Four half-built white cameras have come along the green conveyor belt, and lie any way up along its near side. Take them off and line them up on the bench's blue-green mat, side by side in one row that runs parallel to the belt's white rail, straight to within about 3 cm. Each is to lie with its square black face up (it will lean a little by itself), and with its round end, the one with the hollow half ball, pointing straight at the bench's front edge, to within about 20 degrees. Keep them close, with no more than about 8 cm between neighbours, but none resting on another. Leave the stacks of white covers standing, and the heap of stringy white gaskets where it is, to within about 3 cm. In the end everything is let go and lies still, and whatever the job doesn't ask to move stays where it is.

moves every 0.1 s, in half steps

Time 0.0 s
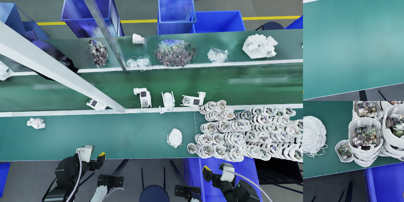C576 R594675197505588548599502487094 L419675217504588547599502487094

L491504528504490499500
L482506558506478499500
L482508554504478499500
L476512555504474497500
L474504566510470498500
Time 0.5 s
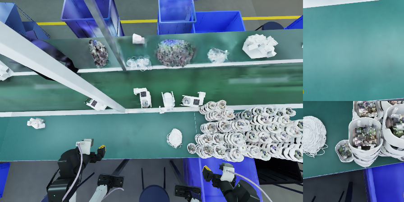C576 R594675197505588548599502487094 L416678227500587550600501497094

L470506577512466498500
L466512580510464498500
L464510580512462498500
L464506580514462497500
L472496556512472498500
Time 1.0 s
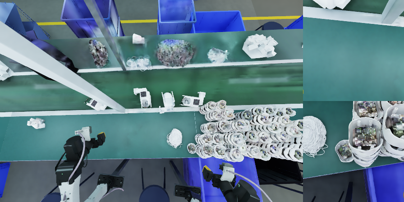C576 R594675197505588548599502487094 L410684243491585552598500518094

L472496556512472500500
L470494567516470499500
L464500580518464499500
L472500556512472500500
L470502556514472499500
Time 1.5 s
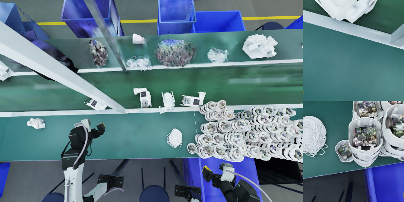C576 R594675197505588548599502487094 L405688255483582554594497534094

L467498565518470501500
L464506578520466498500
L471506554512472500500
L471508554514472499500
L467504563518470501500
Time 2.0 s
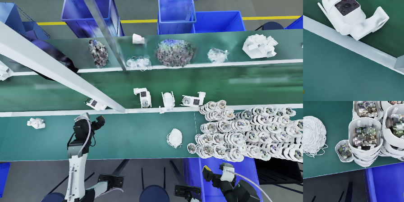C576 R594675197505588548599502487094 L400694267474578557587494548094

L463508574522466500500
L463524574520464498500
L465528574520462498500
L466524569520462498500
L468524569522462498500
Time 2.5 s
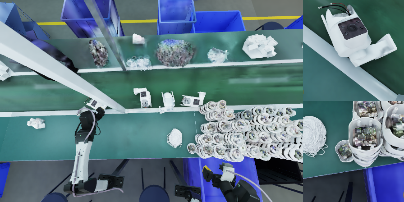C576 R594675197505588548599502487094 L394703281463573558575487565094

L474522566524464498500
L479520561524468498500
L486512545518474499500
L491504538516480499500
L493498538518482501500
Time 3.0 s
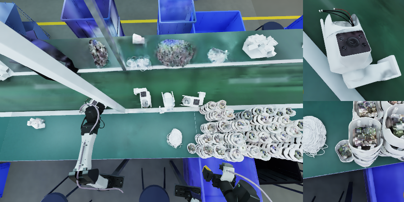C576 R594675197505588548599502487094 L390711290455568557563479575094

L494496536516484501500
L496498531513486502500
L497498527513488502500
L497494527513490502500
L498494525513490502500
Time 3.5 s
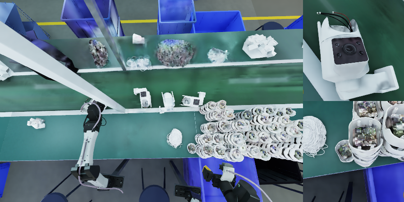C576 R594675197505588548599502487094 L389714293451566557558475578094

L499496527510490500500
L500496524510492500500
L502492520509494502500
L501488514507496503500
L503486514507498503500
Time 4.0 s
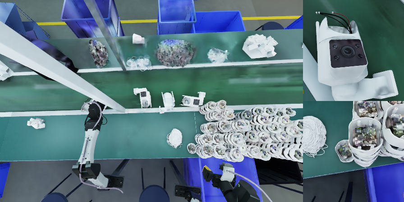C576 R594675197505588548599502487094 L389715295450565557555473579094

L503486514507498503500
L503486514507498503500
L502486512507498503500
L502488512
L501492508
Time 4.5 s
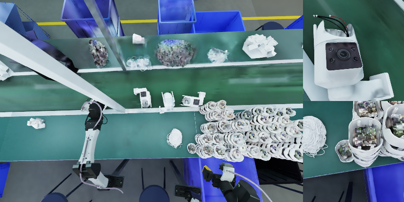C576 R594675197505588548599502487094 L389713296449563559555472579094

L501496504
hold
hold
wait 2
L474508505497504494500
L449514510496508489500
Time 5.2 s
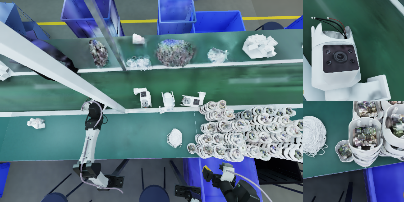C576 R594675197505588548599502487094 L389713298449562560555470578094

L427514501495508487500
L406512485494506487500
L411506480494506489500
L430506487494500501500
L446512492492494514500
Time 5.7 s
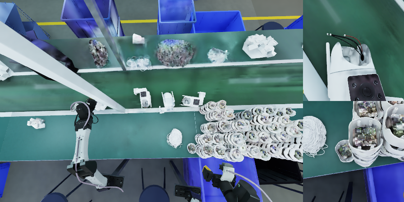C576 R594675197505588548599502487094 L372714296451565558552468579094

L487526505491488526500
L515530514489482537500
L542530519489480541500
L555524520494482542500
L536512510496482535500
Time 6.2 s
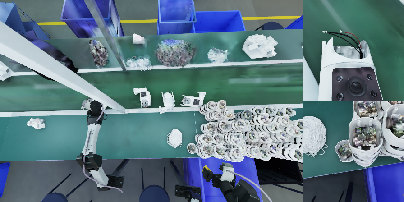C576 R594675197505588548599502487094 L380722301435556551551483584094

L497510505497484527500
L473508507499486518500
L461512507499488514500
L465516507496492511500
L464514503495494507500
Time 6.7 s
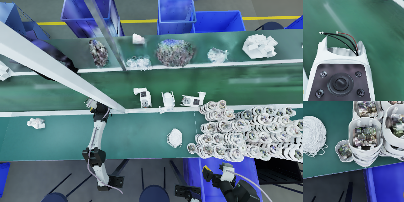C576 R594675197505588548599502487094 L381725305427549548548486587094

L464510501495496505500
L461506499497496505500
L461506499497496505500
L463510499494498503500
L465510498494498503500
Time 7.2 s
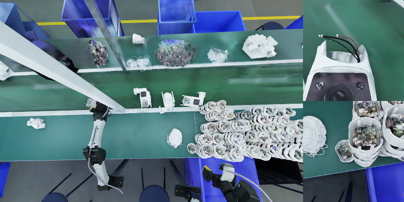C576 R594675197505588548599502487094 L378727306426547547547487587094

L471508497
L475504497
L479502496
L479502494
L479502494
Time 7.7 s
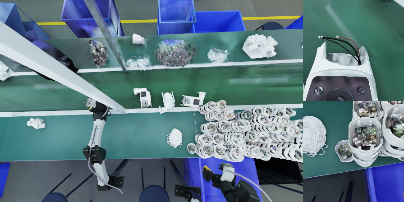C576 R594675197505588548599502487094 L377727307425547547547487587094

L479504494
L480504493
L489502496
L498502498
L502504500
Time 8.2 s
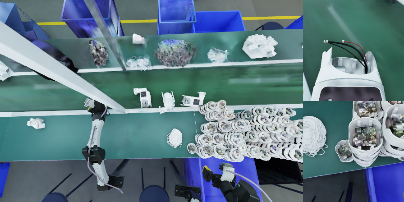C576 R594675197505588548599502487094 L374727306425547546546489588094

L504502501
L504504501
L502502500
L502502502
hold
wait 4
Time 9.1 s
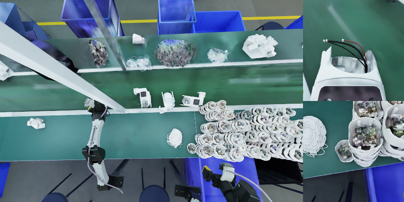C576 R594675197505588547599502487094 L374728306425548546547489588094

L502500500500500500460
L502500500500500500460
L502500500500500500460
L502500500500500500460
L504500501502500500460
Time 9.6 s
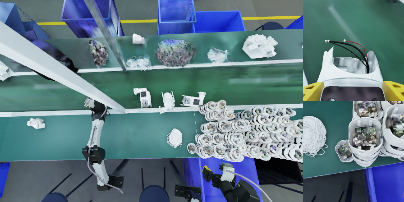C576 R594675197505588547599502487094 L374728306424547545546490588052

L502500502502500500460
L502500502502500500460
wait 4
L498470500
L498438498
L489404476502494500490
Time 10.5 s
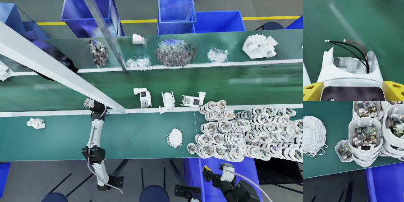C576 R594675197505588547599502487094 L375727305426551544547493588052

L478372457507486503490
L470366436513480504490
L470366447516482507490
L461368434520476509490
L456378417518472509490
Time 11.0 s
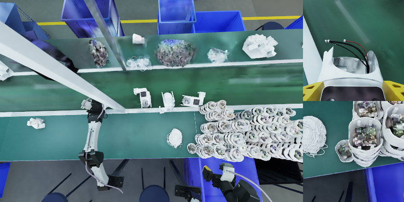C576 R594675197505588547599502487094 L373721297425553538542494591052

L461396424514476508490
L462402418514474510490
L466408407514472510490
L466410394514470510490
L469408418516474511490
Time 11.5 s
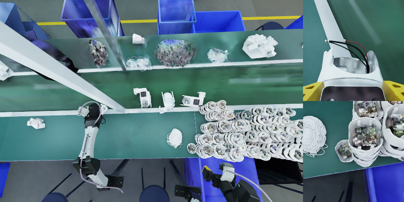C576 R594675197505588547599502487094 L370719283421554529532496595052

L468410414514472512490
L472420404512470512490
L473428389510468512490
L474426413513472514490
L472426414515470516490
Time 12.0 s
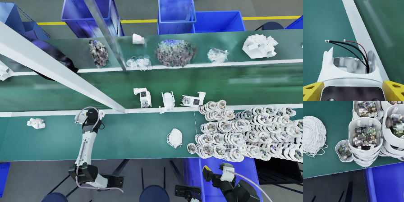C576 R594675197505588547599502487094 L368717269418554519520497598052

L470432406515470517490
L469438390512468518490
L471434412512472518490
L466438415514470522490
L463444409517468523490
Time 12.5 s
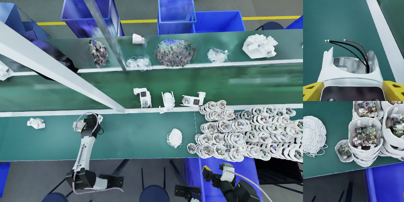C576 R594675197505588547599502487094 L366718254415551508508497600052

L458452394515466526490
L463446419517472523490
L462452426517472527490
L462462428520472529490
L461468424515474528490
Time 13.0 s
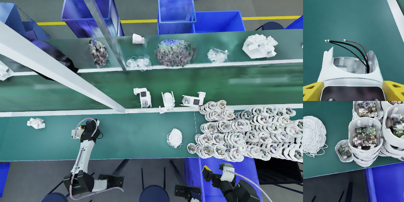C576 R594675197505588547599502487094 L361722242411546498494492600052

L468478435511478524490
L475476452510482522490
L483476464510486521490
L484476468508488519490
L484472470505488517490
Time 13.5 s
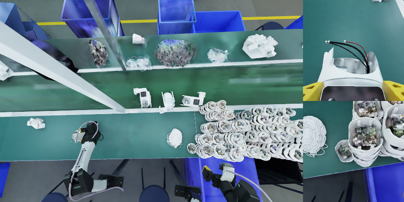C576 R594675197505588547599502487094 L358727237409542495489488599052

L485476474503490514490
L487482474503490514490
L487488474503490514490
L487492474500490512490
L487498476500492510490
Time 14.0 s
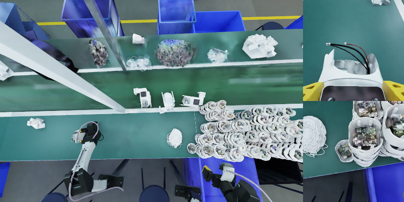C576 R594675197505588547599502487094 L358727236408539495489486598052

L487504476500492510490
L490504478499492508490
L490504478497492507490
L490502479499492504490
L490502479499492504490
L490502479499492504490
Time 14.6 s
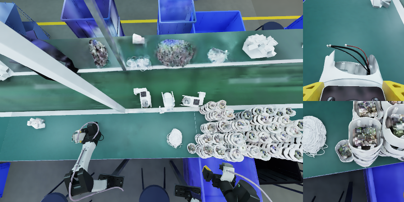C576 R594675197505588547599502487094 L358727236408538495488485598052

L490502479499492504490
L490502481497494505490
L490502481497494505490
L491502483495496505490
L491502485494496503490
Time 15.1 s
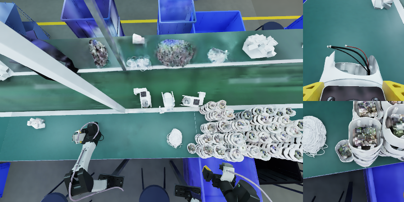C576 R594675197505588547599502487094 L358727235407537494487484598052

L493502485494496503490
L494502487494496503490
L492502487494496503540
L494502487494498503540
L496500491494498501533
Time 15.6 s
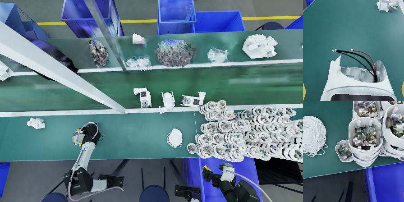C576 R594675197505588547599502487094 L356728233407536490484485598091

L507496503
L508494509
L506494511
L506494511
L504494509
L504494509
L504494509
L503494507
L503494507
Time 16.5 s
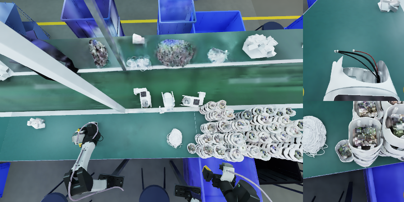C576 R594675197505588547599502487094 L356728233407536490484486598093

L501496506
L501496504
hold
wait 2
L514470501
L527444503
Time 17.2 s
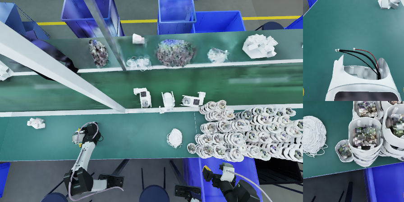C576 R594675197505588547599502487094 L357727232408537489485492599093

L537416515506504497500
L537398524511506496500
L527412534508512486500
L518436539500518478500
L513460538489524472500
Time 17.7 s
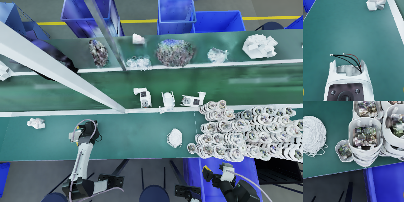C576 R594675197505588547599502487094 L364711239410544496493495600093

L515470536480530469500
L516472534478534468500
L514470532478536469500
L514470532478538471500
L514470530478540471500
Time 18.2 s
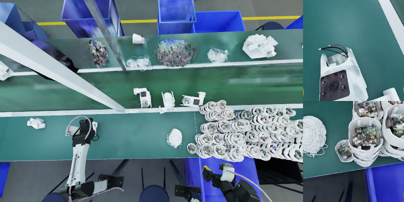C576 R594675197505588547599502487094 L368705246421561506516510598093

L509472527479542473500
L505478526479542475500
L502482522479542475500
L502484522479544475500
L502492522480544477500
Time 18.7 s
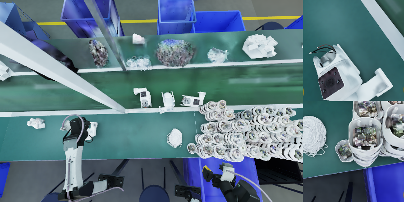C576 R594675197505588547599502487094 L371698251435573518543516589093

L502502522478546478500
L504512522475546476500
L502518522477546476500
L499522518485532483500
L501522516487534482500
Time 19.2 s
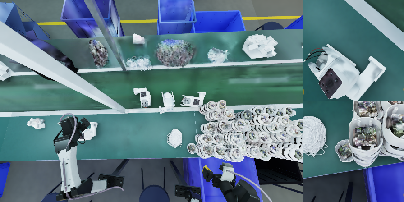C576 R594676197505588547599502487094 L372695254450583525567519572093

L503520516484538481500
L501518516484542479500
L501518516485546476500
L503518516487548476500
L505518515491548473500
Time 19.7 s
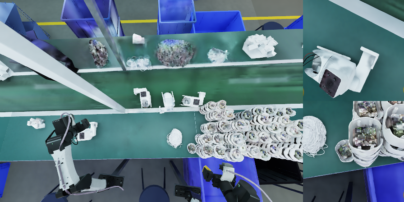C576 R594676197505588547599502487094 L374695256467590528585515550093

L503520514494534481500
L500520512497522486500
L499522508498510490500
L495520505497504493500
L493520503497500494500
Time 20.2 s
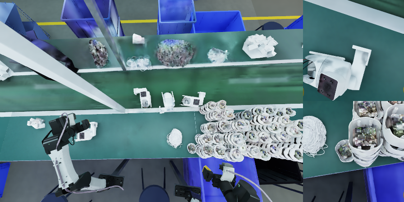C576 R594676197505588547599502487094 L375695257476592530592511538093

L491520504497498494500
L490518502
L494512501
L498502500
hold
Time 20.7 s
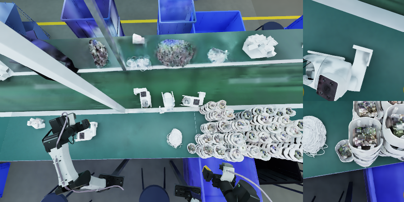C576 R594676197505588547599502487094 L374697257478593529592510539093

hold
L498528509501500496500
L495556515500500490500
L498562509496500489500
L502576500491502485500
L503588504493502485500
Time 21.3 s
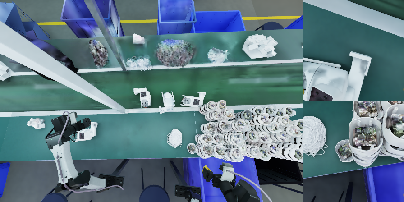C576 R594676197505588547599502487094 L373705260481593531592505539093

L505602503490502481500
L504608501490502481500
L504606501491504483500
L508592499492504487500
L508582499492502491500
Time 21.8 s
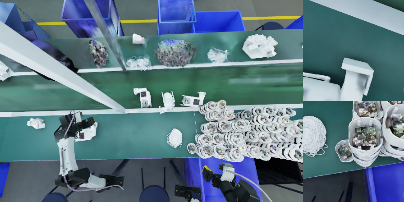C576 R594676197505588547599502487094 L372722263489595529592498539093

L506570501495502493500
L506564499495502495500
L505558495493502495500
L506544491493502495500
L505540493493500497500
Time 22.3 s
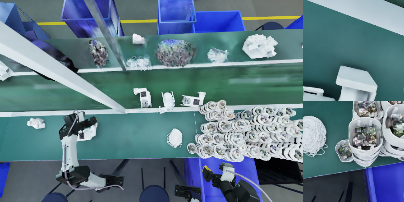C576 R594676197505588547599502487094 L372729264491595529592497538093

L505538493
L505540493493500497500
L506544491493500497500
L505544493493500497500
L506542491493500497500
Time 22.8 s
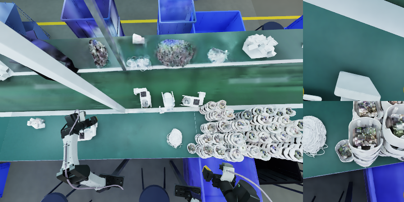C576 R594676197505588547599502487094 L371733266491595530592497538093

L506536491493500497500
L506530489493500497500
L508526488493500497500
L508524488495500497500
L506524489
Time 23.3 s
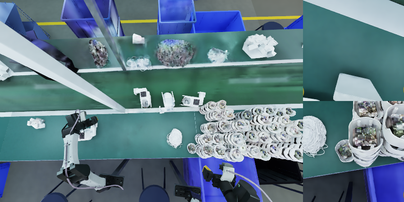C576 R594676197505588547599502487094 L372735265491595529592497538093

L508522488493500497500
L505514493
L503510495
L503508495
L503504495
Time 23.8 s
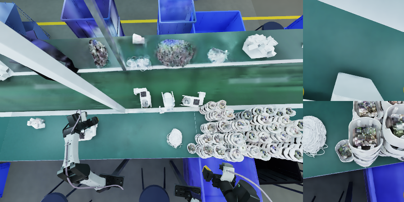C576 R594676197505588547599502487094 L372737265492596528592497538093

L504502497
hold
hold
hold
L502500500500500500460
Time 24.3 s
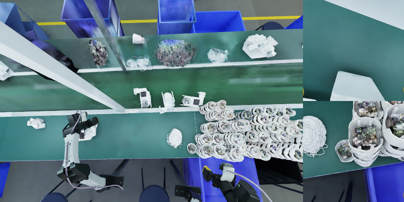C576 R594676197505588547599502487094 L372737264492596527592497538083

L500500500500500500460
L500500500500500500460
L500500500500500502460
L495500497501500504460
L495500497498500502460
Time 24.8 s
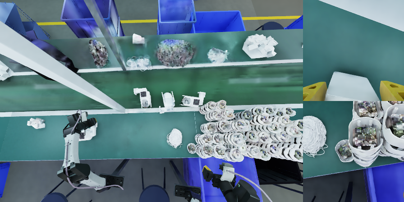C576 R594676197505588547599502487094 L373737265494596528593495538048

L495500497498500502460
L495500497
L495500497
L495500497
L495500497
L495500497
L495500497
L495500497
L496500499
L496498499
L496498499
L496500499
L496498499
L496498499
L496498499
L496498501
L496498501
L496498501
L496498501
hold
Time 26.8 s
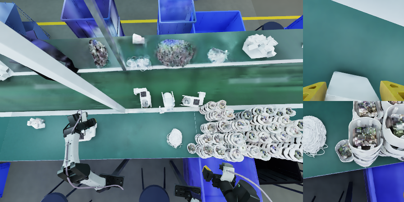C576 R594676197505588547599502487094 L372738264492596526593498537048

L505496507
L505496507
L505496505
L505496505
L505496505
L505496505
R492500524504486497482 L503466506
R487500549509470494482 L503436506504498497490
R486500547507472495491 L500436510506498499490
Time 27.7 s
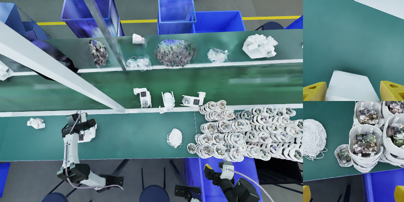C576 R594676201504587550600500492077 L373735262494597523593497537048

R477502553509462494500 L492422512511484502490
R473496562513456492500 L491416498506470501490
R467496575516448489500 L487420486504456501490
R464500580516446489500 L479426488507446505490
R462498580518444488500 L480438481507442505481
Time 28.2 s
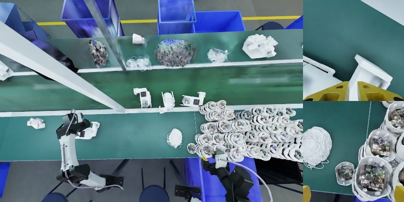C576 R591678215495583556598494518077 L371727260490598518584498554003

R460496579518444487500 L481442475507440505494
R458494579520444486500 L478440471511440506500
R500500500500500500500 L500500500500500500500
R500500500500500500500 L500500500500500500500
R502494498 L507508503
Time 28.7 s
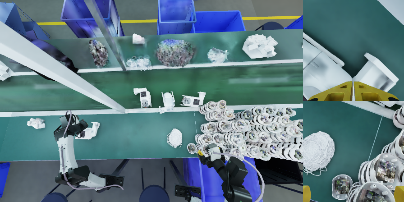C576 R587680223488582556593490534077 L368724257485598516573499568000

R499492506 L507506503
R500494502 L507506503
R500494502 L507506503
R500494502 L508484499496508501540
R500494502 L509460494494516501540
R500494502 L509456494491530506540
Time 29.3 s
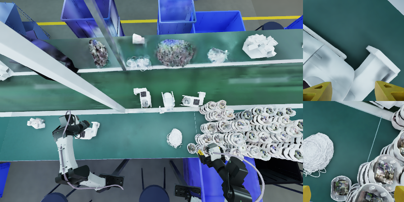C576 R587680223488581557593490534077 L369721255487598513576501566044

R500496500 L506464497492542512540
R500496500 L506482491486550513540
L509486484484554513525
L510484486484556513510
L510482486484558515500
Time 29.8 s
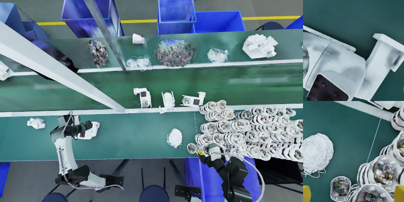C576 R587680223488581557593489534077 L369720251485599508590510542093

L514480485484560513500
L516480485484560513500
L517478485484560513500
L517478483484560513500
L517472483486560511500
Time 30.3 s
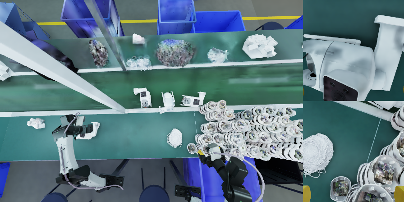C576 R587680223488581558593489534077 L370721249482598503598518508093

L515468483486560511500
L514466485488560512500
L516468487488562512500
L516468489486562511500
L513468492488560510500
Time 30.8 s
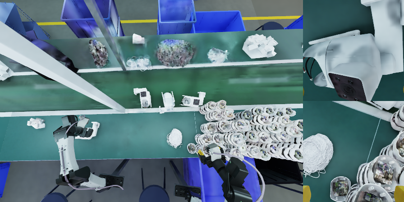C576 R587679223488581558593489534077 L370720247478598499594521473093

L513468492486560511500
L512468490486560511500
L514468489486560511500
L514470489484560511500
L514470489483560509500
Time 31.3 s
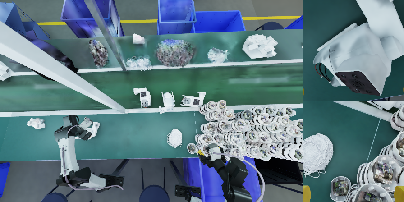C576 R587679223488581558593489534077 L370719245473596497578520441093

L512470490483560509500
L512470490481558510500
L512470490481558510500
L514470489481558510500
L514470489481558508500
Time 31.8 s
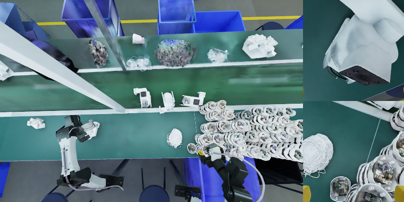C576 R587679223489581558593489534077 L370718244468595495554513417093

L512470488479558508500
L512470488479558508500
L512472488477558508500
L514472487477558506500
L512472488475558507500
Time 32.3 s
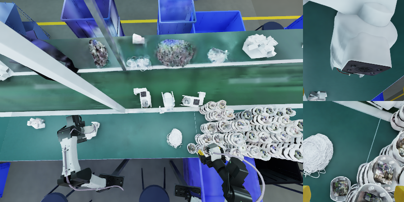C576 R587679223489581558593489534077 L369718243464593492524501403093

L512472486475556507500
L512472490483542505500
L513474492491528504500
L515474493496516503500
L515474493500510502500
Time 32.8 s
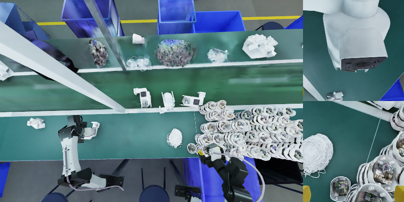C576 R587679223489581558593489534077 L369717242461592490506492400093

L515474493502508502500
L515474493502506502500
L512478498
L508490499
hold
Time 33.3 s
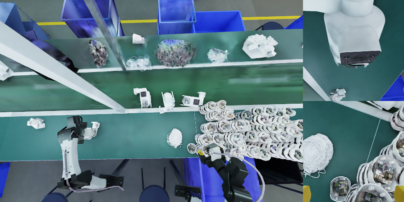C576 R587679223489581558593489534077 L371714241460591493503493400093

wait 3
L493510495503496485500
L486518490506492468500
L484524489512490455500
L478524492517486450500
L482522503523488449500
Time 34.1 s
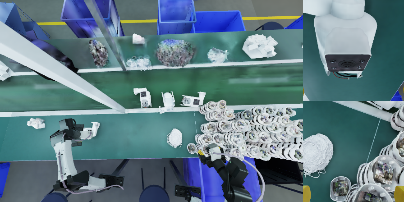C576 R587679223489581558593489534077 L367716237477597494508496400093

L488522510525490447500
L495538515520492456500
L497552519516496466500
L502562520509498474500
L504562511504498477500
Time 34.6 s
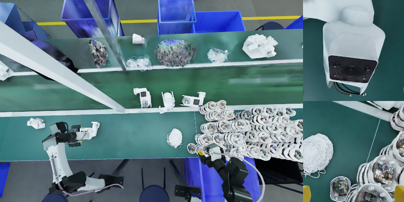C576 R587679223489581558593489534077 L366719238496600504511505401093

L499556506501496482500
L499554504499496486500
L497554505500498488500
L496552503498498488500
L496548503498498490500
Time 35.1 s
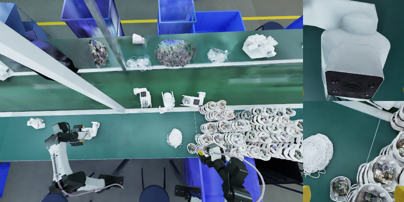C576 R587679223489581558593489534077 L367724238499600506511506401093

L496548503498496490500
L496542501498496490500
L496536501498496490500
L494532503498496490500
L494530503498496490500
L494530503498496490500
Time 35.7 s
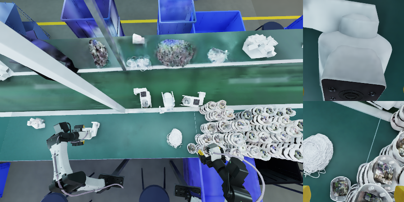C576 R587679223489581558593489534077 L367726238499600505511505401093

L494530503499496492500
L494524503501496494500
L497512505
L500506500
L502504500
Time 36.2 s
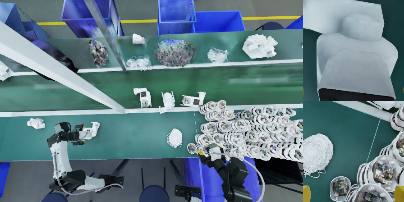C576 R587679223489581558593489534077 L366729239502600506513505401093

L500504498
L500504498
hold
hold
hold
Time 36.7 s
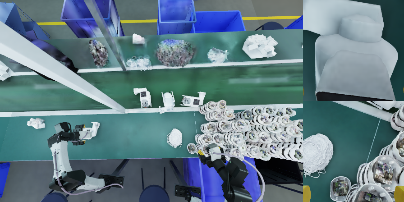C576 R587679223489581558593489534077 L366730238503600505513505401093

hold
L500500500498500500460
L500500500498500500460
L500498500500500500460
L498498502500500500460
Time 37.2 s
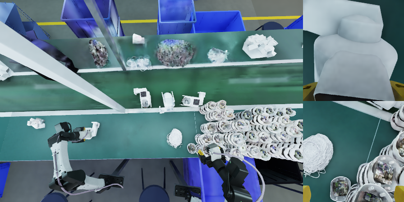C576 R587679223489581558593489534077 L366730238503600505513505401057

L498498502500500500460
L498498502500500500460
L498498502
L499498504
L498498502
L498498502
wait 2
L503468495
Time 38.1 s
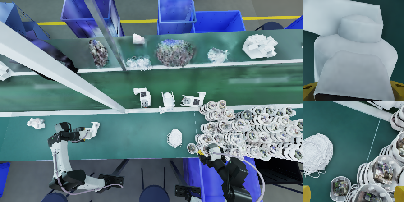C576 R587679223489581558593489534077 L366730238503600504513504401057

L508440488
L506440491
R493504526506486497500 L507422497510486508490
R487508549511474492500 L517406491512474510490
R486512543507474493500 L517410491512476510490
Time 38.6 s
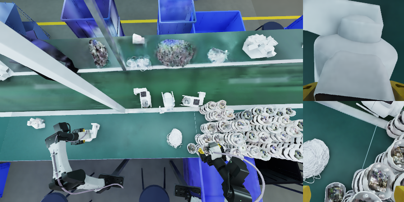C576 R588679227488578561592485537077 L369725235506600499520498402057

R475522553505466493500 L517408495519468513490
R470518567510458490500 L520412498521462514490
R462518580516450489500 L529424493519454513490
R458524579516448487500 L537440489516450509490
R455526575518446487500 L538452487512446508490
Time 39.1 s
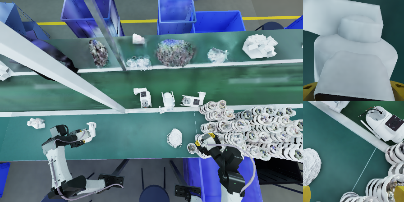C576 R584682241480574565580474555077 L372717234501600506545504411057

R455526574519446484500 L536458485512446508490
R452528572519446484500 L534460486512444508490
R450530570519448484500 L534458484512444508490
R450532568521448484500 L531460482510444508490
R449534564521448484500 L529462482510444508490
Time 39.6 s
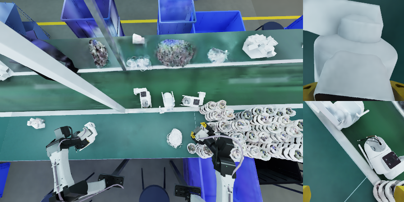C576 R577686255468567567558457570077 L377717232498600506573505432057

R449534562523448483500 L523466483508442509490
R446536561523448483500 L521468484508442509490
R444540557526450485500 L516472487506442511490
R443542555526450485500 L514472485506444511490
R442546549523450483500 L508474488506444513490
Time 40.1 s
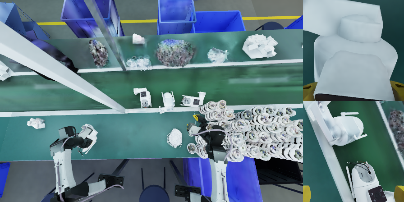C576 R570692268456559568532439573077 L380717230495600502592505461057

R442548547525450483500 L506476487506444513490
R439548546528452485500 L502478487505444513490
R441548544528452485500 L500482490505444513490
R440550540528452485500 L498494490505444513490
R440552538530454484500 L498506490503446514490
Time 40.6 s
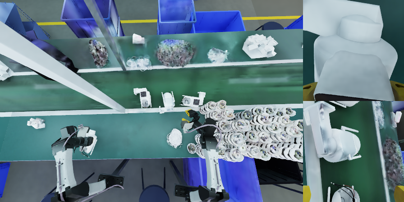C576 R561699277445551566506424564077 L380719230491600499600509496057

R443550531528458485500 L499524492503456514490
R448546524524462487500 L499532492502468512490
R455540519521468490500 L501532492500480510490
R464534513515474493500 L502522489498488509490
R467532510511476494500 L502516491499494508490
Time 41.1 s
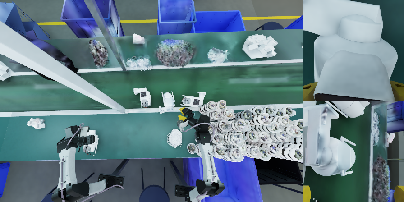C576 R554704282437546563490415552077 L379726229489599498598511514057

R469532510511478496500 L503514493499498508490
R469532510511480496500 L503510493499500508490
R469536508507482497500 L503508493499502508490
R471538505506482497500 L503508493499502508490
R471538507507482497500 L505508493498502509490
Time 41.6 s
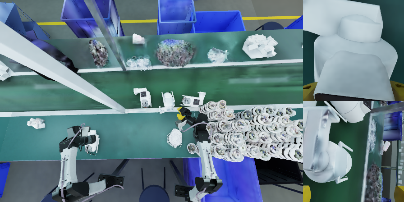C576 R552706283434543561484412545077 L379729229489599498598511516057

R473534507507484497500 L503506493498502509490
R476530504504486499500 L503502495499502508490
R480526502500488500500 L503500493499502506490
R482522503500490500500 L503500493499502506490
R484522501498492500500 L503500493499502506490
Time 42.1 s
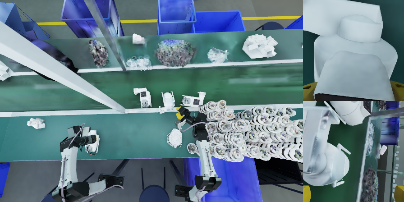C576 R550707284432542560481411540077 L379730229488599498598512516057

R484526501496494501500 L503500493499502508490
R484528499496494501500 L503500493499502508490
R487526498496494501500 L501500494499502506490
R492516499 L501500494
R498506500 L501500494
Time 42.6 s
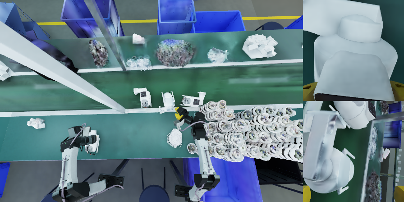C576 R548710284430543558480411542077 L379730229487599498598513516057

L501500494
R500496500 L501500494
L501500494
L501500494
L501500494498502502536
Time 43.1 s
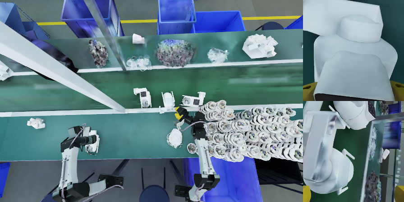C576 R548710284430543557480411541077 L379730229487599498598513516061

L501500496498502502536
L501500494498502502527
L502496498
L502496500
L502494502
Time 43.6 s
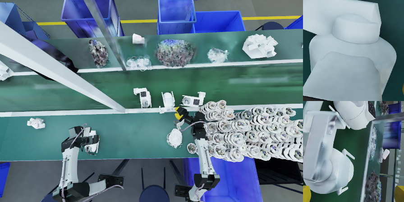C576 R548710284430543557480411541077 L379731228486599497598515515091

L502494502
L500494502
L500494500
L500494500
L500494500
L500494500
L500496500
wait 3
R479516494503504495500 L500476500
R455536490506506491500 L500452500
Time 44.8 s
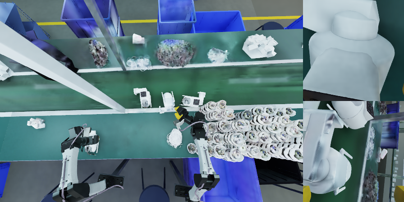C576 R547711285431541559479410538077 L380729227486599495598514514091

R456542484501506492500 L498450509
R456546484499508504500 L493434520509500504500
R466538494507510515500 L495422515507500503500
R476542492501510518500 L495426515507500503500
R501558496498504525500 L492424536516500507500
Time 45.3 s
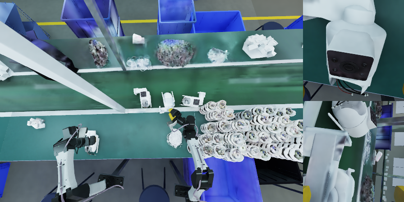C576 R537718285430532564484406529077 L380716228486599497598515515091

R523568504502500530500 L494430544518500509500
R531586500495496527500 L496440542518500507500
R520604500481496520500 L497452537515498505500
R505584507484498513500 L498460531511496504500
R490554514492498510500 L498464531511496504500
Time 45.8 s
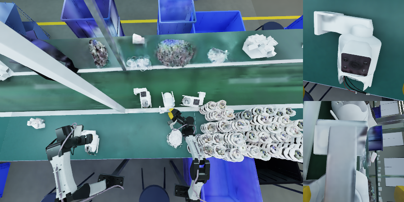C576 R539729288426521563495404527077 L379704234481598508597517515091

R490528520498498509500 L497474529509496502500
R487516517499500506500 L498492521504496501500
R482514512 L497504515
R481518510 L498510513
R484520511 L496510513
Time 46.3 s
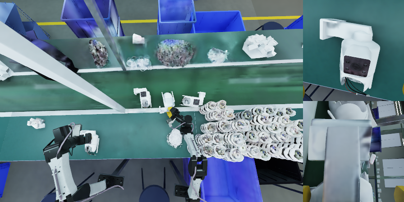C576 R536730291424519562497403526077 L380700235480597511597518515091

R488522512 L496510513
R490524512 L496510513
R496524509 L498510511
R499524506494504501500 L499508506
R501522504494504501500 L498504502
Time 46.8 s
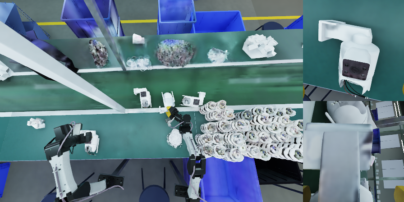C576 R534731292424518562498403525077 L379702237480597511597518517091

R503522504496504501500
R503522504
R503522504
R503518504
R502508502
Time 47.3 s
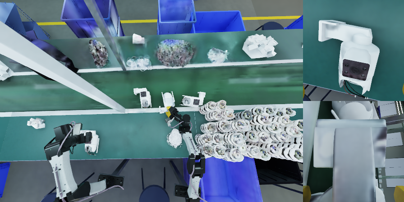C576 R534734292424519563498404527077 L379702237480597511597518517091

hold
hold
hold
hold
R500500498500498500460
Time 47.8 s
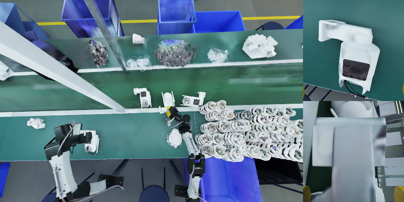C576 R534733293425519563498404527066 L379702237480597511597518517091

R500500498498500500460
R498500498500500500460
R500502498498500498460
R500502498498500498461
R500502498498500500461
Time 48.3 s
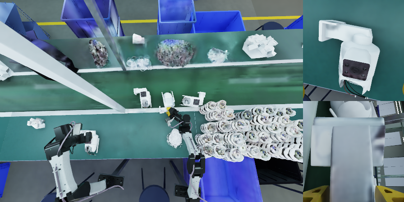C576 R534733293425518563499404526041 L379702237480597511597518517091

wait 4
R500472498
R498442498
R498440498
R493418493497498507490
R488392488494496511490
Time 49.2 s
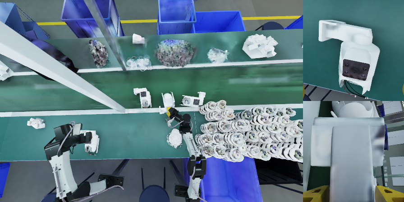C576 R534732291425524562498406535041 L379702237480597511597518517091

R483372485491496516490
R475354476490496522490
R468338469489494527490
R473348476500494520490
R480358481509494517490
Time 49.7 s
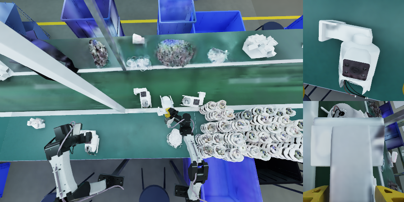C576 R530723287423529557508416554041 L379702237480597511597518517091

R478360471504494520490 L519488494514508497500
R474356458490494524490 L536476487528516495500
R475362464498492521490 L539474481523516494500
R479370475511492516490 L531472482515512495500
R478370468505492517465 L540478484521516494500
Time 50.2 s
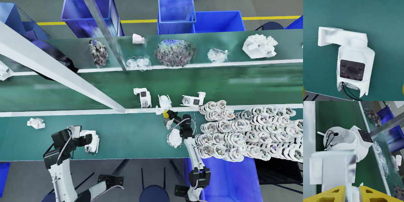C576 R526712283420527554516423562006 L382698236480595523597517515091

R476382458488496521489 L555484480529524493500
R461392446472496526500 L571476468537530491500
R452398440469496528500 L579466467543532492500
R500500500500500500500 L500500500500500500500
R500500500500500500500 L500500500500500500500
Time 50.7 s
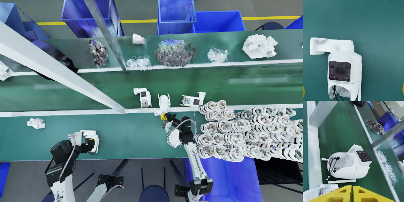C576 R519700276417527549521434572000 L389694233484590542599513508091

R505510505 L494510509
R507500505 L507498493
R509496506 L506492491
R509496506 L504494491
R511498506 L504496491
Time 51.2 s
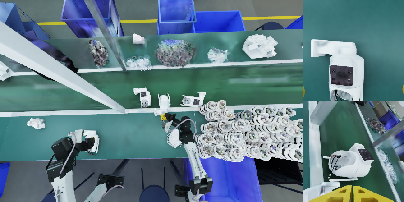C576 R520701276417528549521434572000 L388696234484590541599514509091

R509498504 L504498491
R505498503 L505496493
R505498503 L504498497
R505500503
R505500503
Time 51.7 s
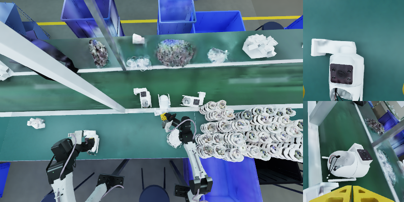C576 R520701276417527549521433572000 L388695233483589542599514509091

R504500501
hold
hold
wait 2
R504508499508510490540
R508516499517520481540
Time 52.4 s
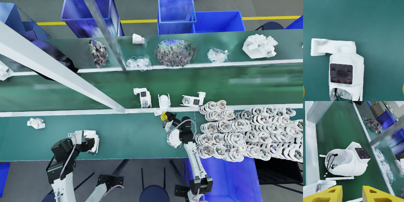C576 R521703277419527552522432570028 L388695233483589542599514509091

R511524494521530472540
R515502491530534466537
R508478488538534462527
R508472488540534462509
R516484487537536460500
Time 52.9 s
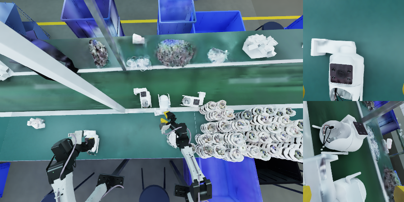C576 R524710276438532571520418554076 L388695233483589542599514509091

R522500486533536461500
R525506483529536460500
R525502483528534462500
R522490486525528469500
R518480487522522476500
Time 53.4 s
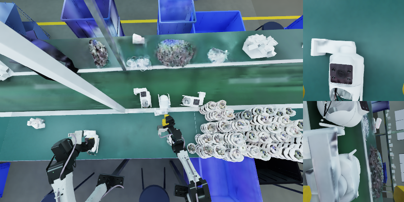C576 R527718274459531586510408538076 L388695233483589542599514509091

R516476487518518478500
R512474486517514481500
R510474486515512483500
R507474484516512485500
R505476485516512485500
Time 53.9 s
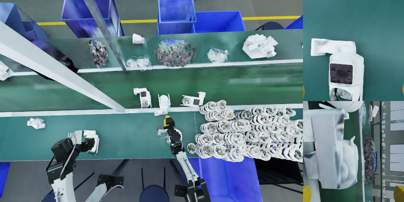C576 R531720272470529591504405531076 L388695233483589542599514509091

R501474486512508488500
R498472488508504490500
R496468491507502495500
R494468491507500497500
R492468489507500497500
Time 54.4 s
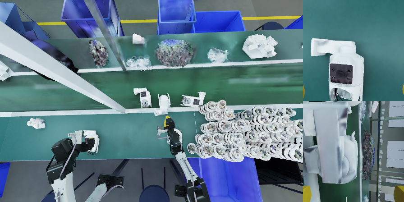C576 R531720272473529592501405530076 L388695233483589542599514509091

R492468489507500497500
R493470493506500499500
R495476497
R500490498
hold
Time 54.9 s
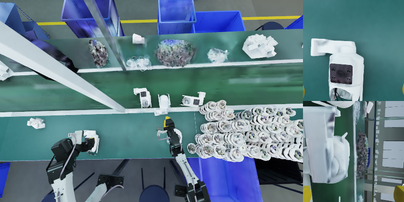C576 R531716271474526593500404527076 L388695233484589542599514509091

R500504498
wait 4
R483520507491500496500
R466538514482502493500
R467552533494500499500
R479560551509498506500
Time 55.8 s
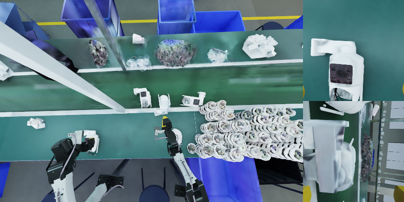C576 R526719272473528592499404529076 L388695233484589542599514509091

R498584545505498505500
R498586545
R495554550498498502500
R496526556503498506500
R499524551
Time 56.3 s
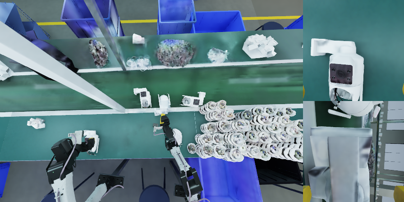C576 R523729279472527592499404528076 L388695233484589542599514509091

R503528536
R504532532
R502532530
R502532532
R504536532
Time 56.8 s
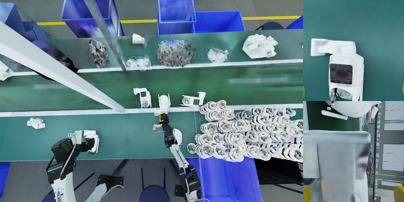C576 R522729283471525592500403526076 L388695233484589542599514509091

R504538530
R504538530
R507536525
R508532521
R509530517
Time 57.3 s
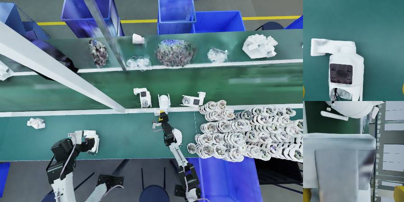C576 R521730285471525592500404526076 L388695233484589542599514509091

R509530517
R509532517
R509532517
R510530510
R505518505
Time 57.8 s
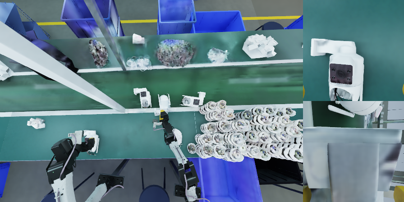C576 R523734286472527592500404528076 L388695233484589542599514509091

hold
R496496503
R498496500
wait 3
R502502500
R504502501
R504502501
R504502501
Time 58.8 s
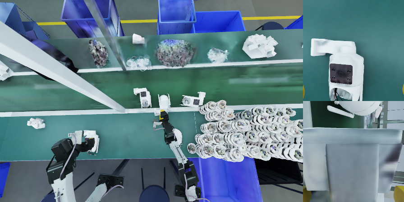C576 R522734287471527592501404528076 L388695233484589542599514509091

R504502501500500500460
R504502501500500500460
R502502502500500500460
R502502502500500500464
R500508500500500498469
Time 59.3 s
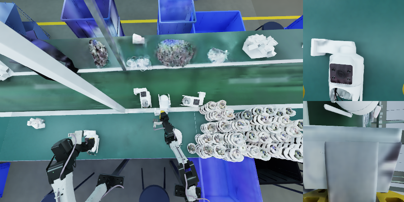C576 R523733287471526592501404527032 L388695233484589542599514509091

R500508500500500498469
R502508500500500498469
R500506500
R500506500
R500506500
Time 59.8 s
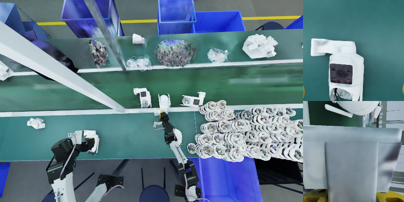C576 R523733287471526592500404527032 L388695233484589542599514509091

R502506500
R502506500
R502504498
R502506498
R502504498
R502506498
R502504498
R502504498
R502504498
R500504498
R500504498
R500504498
R500504498
R500504498
R500504498
R500504498
R500504498
R500504498
R500504498
R500504498
R500504498
R500504498
R500474498
R500444498496500503490
R500438500
R497410494496502511490
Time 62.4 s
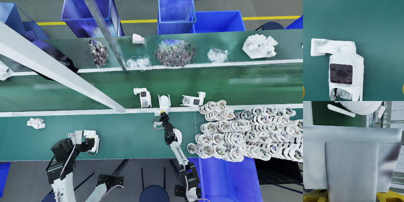C576 R523733286471530591499405532032 L388695233484589542599514509091

R494386491497502519490
R492364489497502525490
R486352480497502537490
R484358489506500531490
R481344483505498538490
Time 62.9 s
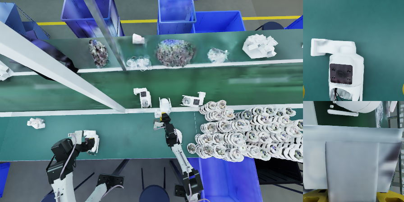C576 R524728282471542586512412547032 L388695233484589542599514509091

R484356489509496529490
R480344477505496536490 L520502510510512500500
R479354488511494528490 L520502510510512500500
R477344476507494535490 L541508513516524497500
R479352486513494528490 L536506510510520498500
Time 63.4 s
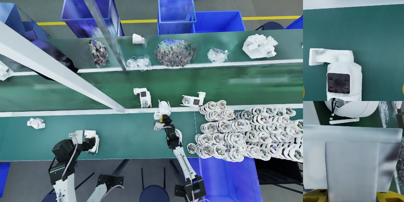C576 R523723277467548581525422557032 L390695236486585550599513506091

R480358491519492523490 L529508503504516499500
R481352483513492528490 L536508510510522500500
R481356485515492524490 L530510509510520500500
R480358490518492521490 L527508501504516499500
R481352483513492526490 L536510508510524500500
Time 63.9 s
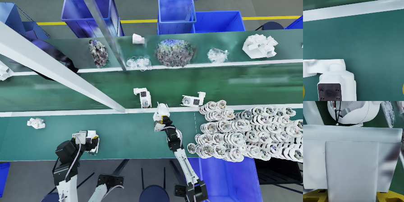C576 R522720274463551578533429562032 L395695238490582557599513498091

R483354485517492523490 L532508508510520500500
R482356491520492521490 L529510501504516499500
R481350485515490526490 L536510508510522500500
R485352486517492523490 L532508508511520502500
R484354491520492521490 L529510501504516501500
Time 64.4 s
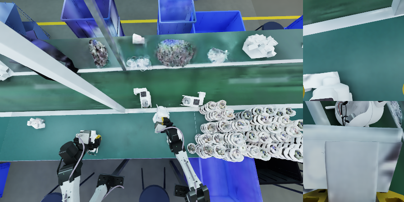C576 R521718270459554573540439568032 L399696240496577564599513490091

R481348483515490528490 L536510508510524500500
R483350485517490523490 L530510509508520501500
R482354489520490521490 L526512499502516500500
R478348482515490528490 L538512505510522500500
R481350485517490523490 L534510506511520502500
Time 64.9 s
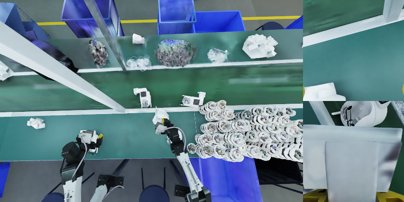C576 R521715266455557568545448573032 L403697242502572570598514483091

R480352490520490523490 L528510499504516501500
R482358501528490517490 L518508497500510502500
R481348487519490525490 L532510506513520502500
R483348487519490523490 L531510504511520502500
R482350491522490520490 L528512497504516499500
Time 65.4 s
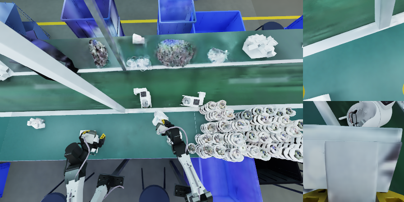C576 R520713264451558564548457576032 L407697244507567574596515477091

R481358497528490517490 L517508495500510500500
R479352486517490525490 L533510504511520502500
R479352486519490525490 L531510502511520502500
R479354488520490523490 L528512497504516501500
R476352480513490528490 L537514501510522500500
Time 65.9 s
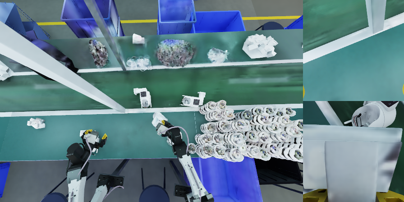C576 R519712262447559561551465578032 L410698245512563577594517472091

R479354484517490525490 L533508504511520502500
R479358488520490523490 L528512497504516501500
R476356482513490528490 L538512499513522502500
R479358484517490525490 L532510498513520502500
R475354474509490535490 L548518497514528501500
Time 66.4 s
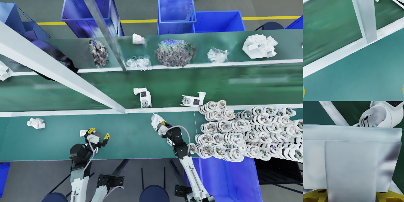C576 R518709259443560556555477581032 L414698246519555581591520465091

R478360482514490530490 L538514497510522500500
R473358476507490535490 L550516495514530501500
R467358474499490541490 L560514495523534502500
R469360477505490536490 L551514492516530501500
R466364480503490538490 L557518487514532499500
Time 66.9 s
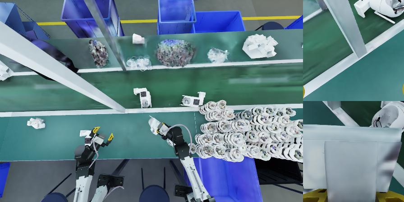C576 R515707255435559548558498581032 L422700247532543584585526454091

R464368482499490541490 L561514489522536500500
R459372485492490546490 L574518482527542501500
R455378490489490549490 L578526473523546502500
R455396496484490548490 L580526469523546502500
R455412496480492546490 L579526467523546502500
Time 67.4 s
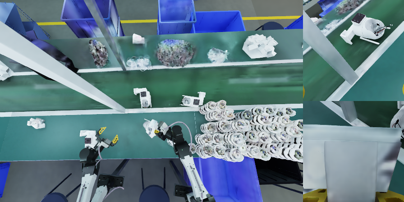C576 R510704253424553537558528577032 L434698245552523582572540444091

R455422500478492545490 L579532463520548500500
R454422503478490545490 L578534459518548501500
R454418506481490542490 L573534456514546501500
R456416504487488539490 L565530455513542502500
R460414503492488536490 L554528461510536500500
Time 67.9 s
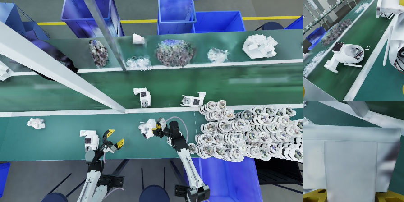C576 R504710254416548526553558562032 L447699239572509569556552435091

R467406500504488530490 L538526473504524501500
R471406499507488527490 L532528474500520500500
R472404501511488524490 L528524476502518502500
R472408503513486524490 L527526479500518502500
R474412503513486524490 L525526481500516502500
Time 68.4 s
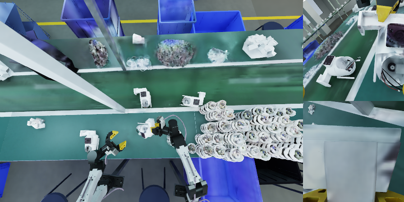C576 R502712255413545522549569553032 L452699236580506560548555432091

R474412503512488522490 L523522481502514502500
R474410503514488522490 L523524481500514502500
R474408503514488522490 L521526482500514502500
R478406502518486521490 L517524485500512502500
R480404500522486518490 L512524488496508501500
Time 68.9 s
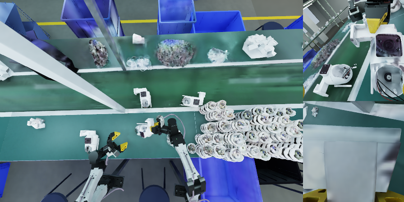C576 R501714255412543519546575547032 L454699233583503555543558431091

R480400500526486518490 L510522490496504501500
R482398499528486517490 L509522492
R482398499528486517490 L507522495494502501500
R484400499527486515490 L506522497494502501500
R485410497523488514490 L504520497494502501500
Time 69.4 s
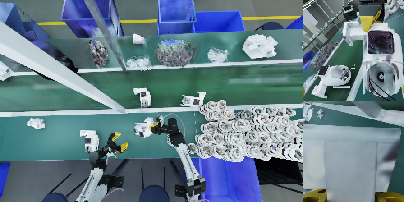C576 R499709256409538519542575552032 L455700233584503554542558430091

R489432494518492509490 L504518497
R494454491513494506490 L502512498
R497462493511496502490 L502508498
R497466494509498502490 L502504500
R499470496506500501490
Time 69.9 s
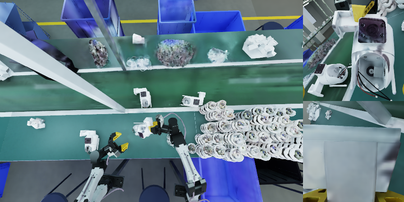C576 R498704256408534517538573557032 L456702232584505554542557429091

R500482498
R500494500
R500506500
R500510502
R500510502
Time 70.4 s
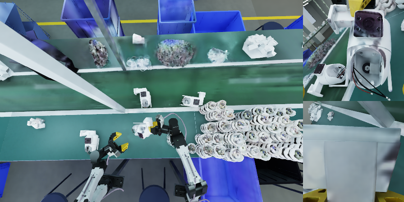C576 R498701256407533518537572558032 L456702232584505553542557429091

R500510502
R500508502
R500508502
R500508502 L523492506499512496500
R500508502 L549486513499522494500
R502508502 L571480523502530489500
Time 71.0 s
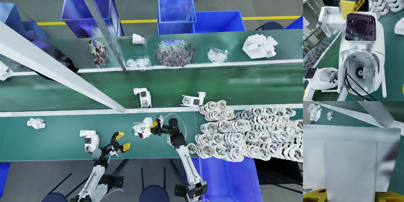C576 R498701256408534518537572558032 L461703233588505547536556425091

R500506502 L578474528506532487500
R500506502 L559482524500524488500
R500506500 L558486518492520489500
R500506500 L558480518494516491500
R500506500 L554478516496514491500
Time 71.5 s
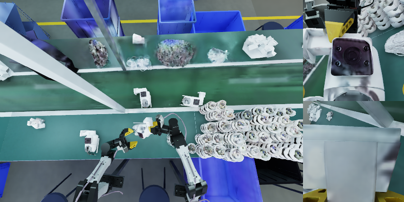C576 R498701256408534518538572558032 L475703236595499530526554420091

R500506500 L544482518499506494500
R500506500 L536484520
R500506500 L533484522
R500506500 L527486525499496496500
R500504500 L519488527499494496500
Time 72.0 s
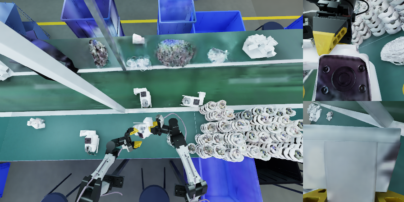C576 R498701256408534518538572558032 L483703236597498525522552418091

R500506500 L517486525499494496500
R500506500 L517484523502492498500
R500504500 L517484523502494498500
R500504500 L517484523504494497500
R500504500 L510484522504494497500
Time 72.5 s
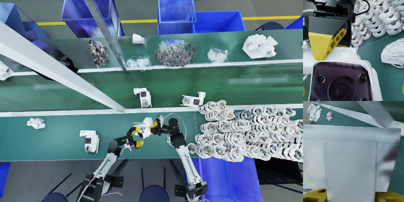C576 R498701256408534518538572558032 L487703237597499525522551417091

R500504500 L506486521504492497500
R500504500 L502486520504492497500
R500504500 L501484518504494497500
L499484518504494497500
R500504500 L501484516504494497500
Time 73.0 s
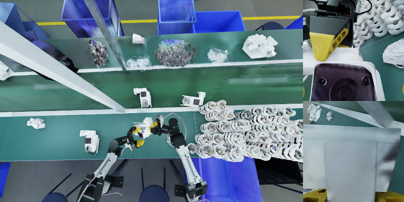C576 R498701256408534518538572558032 L487703239596498526524552418091

R500504500 L501488514
R500504500 L499492508
R500504500 L499494504
hold
R500504500
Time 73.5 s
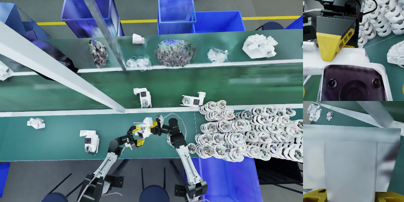C576 R498701256408534518538572558032 L487702240596498528525552418091

hold
L500498500502502500460
L500498500502502500460
L500500500500502500460
L498500500500500500460
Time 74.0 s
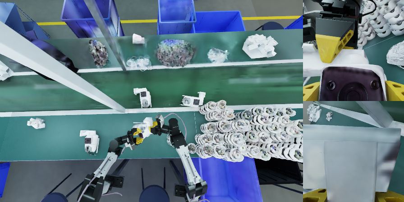C576 R498701256408534518538572558032 L487702240596497528525552418053

L498500500500500500460
L498500500500500500460
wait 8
R500502500500500500540
R500502500500500500540
R500504500500500500530
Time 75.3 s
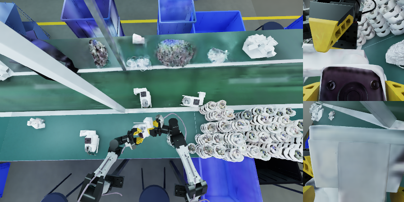C576 R498701255407533517536573558070 L487703240596498528525551418053

R503506506 L500492500
R503508506 L500492500
R503506506 L500492500
R503508506 L500492500
R528502489 L500492500
R552496474 L500492500
R552486472 L500492500
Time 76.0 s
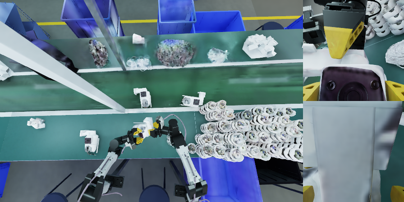C576 R500706252408535515538574555070 L487703240596498528525551417053

R570454481506512499500 L481492495492486499490
R583438485506520497500 L462490491482474501490
R578442506501532496484 L442488484476462500490
R571452530497542493484 L430488487476456500490
R561468544491552494492 L423498492473452499490
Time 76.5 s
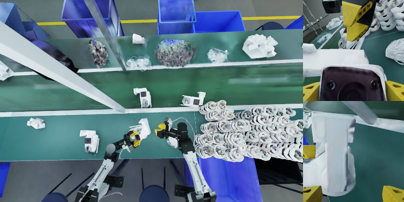C576 R512700253412538529548572550055 L481701236591505542537540416053

R560480548486556492500 L419510493471450499490
R564482551485560495500 L417516493471450499490
R567478553487564498500 L417516491471450499490
R569478552488566500500 L415514491473450499490
R570480550486566503500 L415514491473450499490
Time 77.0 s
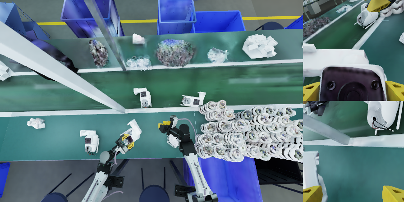C576 R521701263428545553563573525055 L466703234574517565560525424053

R568484548489566504500 L413516494473448497490
R568486546491566506500 L415518493475448497490
R567490544491566508500 L416520495475448497490
R567490542494566509500 L414522496475448495490
R567496541496566509500 L414524498475448495490
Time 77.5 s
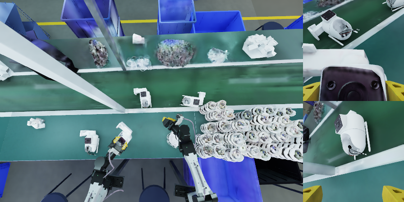C576 R530703272450546573566575497055 L451705232552531580581513443053

R566504537496566509500 L416528499477446494490
R565514533496566509500 L419530501477446494490
R563522531496566509500 L417530501479446494490
R565532531494566509500 L415530502480444493490
R569544530494566509500 L417528503483444495490
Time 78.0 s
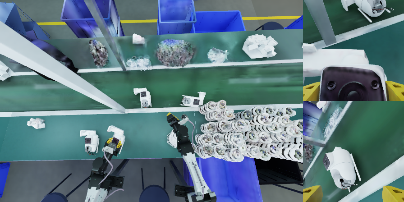C576 R540704278478545587557578474055 L438711231526544586595504469053

R572552527495566507500 L417534501485442495490
R574546525499566506500 L415540502485442495490
R577542520501566506500 L427558499489450496490
R578540516503568504500 L438584497487458498490
R582536513505568503500 L458596492487472498490
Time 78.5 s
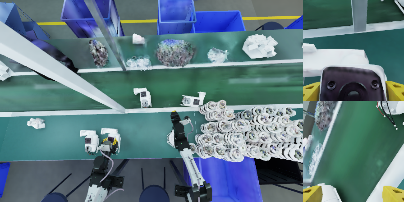C576 R552714282509546588542578454055 L427718232503548588600501496053

R581530511509568502500 L471594485487480498490
R577514510512562500500 L479566486492486499490
R571502507514556499500 L483542487494490499490
R560496505514550499500 L486526490494492499490
R544490506514536499500 L488522492496494499490
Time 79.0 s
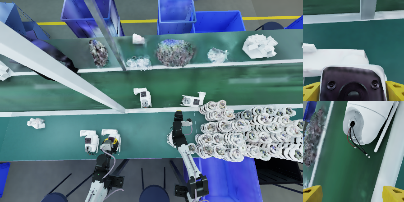C576 R563721283537544582528579445055 L425725232500550587600501500053

R537490503512532500500 L488520492496494499490
R533492502510528498500 L488522492496494499490
R533494502510526498500 L490520492496494501490
R531496502508524499500 L493514493
R529496503508524499500 L495506497
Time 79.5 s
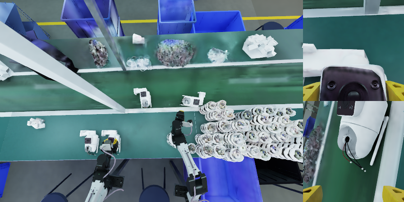C576 R568722282547541578522580445055 L424728230497552586600501503053

R529496503508524499500
R531496500508522499500
R525496502506518499500
R519494503506514499500
R517492503506512499500
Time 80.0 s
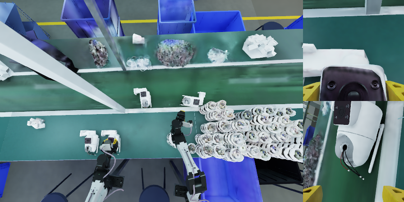C576 R570723282553539576519581445055 L423728230497552586600501503053

R515492503504510499500
R513492504504510499500
R513492504504508499500
R511494502504506499500
R508498501
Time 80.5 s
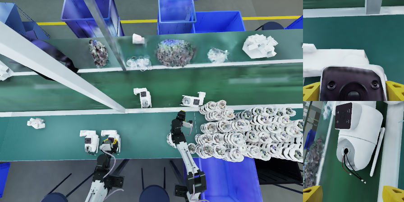C576 R571722282555537575518582445055 L423728230497552586600501503053

R504498501
R502498502
R500496502
hold
hold
hold
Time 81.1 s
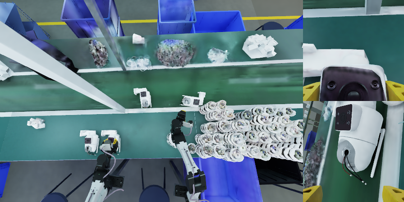C576 R571722282556537574518582446055 L423728230497552586600501503053

hold
L500500500500500500540
L500500500500500500540
L500502500498500498530
L500506498
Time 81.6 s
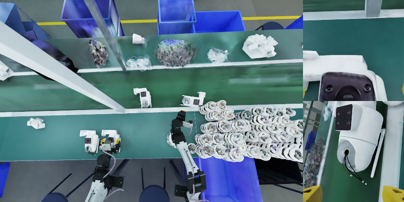C576 R571721282556537574518582446055 L423727231497550586600501503091

L502504498
hold
hold
hold
L502496502
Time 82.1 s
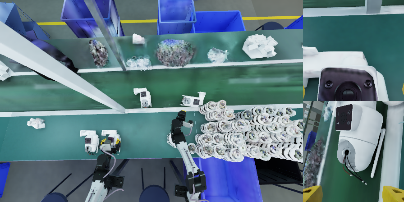C576 R571721282556537574518582446055 L423728230497552585600501503091

L500496502
L501496504
L501496504
L500496502
L500496502
L500496502
L500496502
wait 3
R507514527492494510494
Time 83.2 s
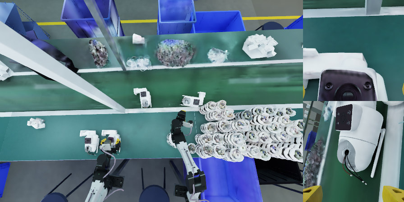C576 R571721283555537574518582445053 L423727231497552586600501503091

R514526552485486519494
R515526548490488520500
R523538549487484527500
R520548553482480534500
R522554561481478542500
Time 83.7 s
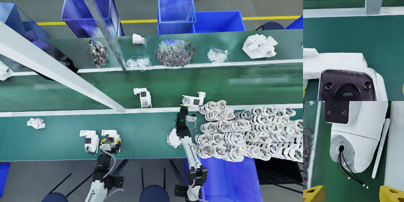C576 R576726293543553573512577437049 L423727231497552586600501503091

R525558558482478546500
R511544539489484537500
R500540533495488525500
R495538529497492517500
R493540528496494513500
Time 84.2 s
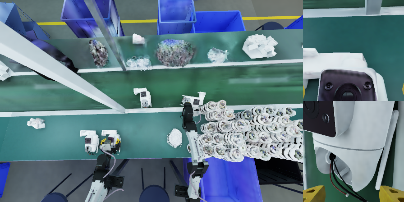C576 R580733302527563573504575434049 L423727231497552586600501503091

R498544521494496509500
R498534511495498507500
R504526509
R510520508
R512522508
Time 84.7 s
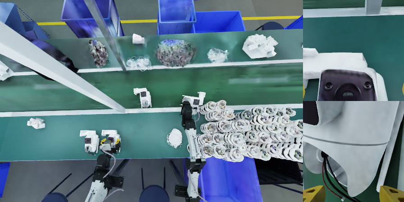C576 R579737305523564573504574433049 L423727231497552586600501503091

R513530506
R513532506
R511532506
R509526502
R508520499
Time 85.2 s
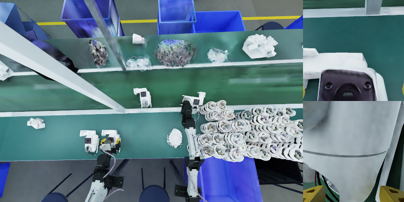C576 R580741307523565572503574433049 L423727231497552586600501503091

R507514497
R507512497
R507512497
R507512497
R506512497
R504510497
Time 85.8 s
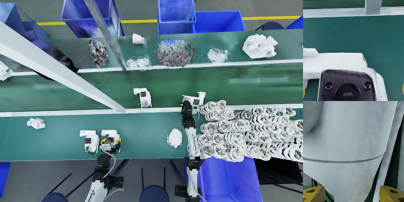C576 R581742307524566572503573432049 L423727231497552586600501503091

R502508500
hold
hold
hold
hold
R501506494
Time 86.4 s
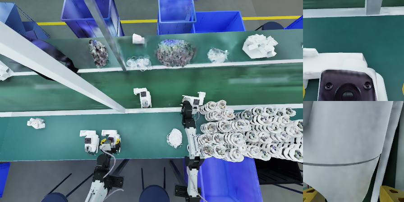C576 R581742307524566572502573432049 L423727231497552586600501503091

R499514486
R505514471497494494500
R509490462495490487500
R513492449490482478500
R518490444489478472500
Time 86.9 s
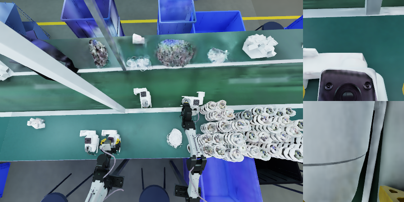C576 R581745303523564574508574433048 L423727231497552586600501503091

R519490439488476468500
R517492436486476466500
R515490436488478466500
R511488437488478468500
R509486437488478468500
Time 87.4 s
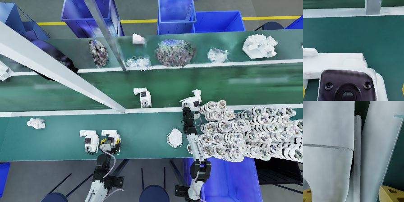C576 R584745293524563574530567432048 L423727231497552586600501503091

R509484439490480467500
R508484454493486475500
R510482457494488477500
R511480459496488478500
R510478457496488478500
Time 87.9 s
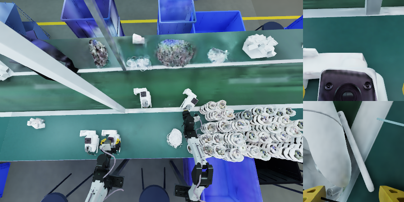C576 R584745286525563574544561434048 L423727231497552586600501503091

R510478466497492482500
R509476470497492484500
R509474472499494484500
R508474468499494484500
R508472468499494486500
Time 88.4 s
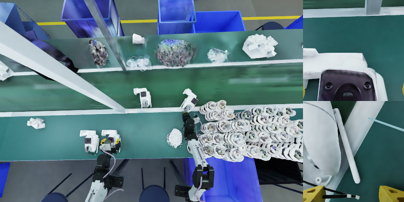C576 R585746282525563573551556435048 L423727231497552586600501503091

R508472468499494486500
R510470476500496488500
R509470482502498489500
R508470486502500491500
R508468486503500493500
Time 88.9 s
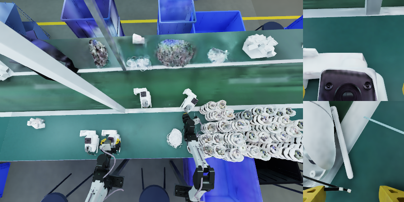C576 R585746280526563573555553435048 L423727231497552586600501503091

R508468486503500495500
R506468487503500495500
R505470493505500495500
R504476497
R502488500
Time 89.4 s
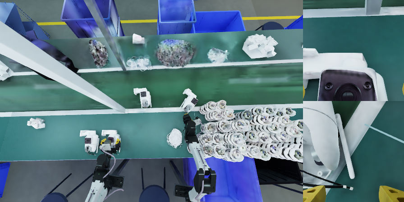C576 R586742279527561574556553436048 L423727231497552586600501503091

hold
hold
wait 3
R495472493
R489446484
R488422502498492490526
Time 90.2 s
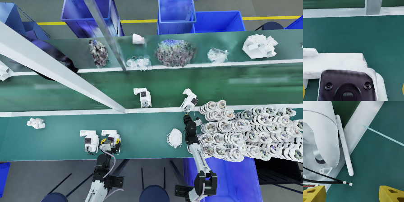C576 R586738276527563573557551435055 L423727231497552586600501503091

R489410527498484478526
R491414549498476468513
R488416557499472462500
R486424556497468460500
R483438552492468457500
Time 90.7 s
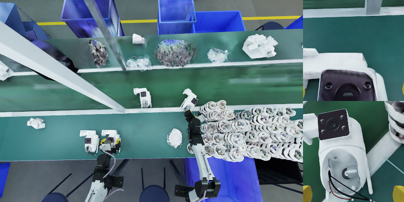C576 R587719283529558576573538443074 L423727231497552586600501503091

R483472538490476469500
R482508526490484481500
R483536515490490490500
R484542513491494496500
R482538512491496498500
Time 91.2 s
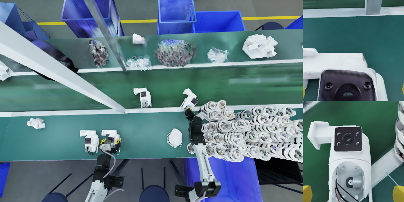C576 R587714286530556578581529449074 L423727231497552586600501503091

R482534512494496499500
R485530509494498501500
R491514506
R497498505
R499492504
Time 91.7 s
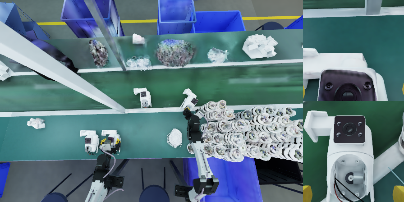C576 R585718287529558576582526449074 L423727231497552586600501503091

R500496502
hold
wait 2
R509508527509502494500
R517514556520506488500
R517518548514506489500
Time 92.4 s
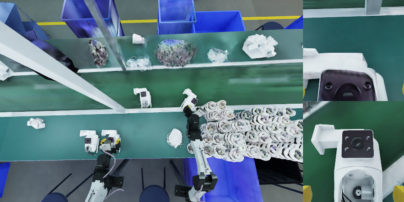C576 R586718293531551580581530450074 L423727231497552586600501503091

R525534544510508486500
R528524552514508485500
R530514553514508485500
R532522543506506489500
R531518537502504491500
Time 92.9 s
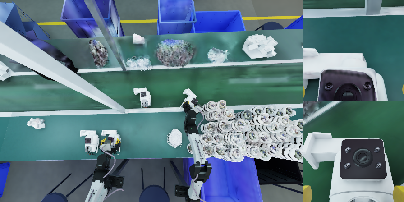C576 R588725304536543583582529450074 L423727231497552586600501503091

R529512533503502493500
R529510527501502494500
R529510515
R528518511
R528524509
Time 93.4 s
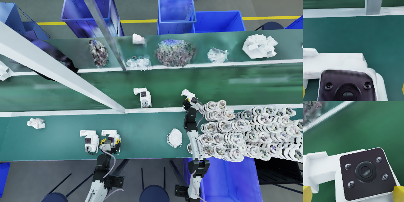C576 R590724309537540584582529450074 L423727231497552586600501503091

R527528511
R522532510
R518536511
R512536512494498499500
R507536507494496501500
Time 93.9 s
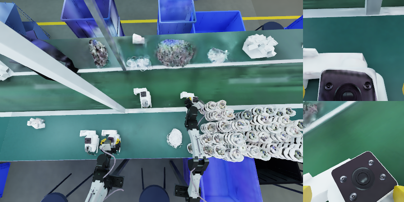C576 R594724311541539583581528448075 L423727231497552586600501503091

R505536503494496501500
R502532502494494501500
R502530502494494501500
R502528502494494501500
R500530502494494501500
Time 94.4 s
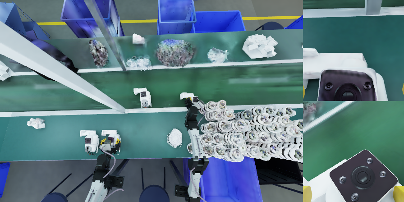C576 R594725311541539583581527448075 L423727231497552586600501503091

R498528500494494501500
R498528500494496501500
R496526499494496501500
R494526499
R494524499
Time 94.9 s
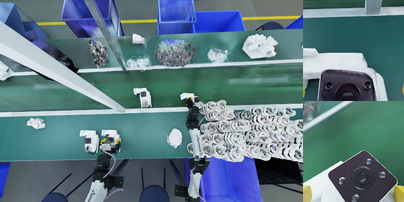C576 R596726312541539583581527448075 L423727231497552586600501503091

R489522498
R490520500
R489520498
R486500488494494501500
R480480477492490499500
R475486462483478495500
R471490453476470492500
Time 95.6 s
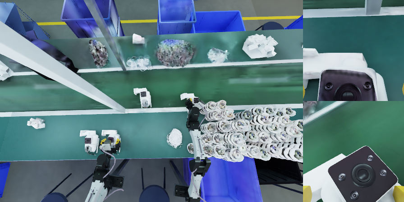C576 R594726309535543583585523452075 L423727231497552586600501503091

R472498446472464489500
R473506444469462487500
R474520450469462485500
R477502466478462482500
R487468484488462480500
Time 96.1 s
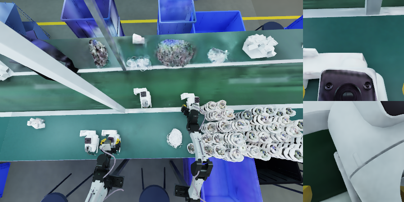C576 R586740299516563576596509473075 L423727231497552586600501503091

R494474487486462480500
R496468491493470483500
R500464500499480486500
R492462501504492489500
R482460501507498493500
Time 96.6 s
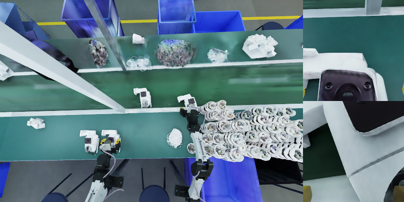C576 R583743297506570571599502490075 L423727231497552586600501503091

R473460499509502494500
R460462495509504494500
R447464489507504493500
R438464485504504497500
R428464483
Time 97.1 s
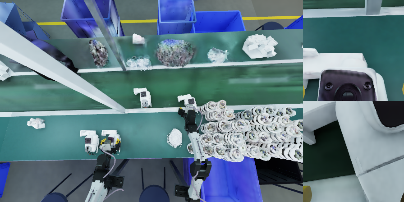C576 R579744297510568572599498489075 L423727231497552586600501503091

R421464482
R435446480
R447430477505498505500
R469390477516500497500
R490352479527504491500
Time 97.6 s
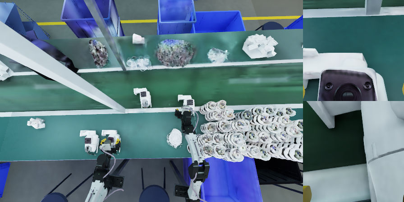C576 R572743293509570571599498490075 L423727231497552586600501503091

R498356488529506491513
R524352500536508485513
R550360505541510480507
R573368501540514476500
R583368497540516474500
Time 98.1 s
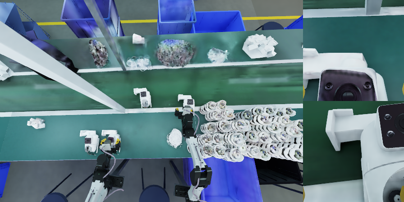C576 R572731294510555583599495491088 L423727231497552586600501503091

R574380494531516478500
R555394492521514484500
R535402491518512488500
R525406491517512491500
R523406492517512491500
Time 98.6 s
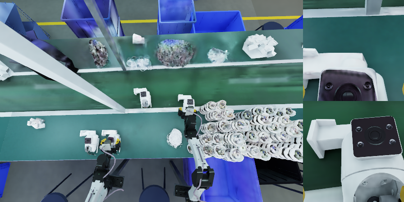C576 R578729294515551585599490489088 L423727231497552586600501503091

R523404492519512492500
R521410494517510495500
R513428495513506495500
R507456497507504497500
R504486499
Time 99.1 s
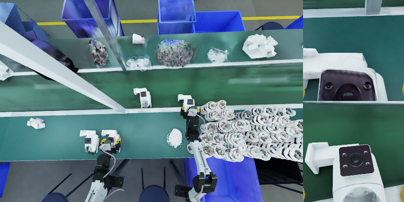C576 R581716294521544588598487483088 L423727231497552586600501503091

R500504500
R498508500
R498508500
R498508500
R498508500
R498508500
R498506500
R500506500
R498506500
R498506500
R498506500
R500506500
R500506500
R498506500
R498506500
R500504500
R512524520498488498500
R519540537496478499500
R522542541495478497500
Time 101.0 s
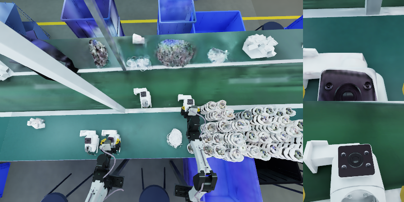C576 R583720296517545588598487488088 L423727231497552586600501503091

R519536545498484498500
R505518548502488500500
R499508551504490499500
R498508543504492499500
R500506531
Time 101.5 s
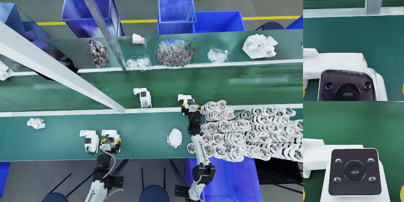C576 R584726303511546588599486494088 L423727231497552586600501503091

R503506526
R507504525
R507504525
R509508525
R509508525
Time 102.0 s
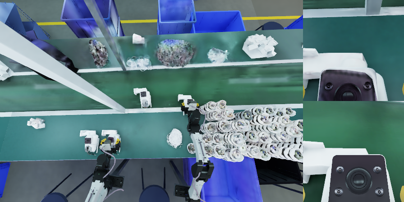C576 R584727306511546588599486496088 L423727231497552586600501503091

R509510525
R510506519
R508502513
R508498511
R508496511
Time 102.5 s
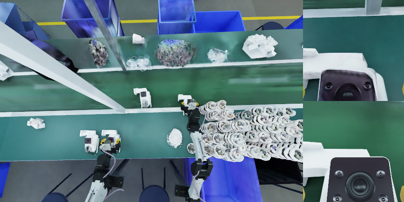C576 R584729308510546588599486496088 L423727231497552586600501503091

R508498511
R508500509
R507502507
R503502504
hold
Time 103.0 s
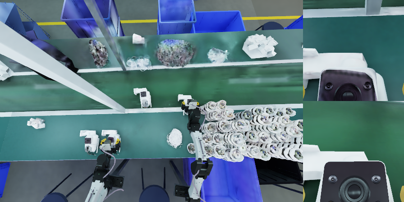C576 R586729309511545589599486495088 L423727231497552586600501503091

hold
hold
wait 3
R498500500500500500460
R498500500500500500460
R500500500500500500460
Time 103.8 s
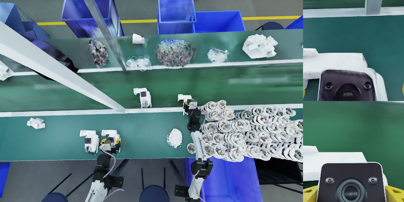C576 R586728309511545589599486495054 L423727231497552586600501503091

R498500500498500500460
R498500500498500500460
R498500500500500500460
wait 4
R500472498
R498442498
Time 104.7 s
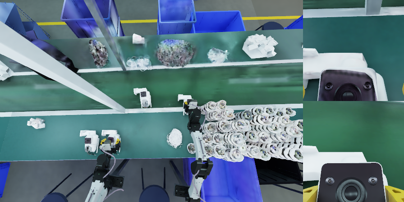C576 R586728309511547588599486495054 L423727231497552586600501503091

R480418491498498500490
R465396486
R454380484506496501490
R434368474508492501490
R440370483514492501490
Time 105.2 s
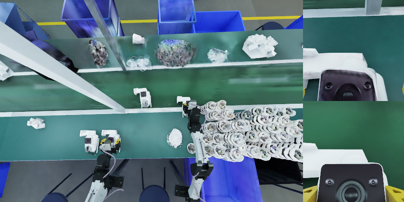C576 R582727305510556582599486497054 L423727231497552586600501503091

R431360478519492503490
R433356466517494503490
R456364470517496503490
R474372482519500503490
R469378473517500503490
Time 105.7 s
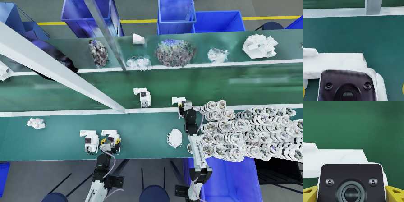C576 R571720302505556583599487503054 L423727231497552586600501503091

R453384458513500504490
R433376447513498504490
R444374462517500505490
R467378476519502505490
R471386467517504505490
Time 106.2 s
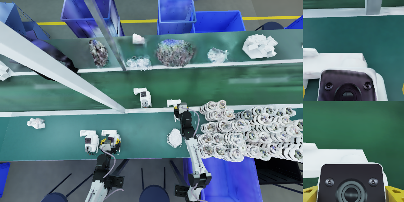C576 R560716296500558582599488508054 L423727231497552586600501503091

R463394452513506504490
R452392440513506504490
R453388454517504505490
R448386451518504507490
R453392444518508507490
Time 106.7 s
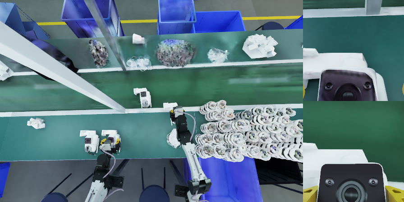C576 R550713288499560580599489509053 L423727231497552586600501503091

R451398436516510507490
R464404450515510505490
R462404448518510507490 L501488484
R463408442518514507490 L502478465
R457410433518516509490 L504462457
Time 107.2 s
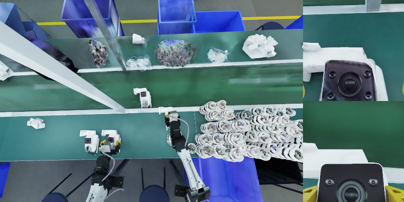C576 R540710278500561580599490507053 L423725227497553585600501504091

R466408449520514509490 L505472471
R468408447522514510490 L519474494498502500500
R471412440524516510490 L534472510490504500500
R466416429522518510490 L545452524492506499500
R476416446522516510490 L531450525
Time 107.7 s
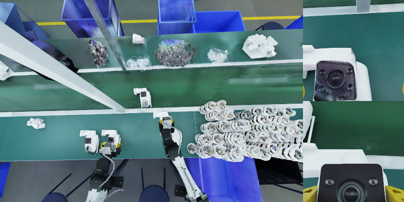C576 R528708267502558581600491504053 L428719226500556583600500500091

R476420446523516512490 L532468539498500500500
R479426441525518512490 L538486552494498503500
R477430431525520512490 L547484569495498505500
R481428442523516512490 L534488553497496505500
R483436442523514512490 L535482557503494506500
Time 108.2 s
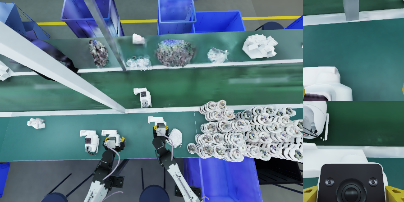C576 R519708257502555584600494501053 L436717235500560580600502498091

R489442439525514514490 L540486564505494505500
R487452429523514512490 L550492572503496507500
R489450441520512510490 L536496552503494507500
R492460447520510510490 L538494552505494507500
R498468447520508510490 L544492559509492506500
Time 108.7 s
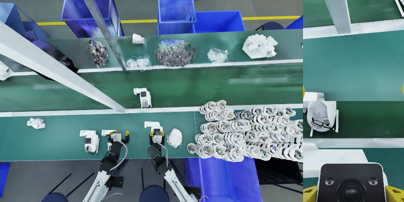C576 R513712246501550586600496501053 L445716247497559581600506499091

R499482441518506509490 L554494571509492506500
R501474453516504507490 L540496552507492505500
R503476461514504508490 L540496552509492502500
R508480466516504507490 L545494559510492500500
R508488464516502507490 L558496569510492500500
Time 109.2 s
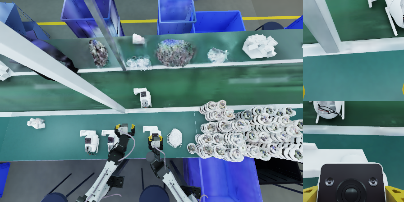C576 R510720238498549587600497504053 L454716260494555583600507502091

R509480470513502506490 L544500549508494501500
R510482478511504504490 L546500548510494498500
R508482486513504506490 L549500556511494496500
R508492488513504506490 L561502566511494494500
R510494488511504502490 L547508546507494497500
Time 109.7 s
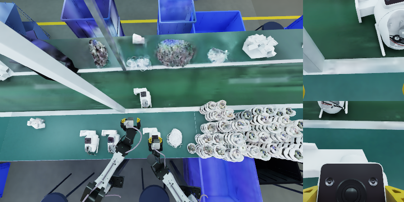C576 R510725235495547588600499506053 L464717271494551586600504505091

R510502490508506501490 L549510546507494495500
R509510492506506499490 L555508555511494492500
R511518492506506499490 L565510565512494490500
R513512492506506499490 L549514546509496492500
R511500494506506499490 L549518544508496490500
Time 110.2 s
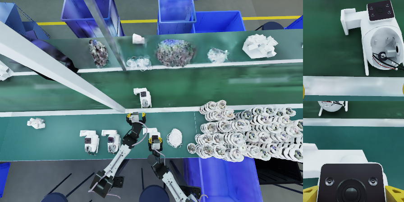C576 R510728234495545589600500505054 L473718282495546589600497507091

R511500492504504497490 L550516548508496488500
R511498494 L556516551510496488500
R511500494 L548520538506498491500
R511500494 L542520529505498493500
R511500494 L535518526505498493500
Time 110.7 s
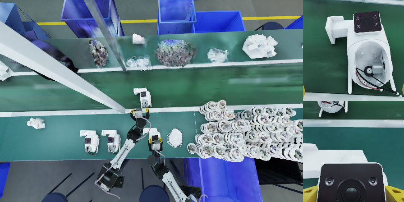C576 R510728234495544590600500505054 L480720291497542591599490508091

R509500494 L535516524505498493500
R509500496 L532518518505498495500
R509500496 L529518515503498495500
R507500497 L527518511
R507500497 L525518512504498497500
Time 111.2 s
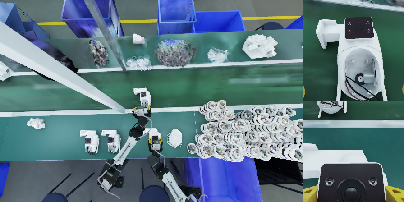C576 R510728234496543590600500504054 L484720295498539592599485508091

R507500497 L525518512504498497500
R506500497 L524520510
R504500499 L519518505
L516516501
L516514499
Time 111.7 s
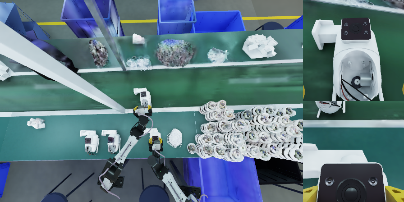C576 R511728233497543590600500504053 L485721296498538592598484508091

L514514499
L514514499
L514514499
L514514499
L508508501
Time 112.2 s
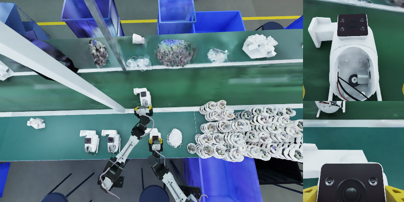C576 R511728233497543590600500504053 L487723296498538592598484508091

hold
L498498502
hold
hold
hold
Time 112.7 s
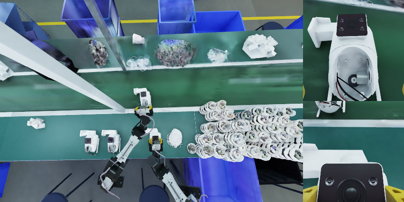C576 R511728233497543590600499504053 L487723296498538593598484509091

R500500500500500500540
R500498500500500500540
R498498500500500502531
R491490504501500508500
R491490504501500508500
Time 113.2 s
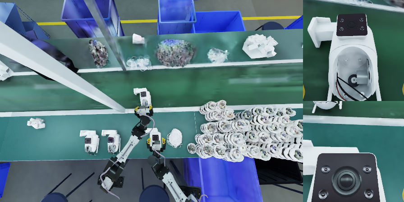C576 R512729233499544590600495503092 L487723296498538593598484509091

R491490504501500508500
R491492504501500508500
R491492504501500508500
R493492503501498506500
R493492503
R493492503
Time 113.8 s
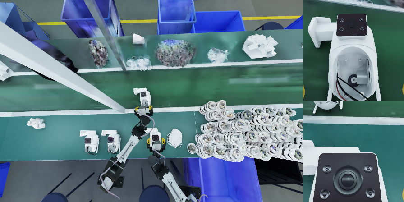C576 R512729233498544590600497503092 L487723296498538593598484509091

R493492503
R494492503
R497492505
R498494502
R498496502
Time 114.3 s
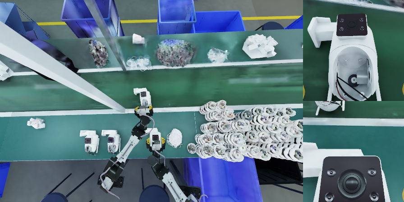C576 R511728233497544590600498504092 L487723296498538593598484509091

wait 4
R503486473 L497496529506498499500
R504472446500502500500 L496492558510496498500
R506476444 L495496552508498501500
R534482451500512502500 L482502556509496502500
R568494463496522503500 L476502566509496504500
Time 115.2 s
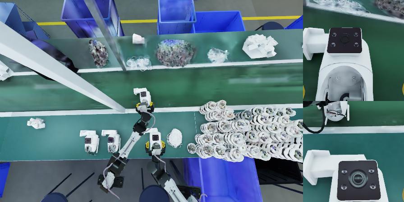C576 R511719227496542591600503504092 L489722306497531595598481509091

R583492466496526503500 L479502571509496506500
R590486481499530506500 L479512563505498507500
R599492494499534508500 L484520554501500508500
R608504502497538507500 L489522549497500507500
R585516498496530503500 L492518536497502507500
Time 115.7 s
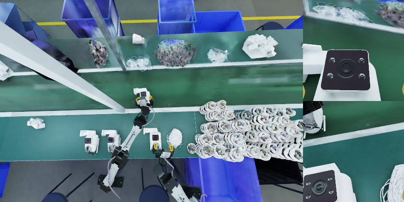C576 R525711226508540591599511487092 L487724318495527596597481511091

R583520499495528495500 L489516530
R585524498492526489500 L489516528499502504500
R591522499489528486500 L487518529497502505500
R579520498492524487500 L484520525497502505500
R563516498494520487500 L487516517497502507500
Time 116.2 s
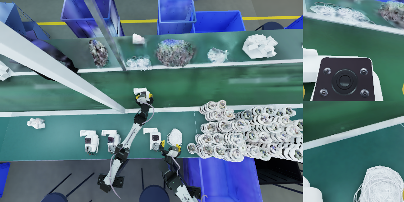C576 R539710228522542588596507472092 L487726323495527596597480511091

R553512498494516489500 L489510508497502507500
R549510499494514489500 L491506504497502505500
R543506500496512491500 L491504504497502505500
R537504501496512491500 L491504504497502505500
R533504500496510489500 L491504504497502505500
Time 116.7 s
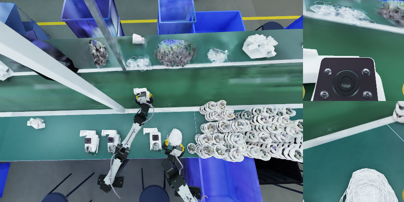C576 R546711228529543585594504466092 L487727324495527596598481510091

R531502500496510489500 L491504504
R529500503496510491500 L493502503
R529500503496508491500 L498502500
R523502502499506492500
R516504499497506493500
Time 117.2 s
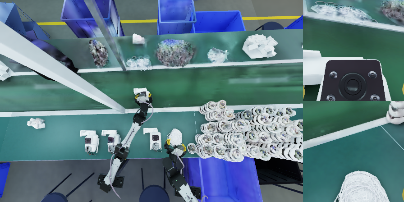C576 R549710229532544584593502463092 L485727324495528596598483510091

R512504498497504493500
R512504498499504492500
R512504498499504494500
R512504498499504492500
R510504498499504494500
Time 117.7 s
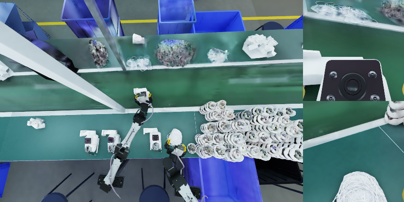C576 R549710229534543584593501462092 L485727324495528596598483510091

R508506499
R506506499
R504508499
R502508500
R500508498
R500508498
R500508500
R500508500
R500508498
R500508498
R500508500
R500506500
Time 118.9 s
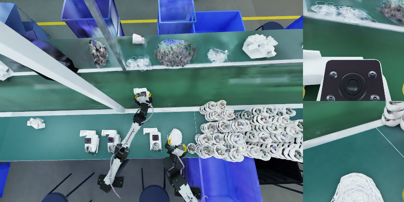C576 R550710229535542583592499461092 L485727324495528596598483510091

R500506498
hold
hold
L498502500500500500460
L500502500500500500460
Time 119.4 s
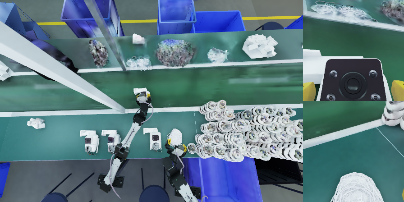C576 R550710229535543583592499461092 L485727324495528596598483510062

L500500500500500500460
L500498500500498500460
L498498500500498500460
L498496500500498500460
L498496500
hold
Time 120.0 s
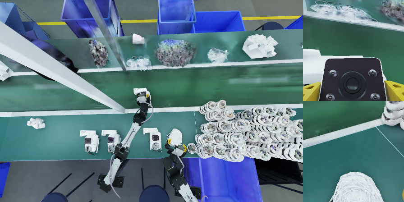C576 R550710228536543583592499461092 L485727324495528596598483510053

L498496500
L498496500
L498496500
L498496500
L496496501
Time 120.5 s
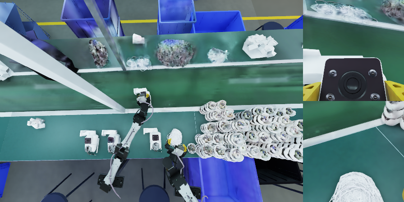C576 R550710228536543583592499461092 L485727324495528596598483510053

L496496501
L498498500
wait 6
L497468493
L495438483
L506410456496502501490
L518380434494502501490
L530370421498502500490
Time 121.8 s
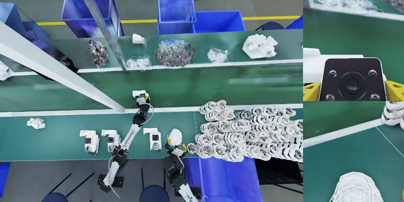C576 R550710228536543583592499461092 L484727318492537592598489513053

L532374443507504495490
L538368444512506490490
L533366435510504488490
L521374447510502490490
L520366441512502488490
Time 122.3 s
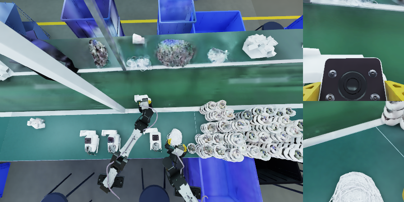C576 R550710228536543583592499461092 L490721307492542591599492513053

L515362430512502488490
L513364416510502488490
L513372439514502487490
L511384461516502487490
L497392454512500488490
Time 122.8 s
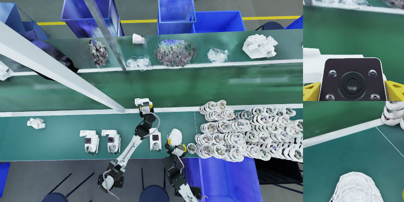C576 R550710228536543583592499461092 L492713297492542590599492513053

L486396434508500490490
L484382415510500490490
L496376434516502487490
L490372433517500485490
L478386427514498485490
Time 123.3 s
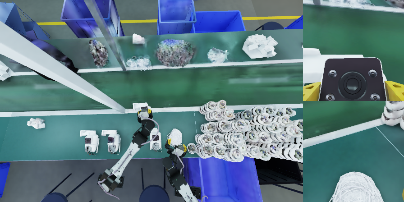C576 R550710228536543583592499461092 L489706285491543590599492514053

L466394417512498488490
L476404435514498487490
L473406434514500487490
L468414427514498487490
L460416416512498488490
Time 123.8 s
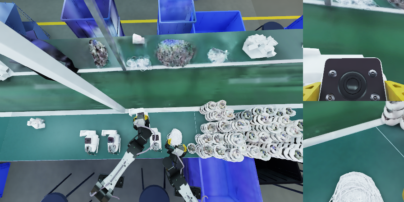C576 R550710228536543583592499461092 L483699273489543589598492517053

L472418436514500487490
L467422433516500487490
L460436426514500487490
L453446413512498490490
L468442437514500487490
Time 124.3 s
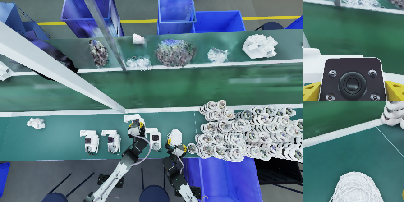C576 R550710228536543583592499461092 L476695260487542590598491518053

L466448437514500487490
L461462430514500489490
L454476415513500492490
L468470437513500492490
L473484444513504494490
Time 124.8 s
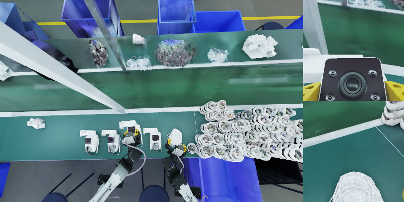C576 R550710228536543583592499461092 L469695248487539591598489519053

L475502442513506495490
L472524428511508502490
L482510446509506502490
L492516459509510504490
L501526463511512506490
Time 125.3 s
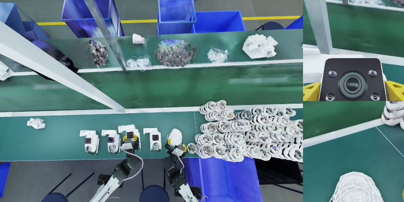C576 R550710228536543583592499461092 L466703240489535593598490515053

L502546455508516513490
L504560458505516517490
L508560464505516517490
L507554474503514518490
L504556477501512516490
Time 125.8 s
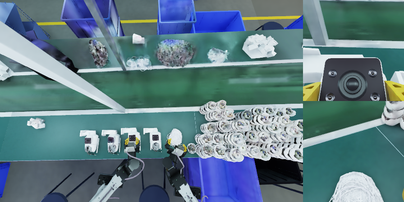C576 R550710228536543583592499461092 L468716234494531595600498507053

L501548484502508510490
L499540486501506508490
L499534486501506506490
L499520486501506504490
L500514488
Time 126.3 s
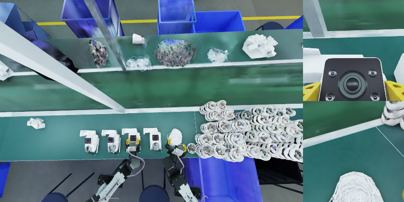C576 R550710228536543583592499461092 L468724233494532595600502506053

L500510490
L500512490
L498514488
L498514488
L498512490
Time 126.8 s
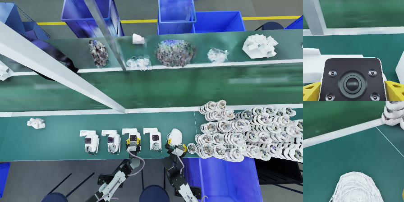C576 R550710228536543583592499461092 L467727233494531595600502506053

L500510490
L500510490
L500510488498506500490
L500510488498506500490
L500508488498506500490
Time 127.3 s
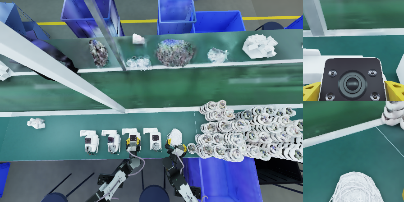C576 R550710228536543583592499461092 L467727233493530595600501506053

L500508488498506500490
L500510490498506502490
L502508489496506503490
L502510491496506503490
L503508493496506503490
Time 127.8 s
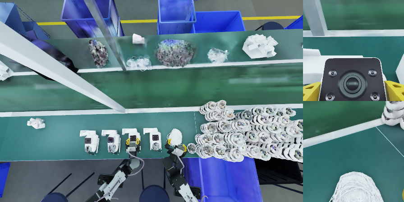C576 R550710228536543583592499461092 L467727232494529596600500506053

L503508493497506505490
L503508493497504505490
L503508493496504503490
L501508496
L501506496
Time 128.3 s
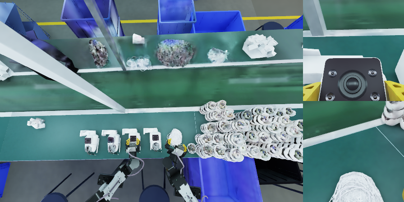C576 R550710228536543583592499461092 L467727232495529596600501505053

L500506498
L502506498
L502506498498502502540
L500506498498502502540
L500502500500500500530
L502484512505496495500
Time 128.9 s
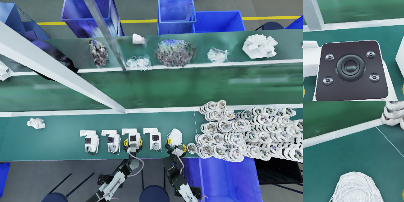C576 R550710228536543583592499461092 L467730230497532595600504502091

L502484512505496495500
L502484512505496495500
L502484512505496495500
L503478485505496495500
L504474458
L496464434503494495500
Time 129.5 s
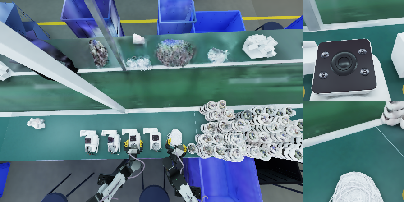C576 R550710228536543583592499461092 L469728227498533595600506500091

L486454423505490493500
L477466441506488491500
L447462475506476491500
L419462501503464495500
L412450510505462493500
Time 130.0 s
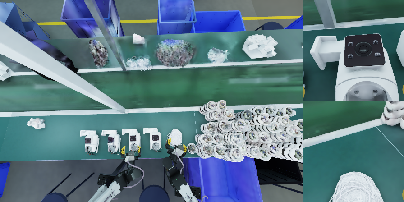C576 R550711228536543583592499461092 L463722218489534594599508509091

L418436519510460488500
L446448514512472488500
L471466509510482488500
L484482503507490493500
L487486505505492495500
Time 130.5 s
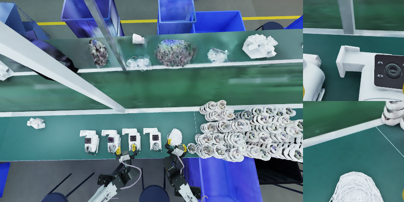C576 R550711228536543583592499461092 L456716220479531593598505521091

L489486504505494495500
L489486504505494495500
L492488501503496495500
L494492501
L496496501
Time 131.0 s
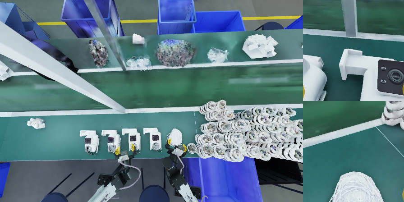C576 R550711228536543583592499461092 L454715221478530593597502523091

hold
hold
hold
hold
hold
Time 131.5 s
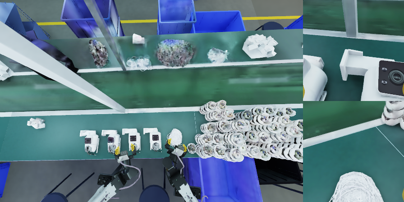C576 R550711228536543583592499461092 L454714221477530593597502523091

hold
hold
hold
hold
hold
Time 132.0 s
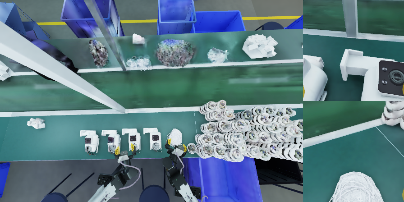C576 R550711228536543583592499461092 L454714221477530593597502523091

hold
hold
hold
hold
hold
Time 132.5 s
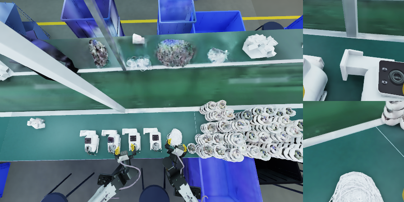C576 R550711228536543583592499461092 L454714221477530593597502523091

done
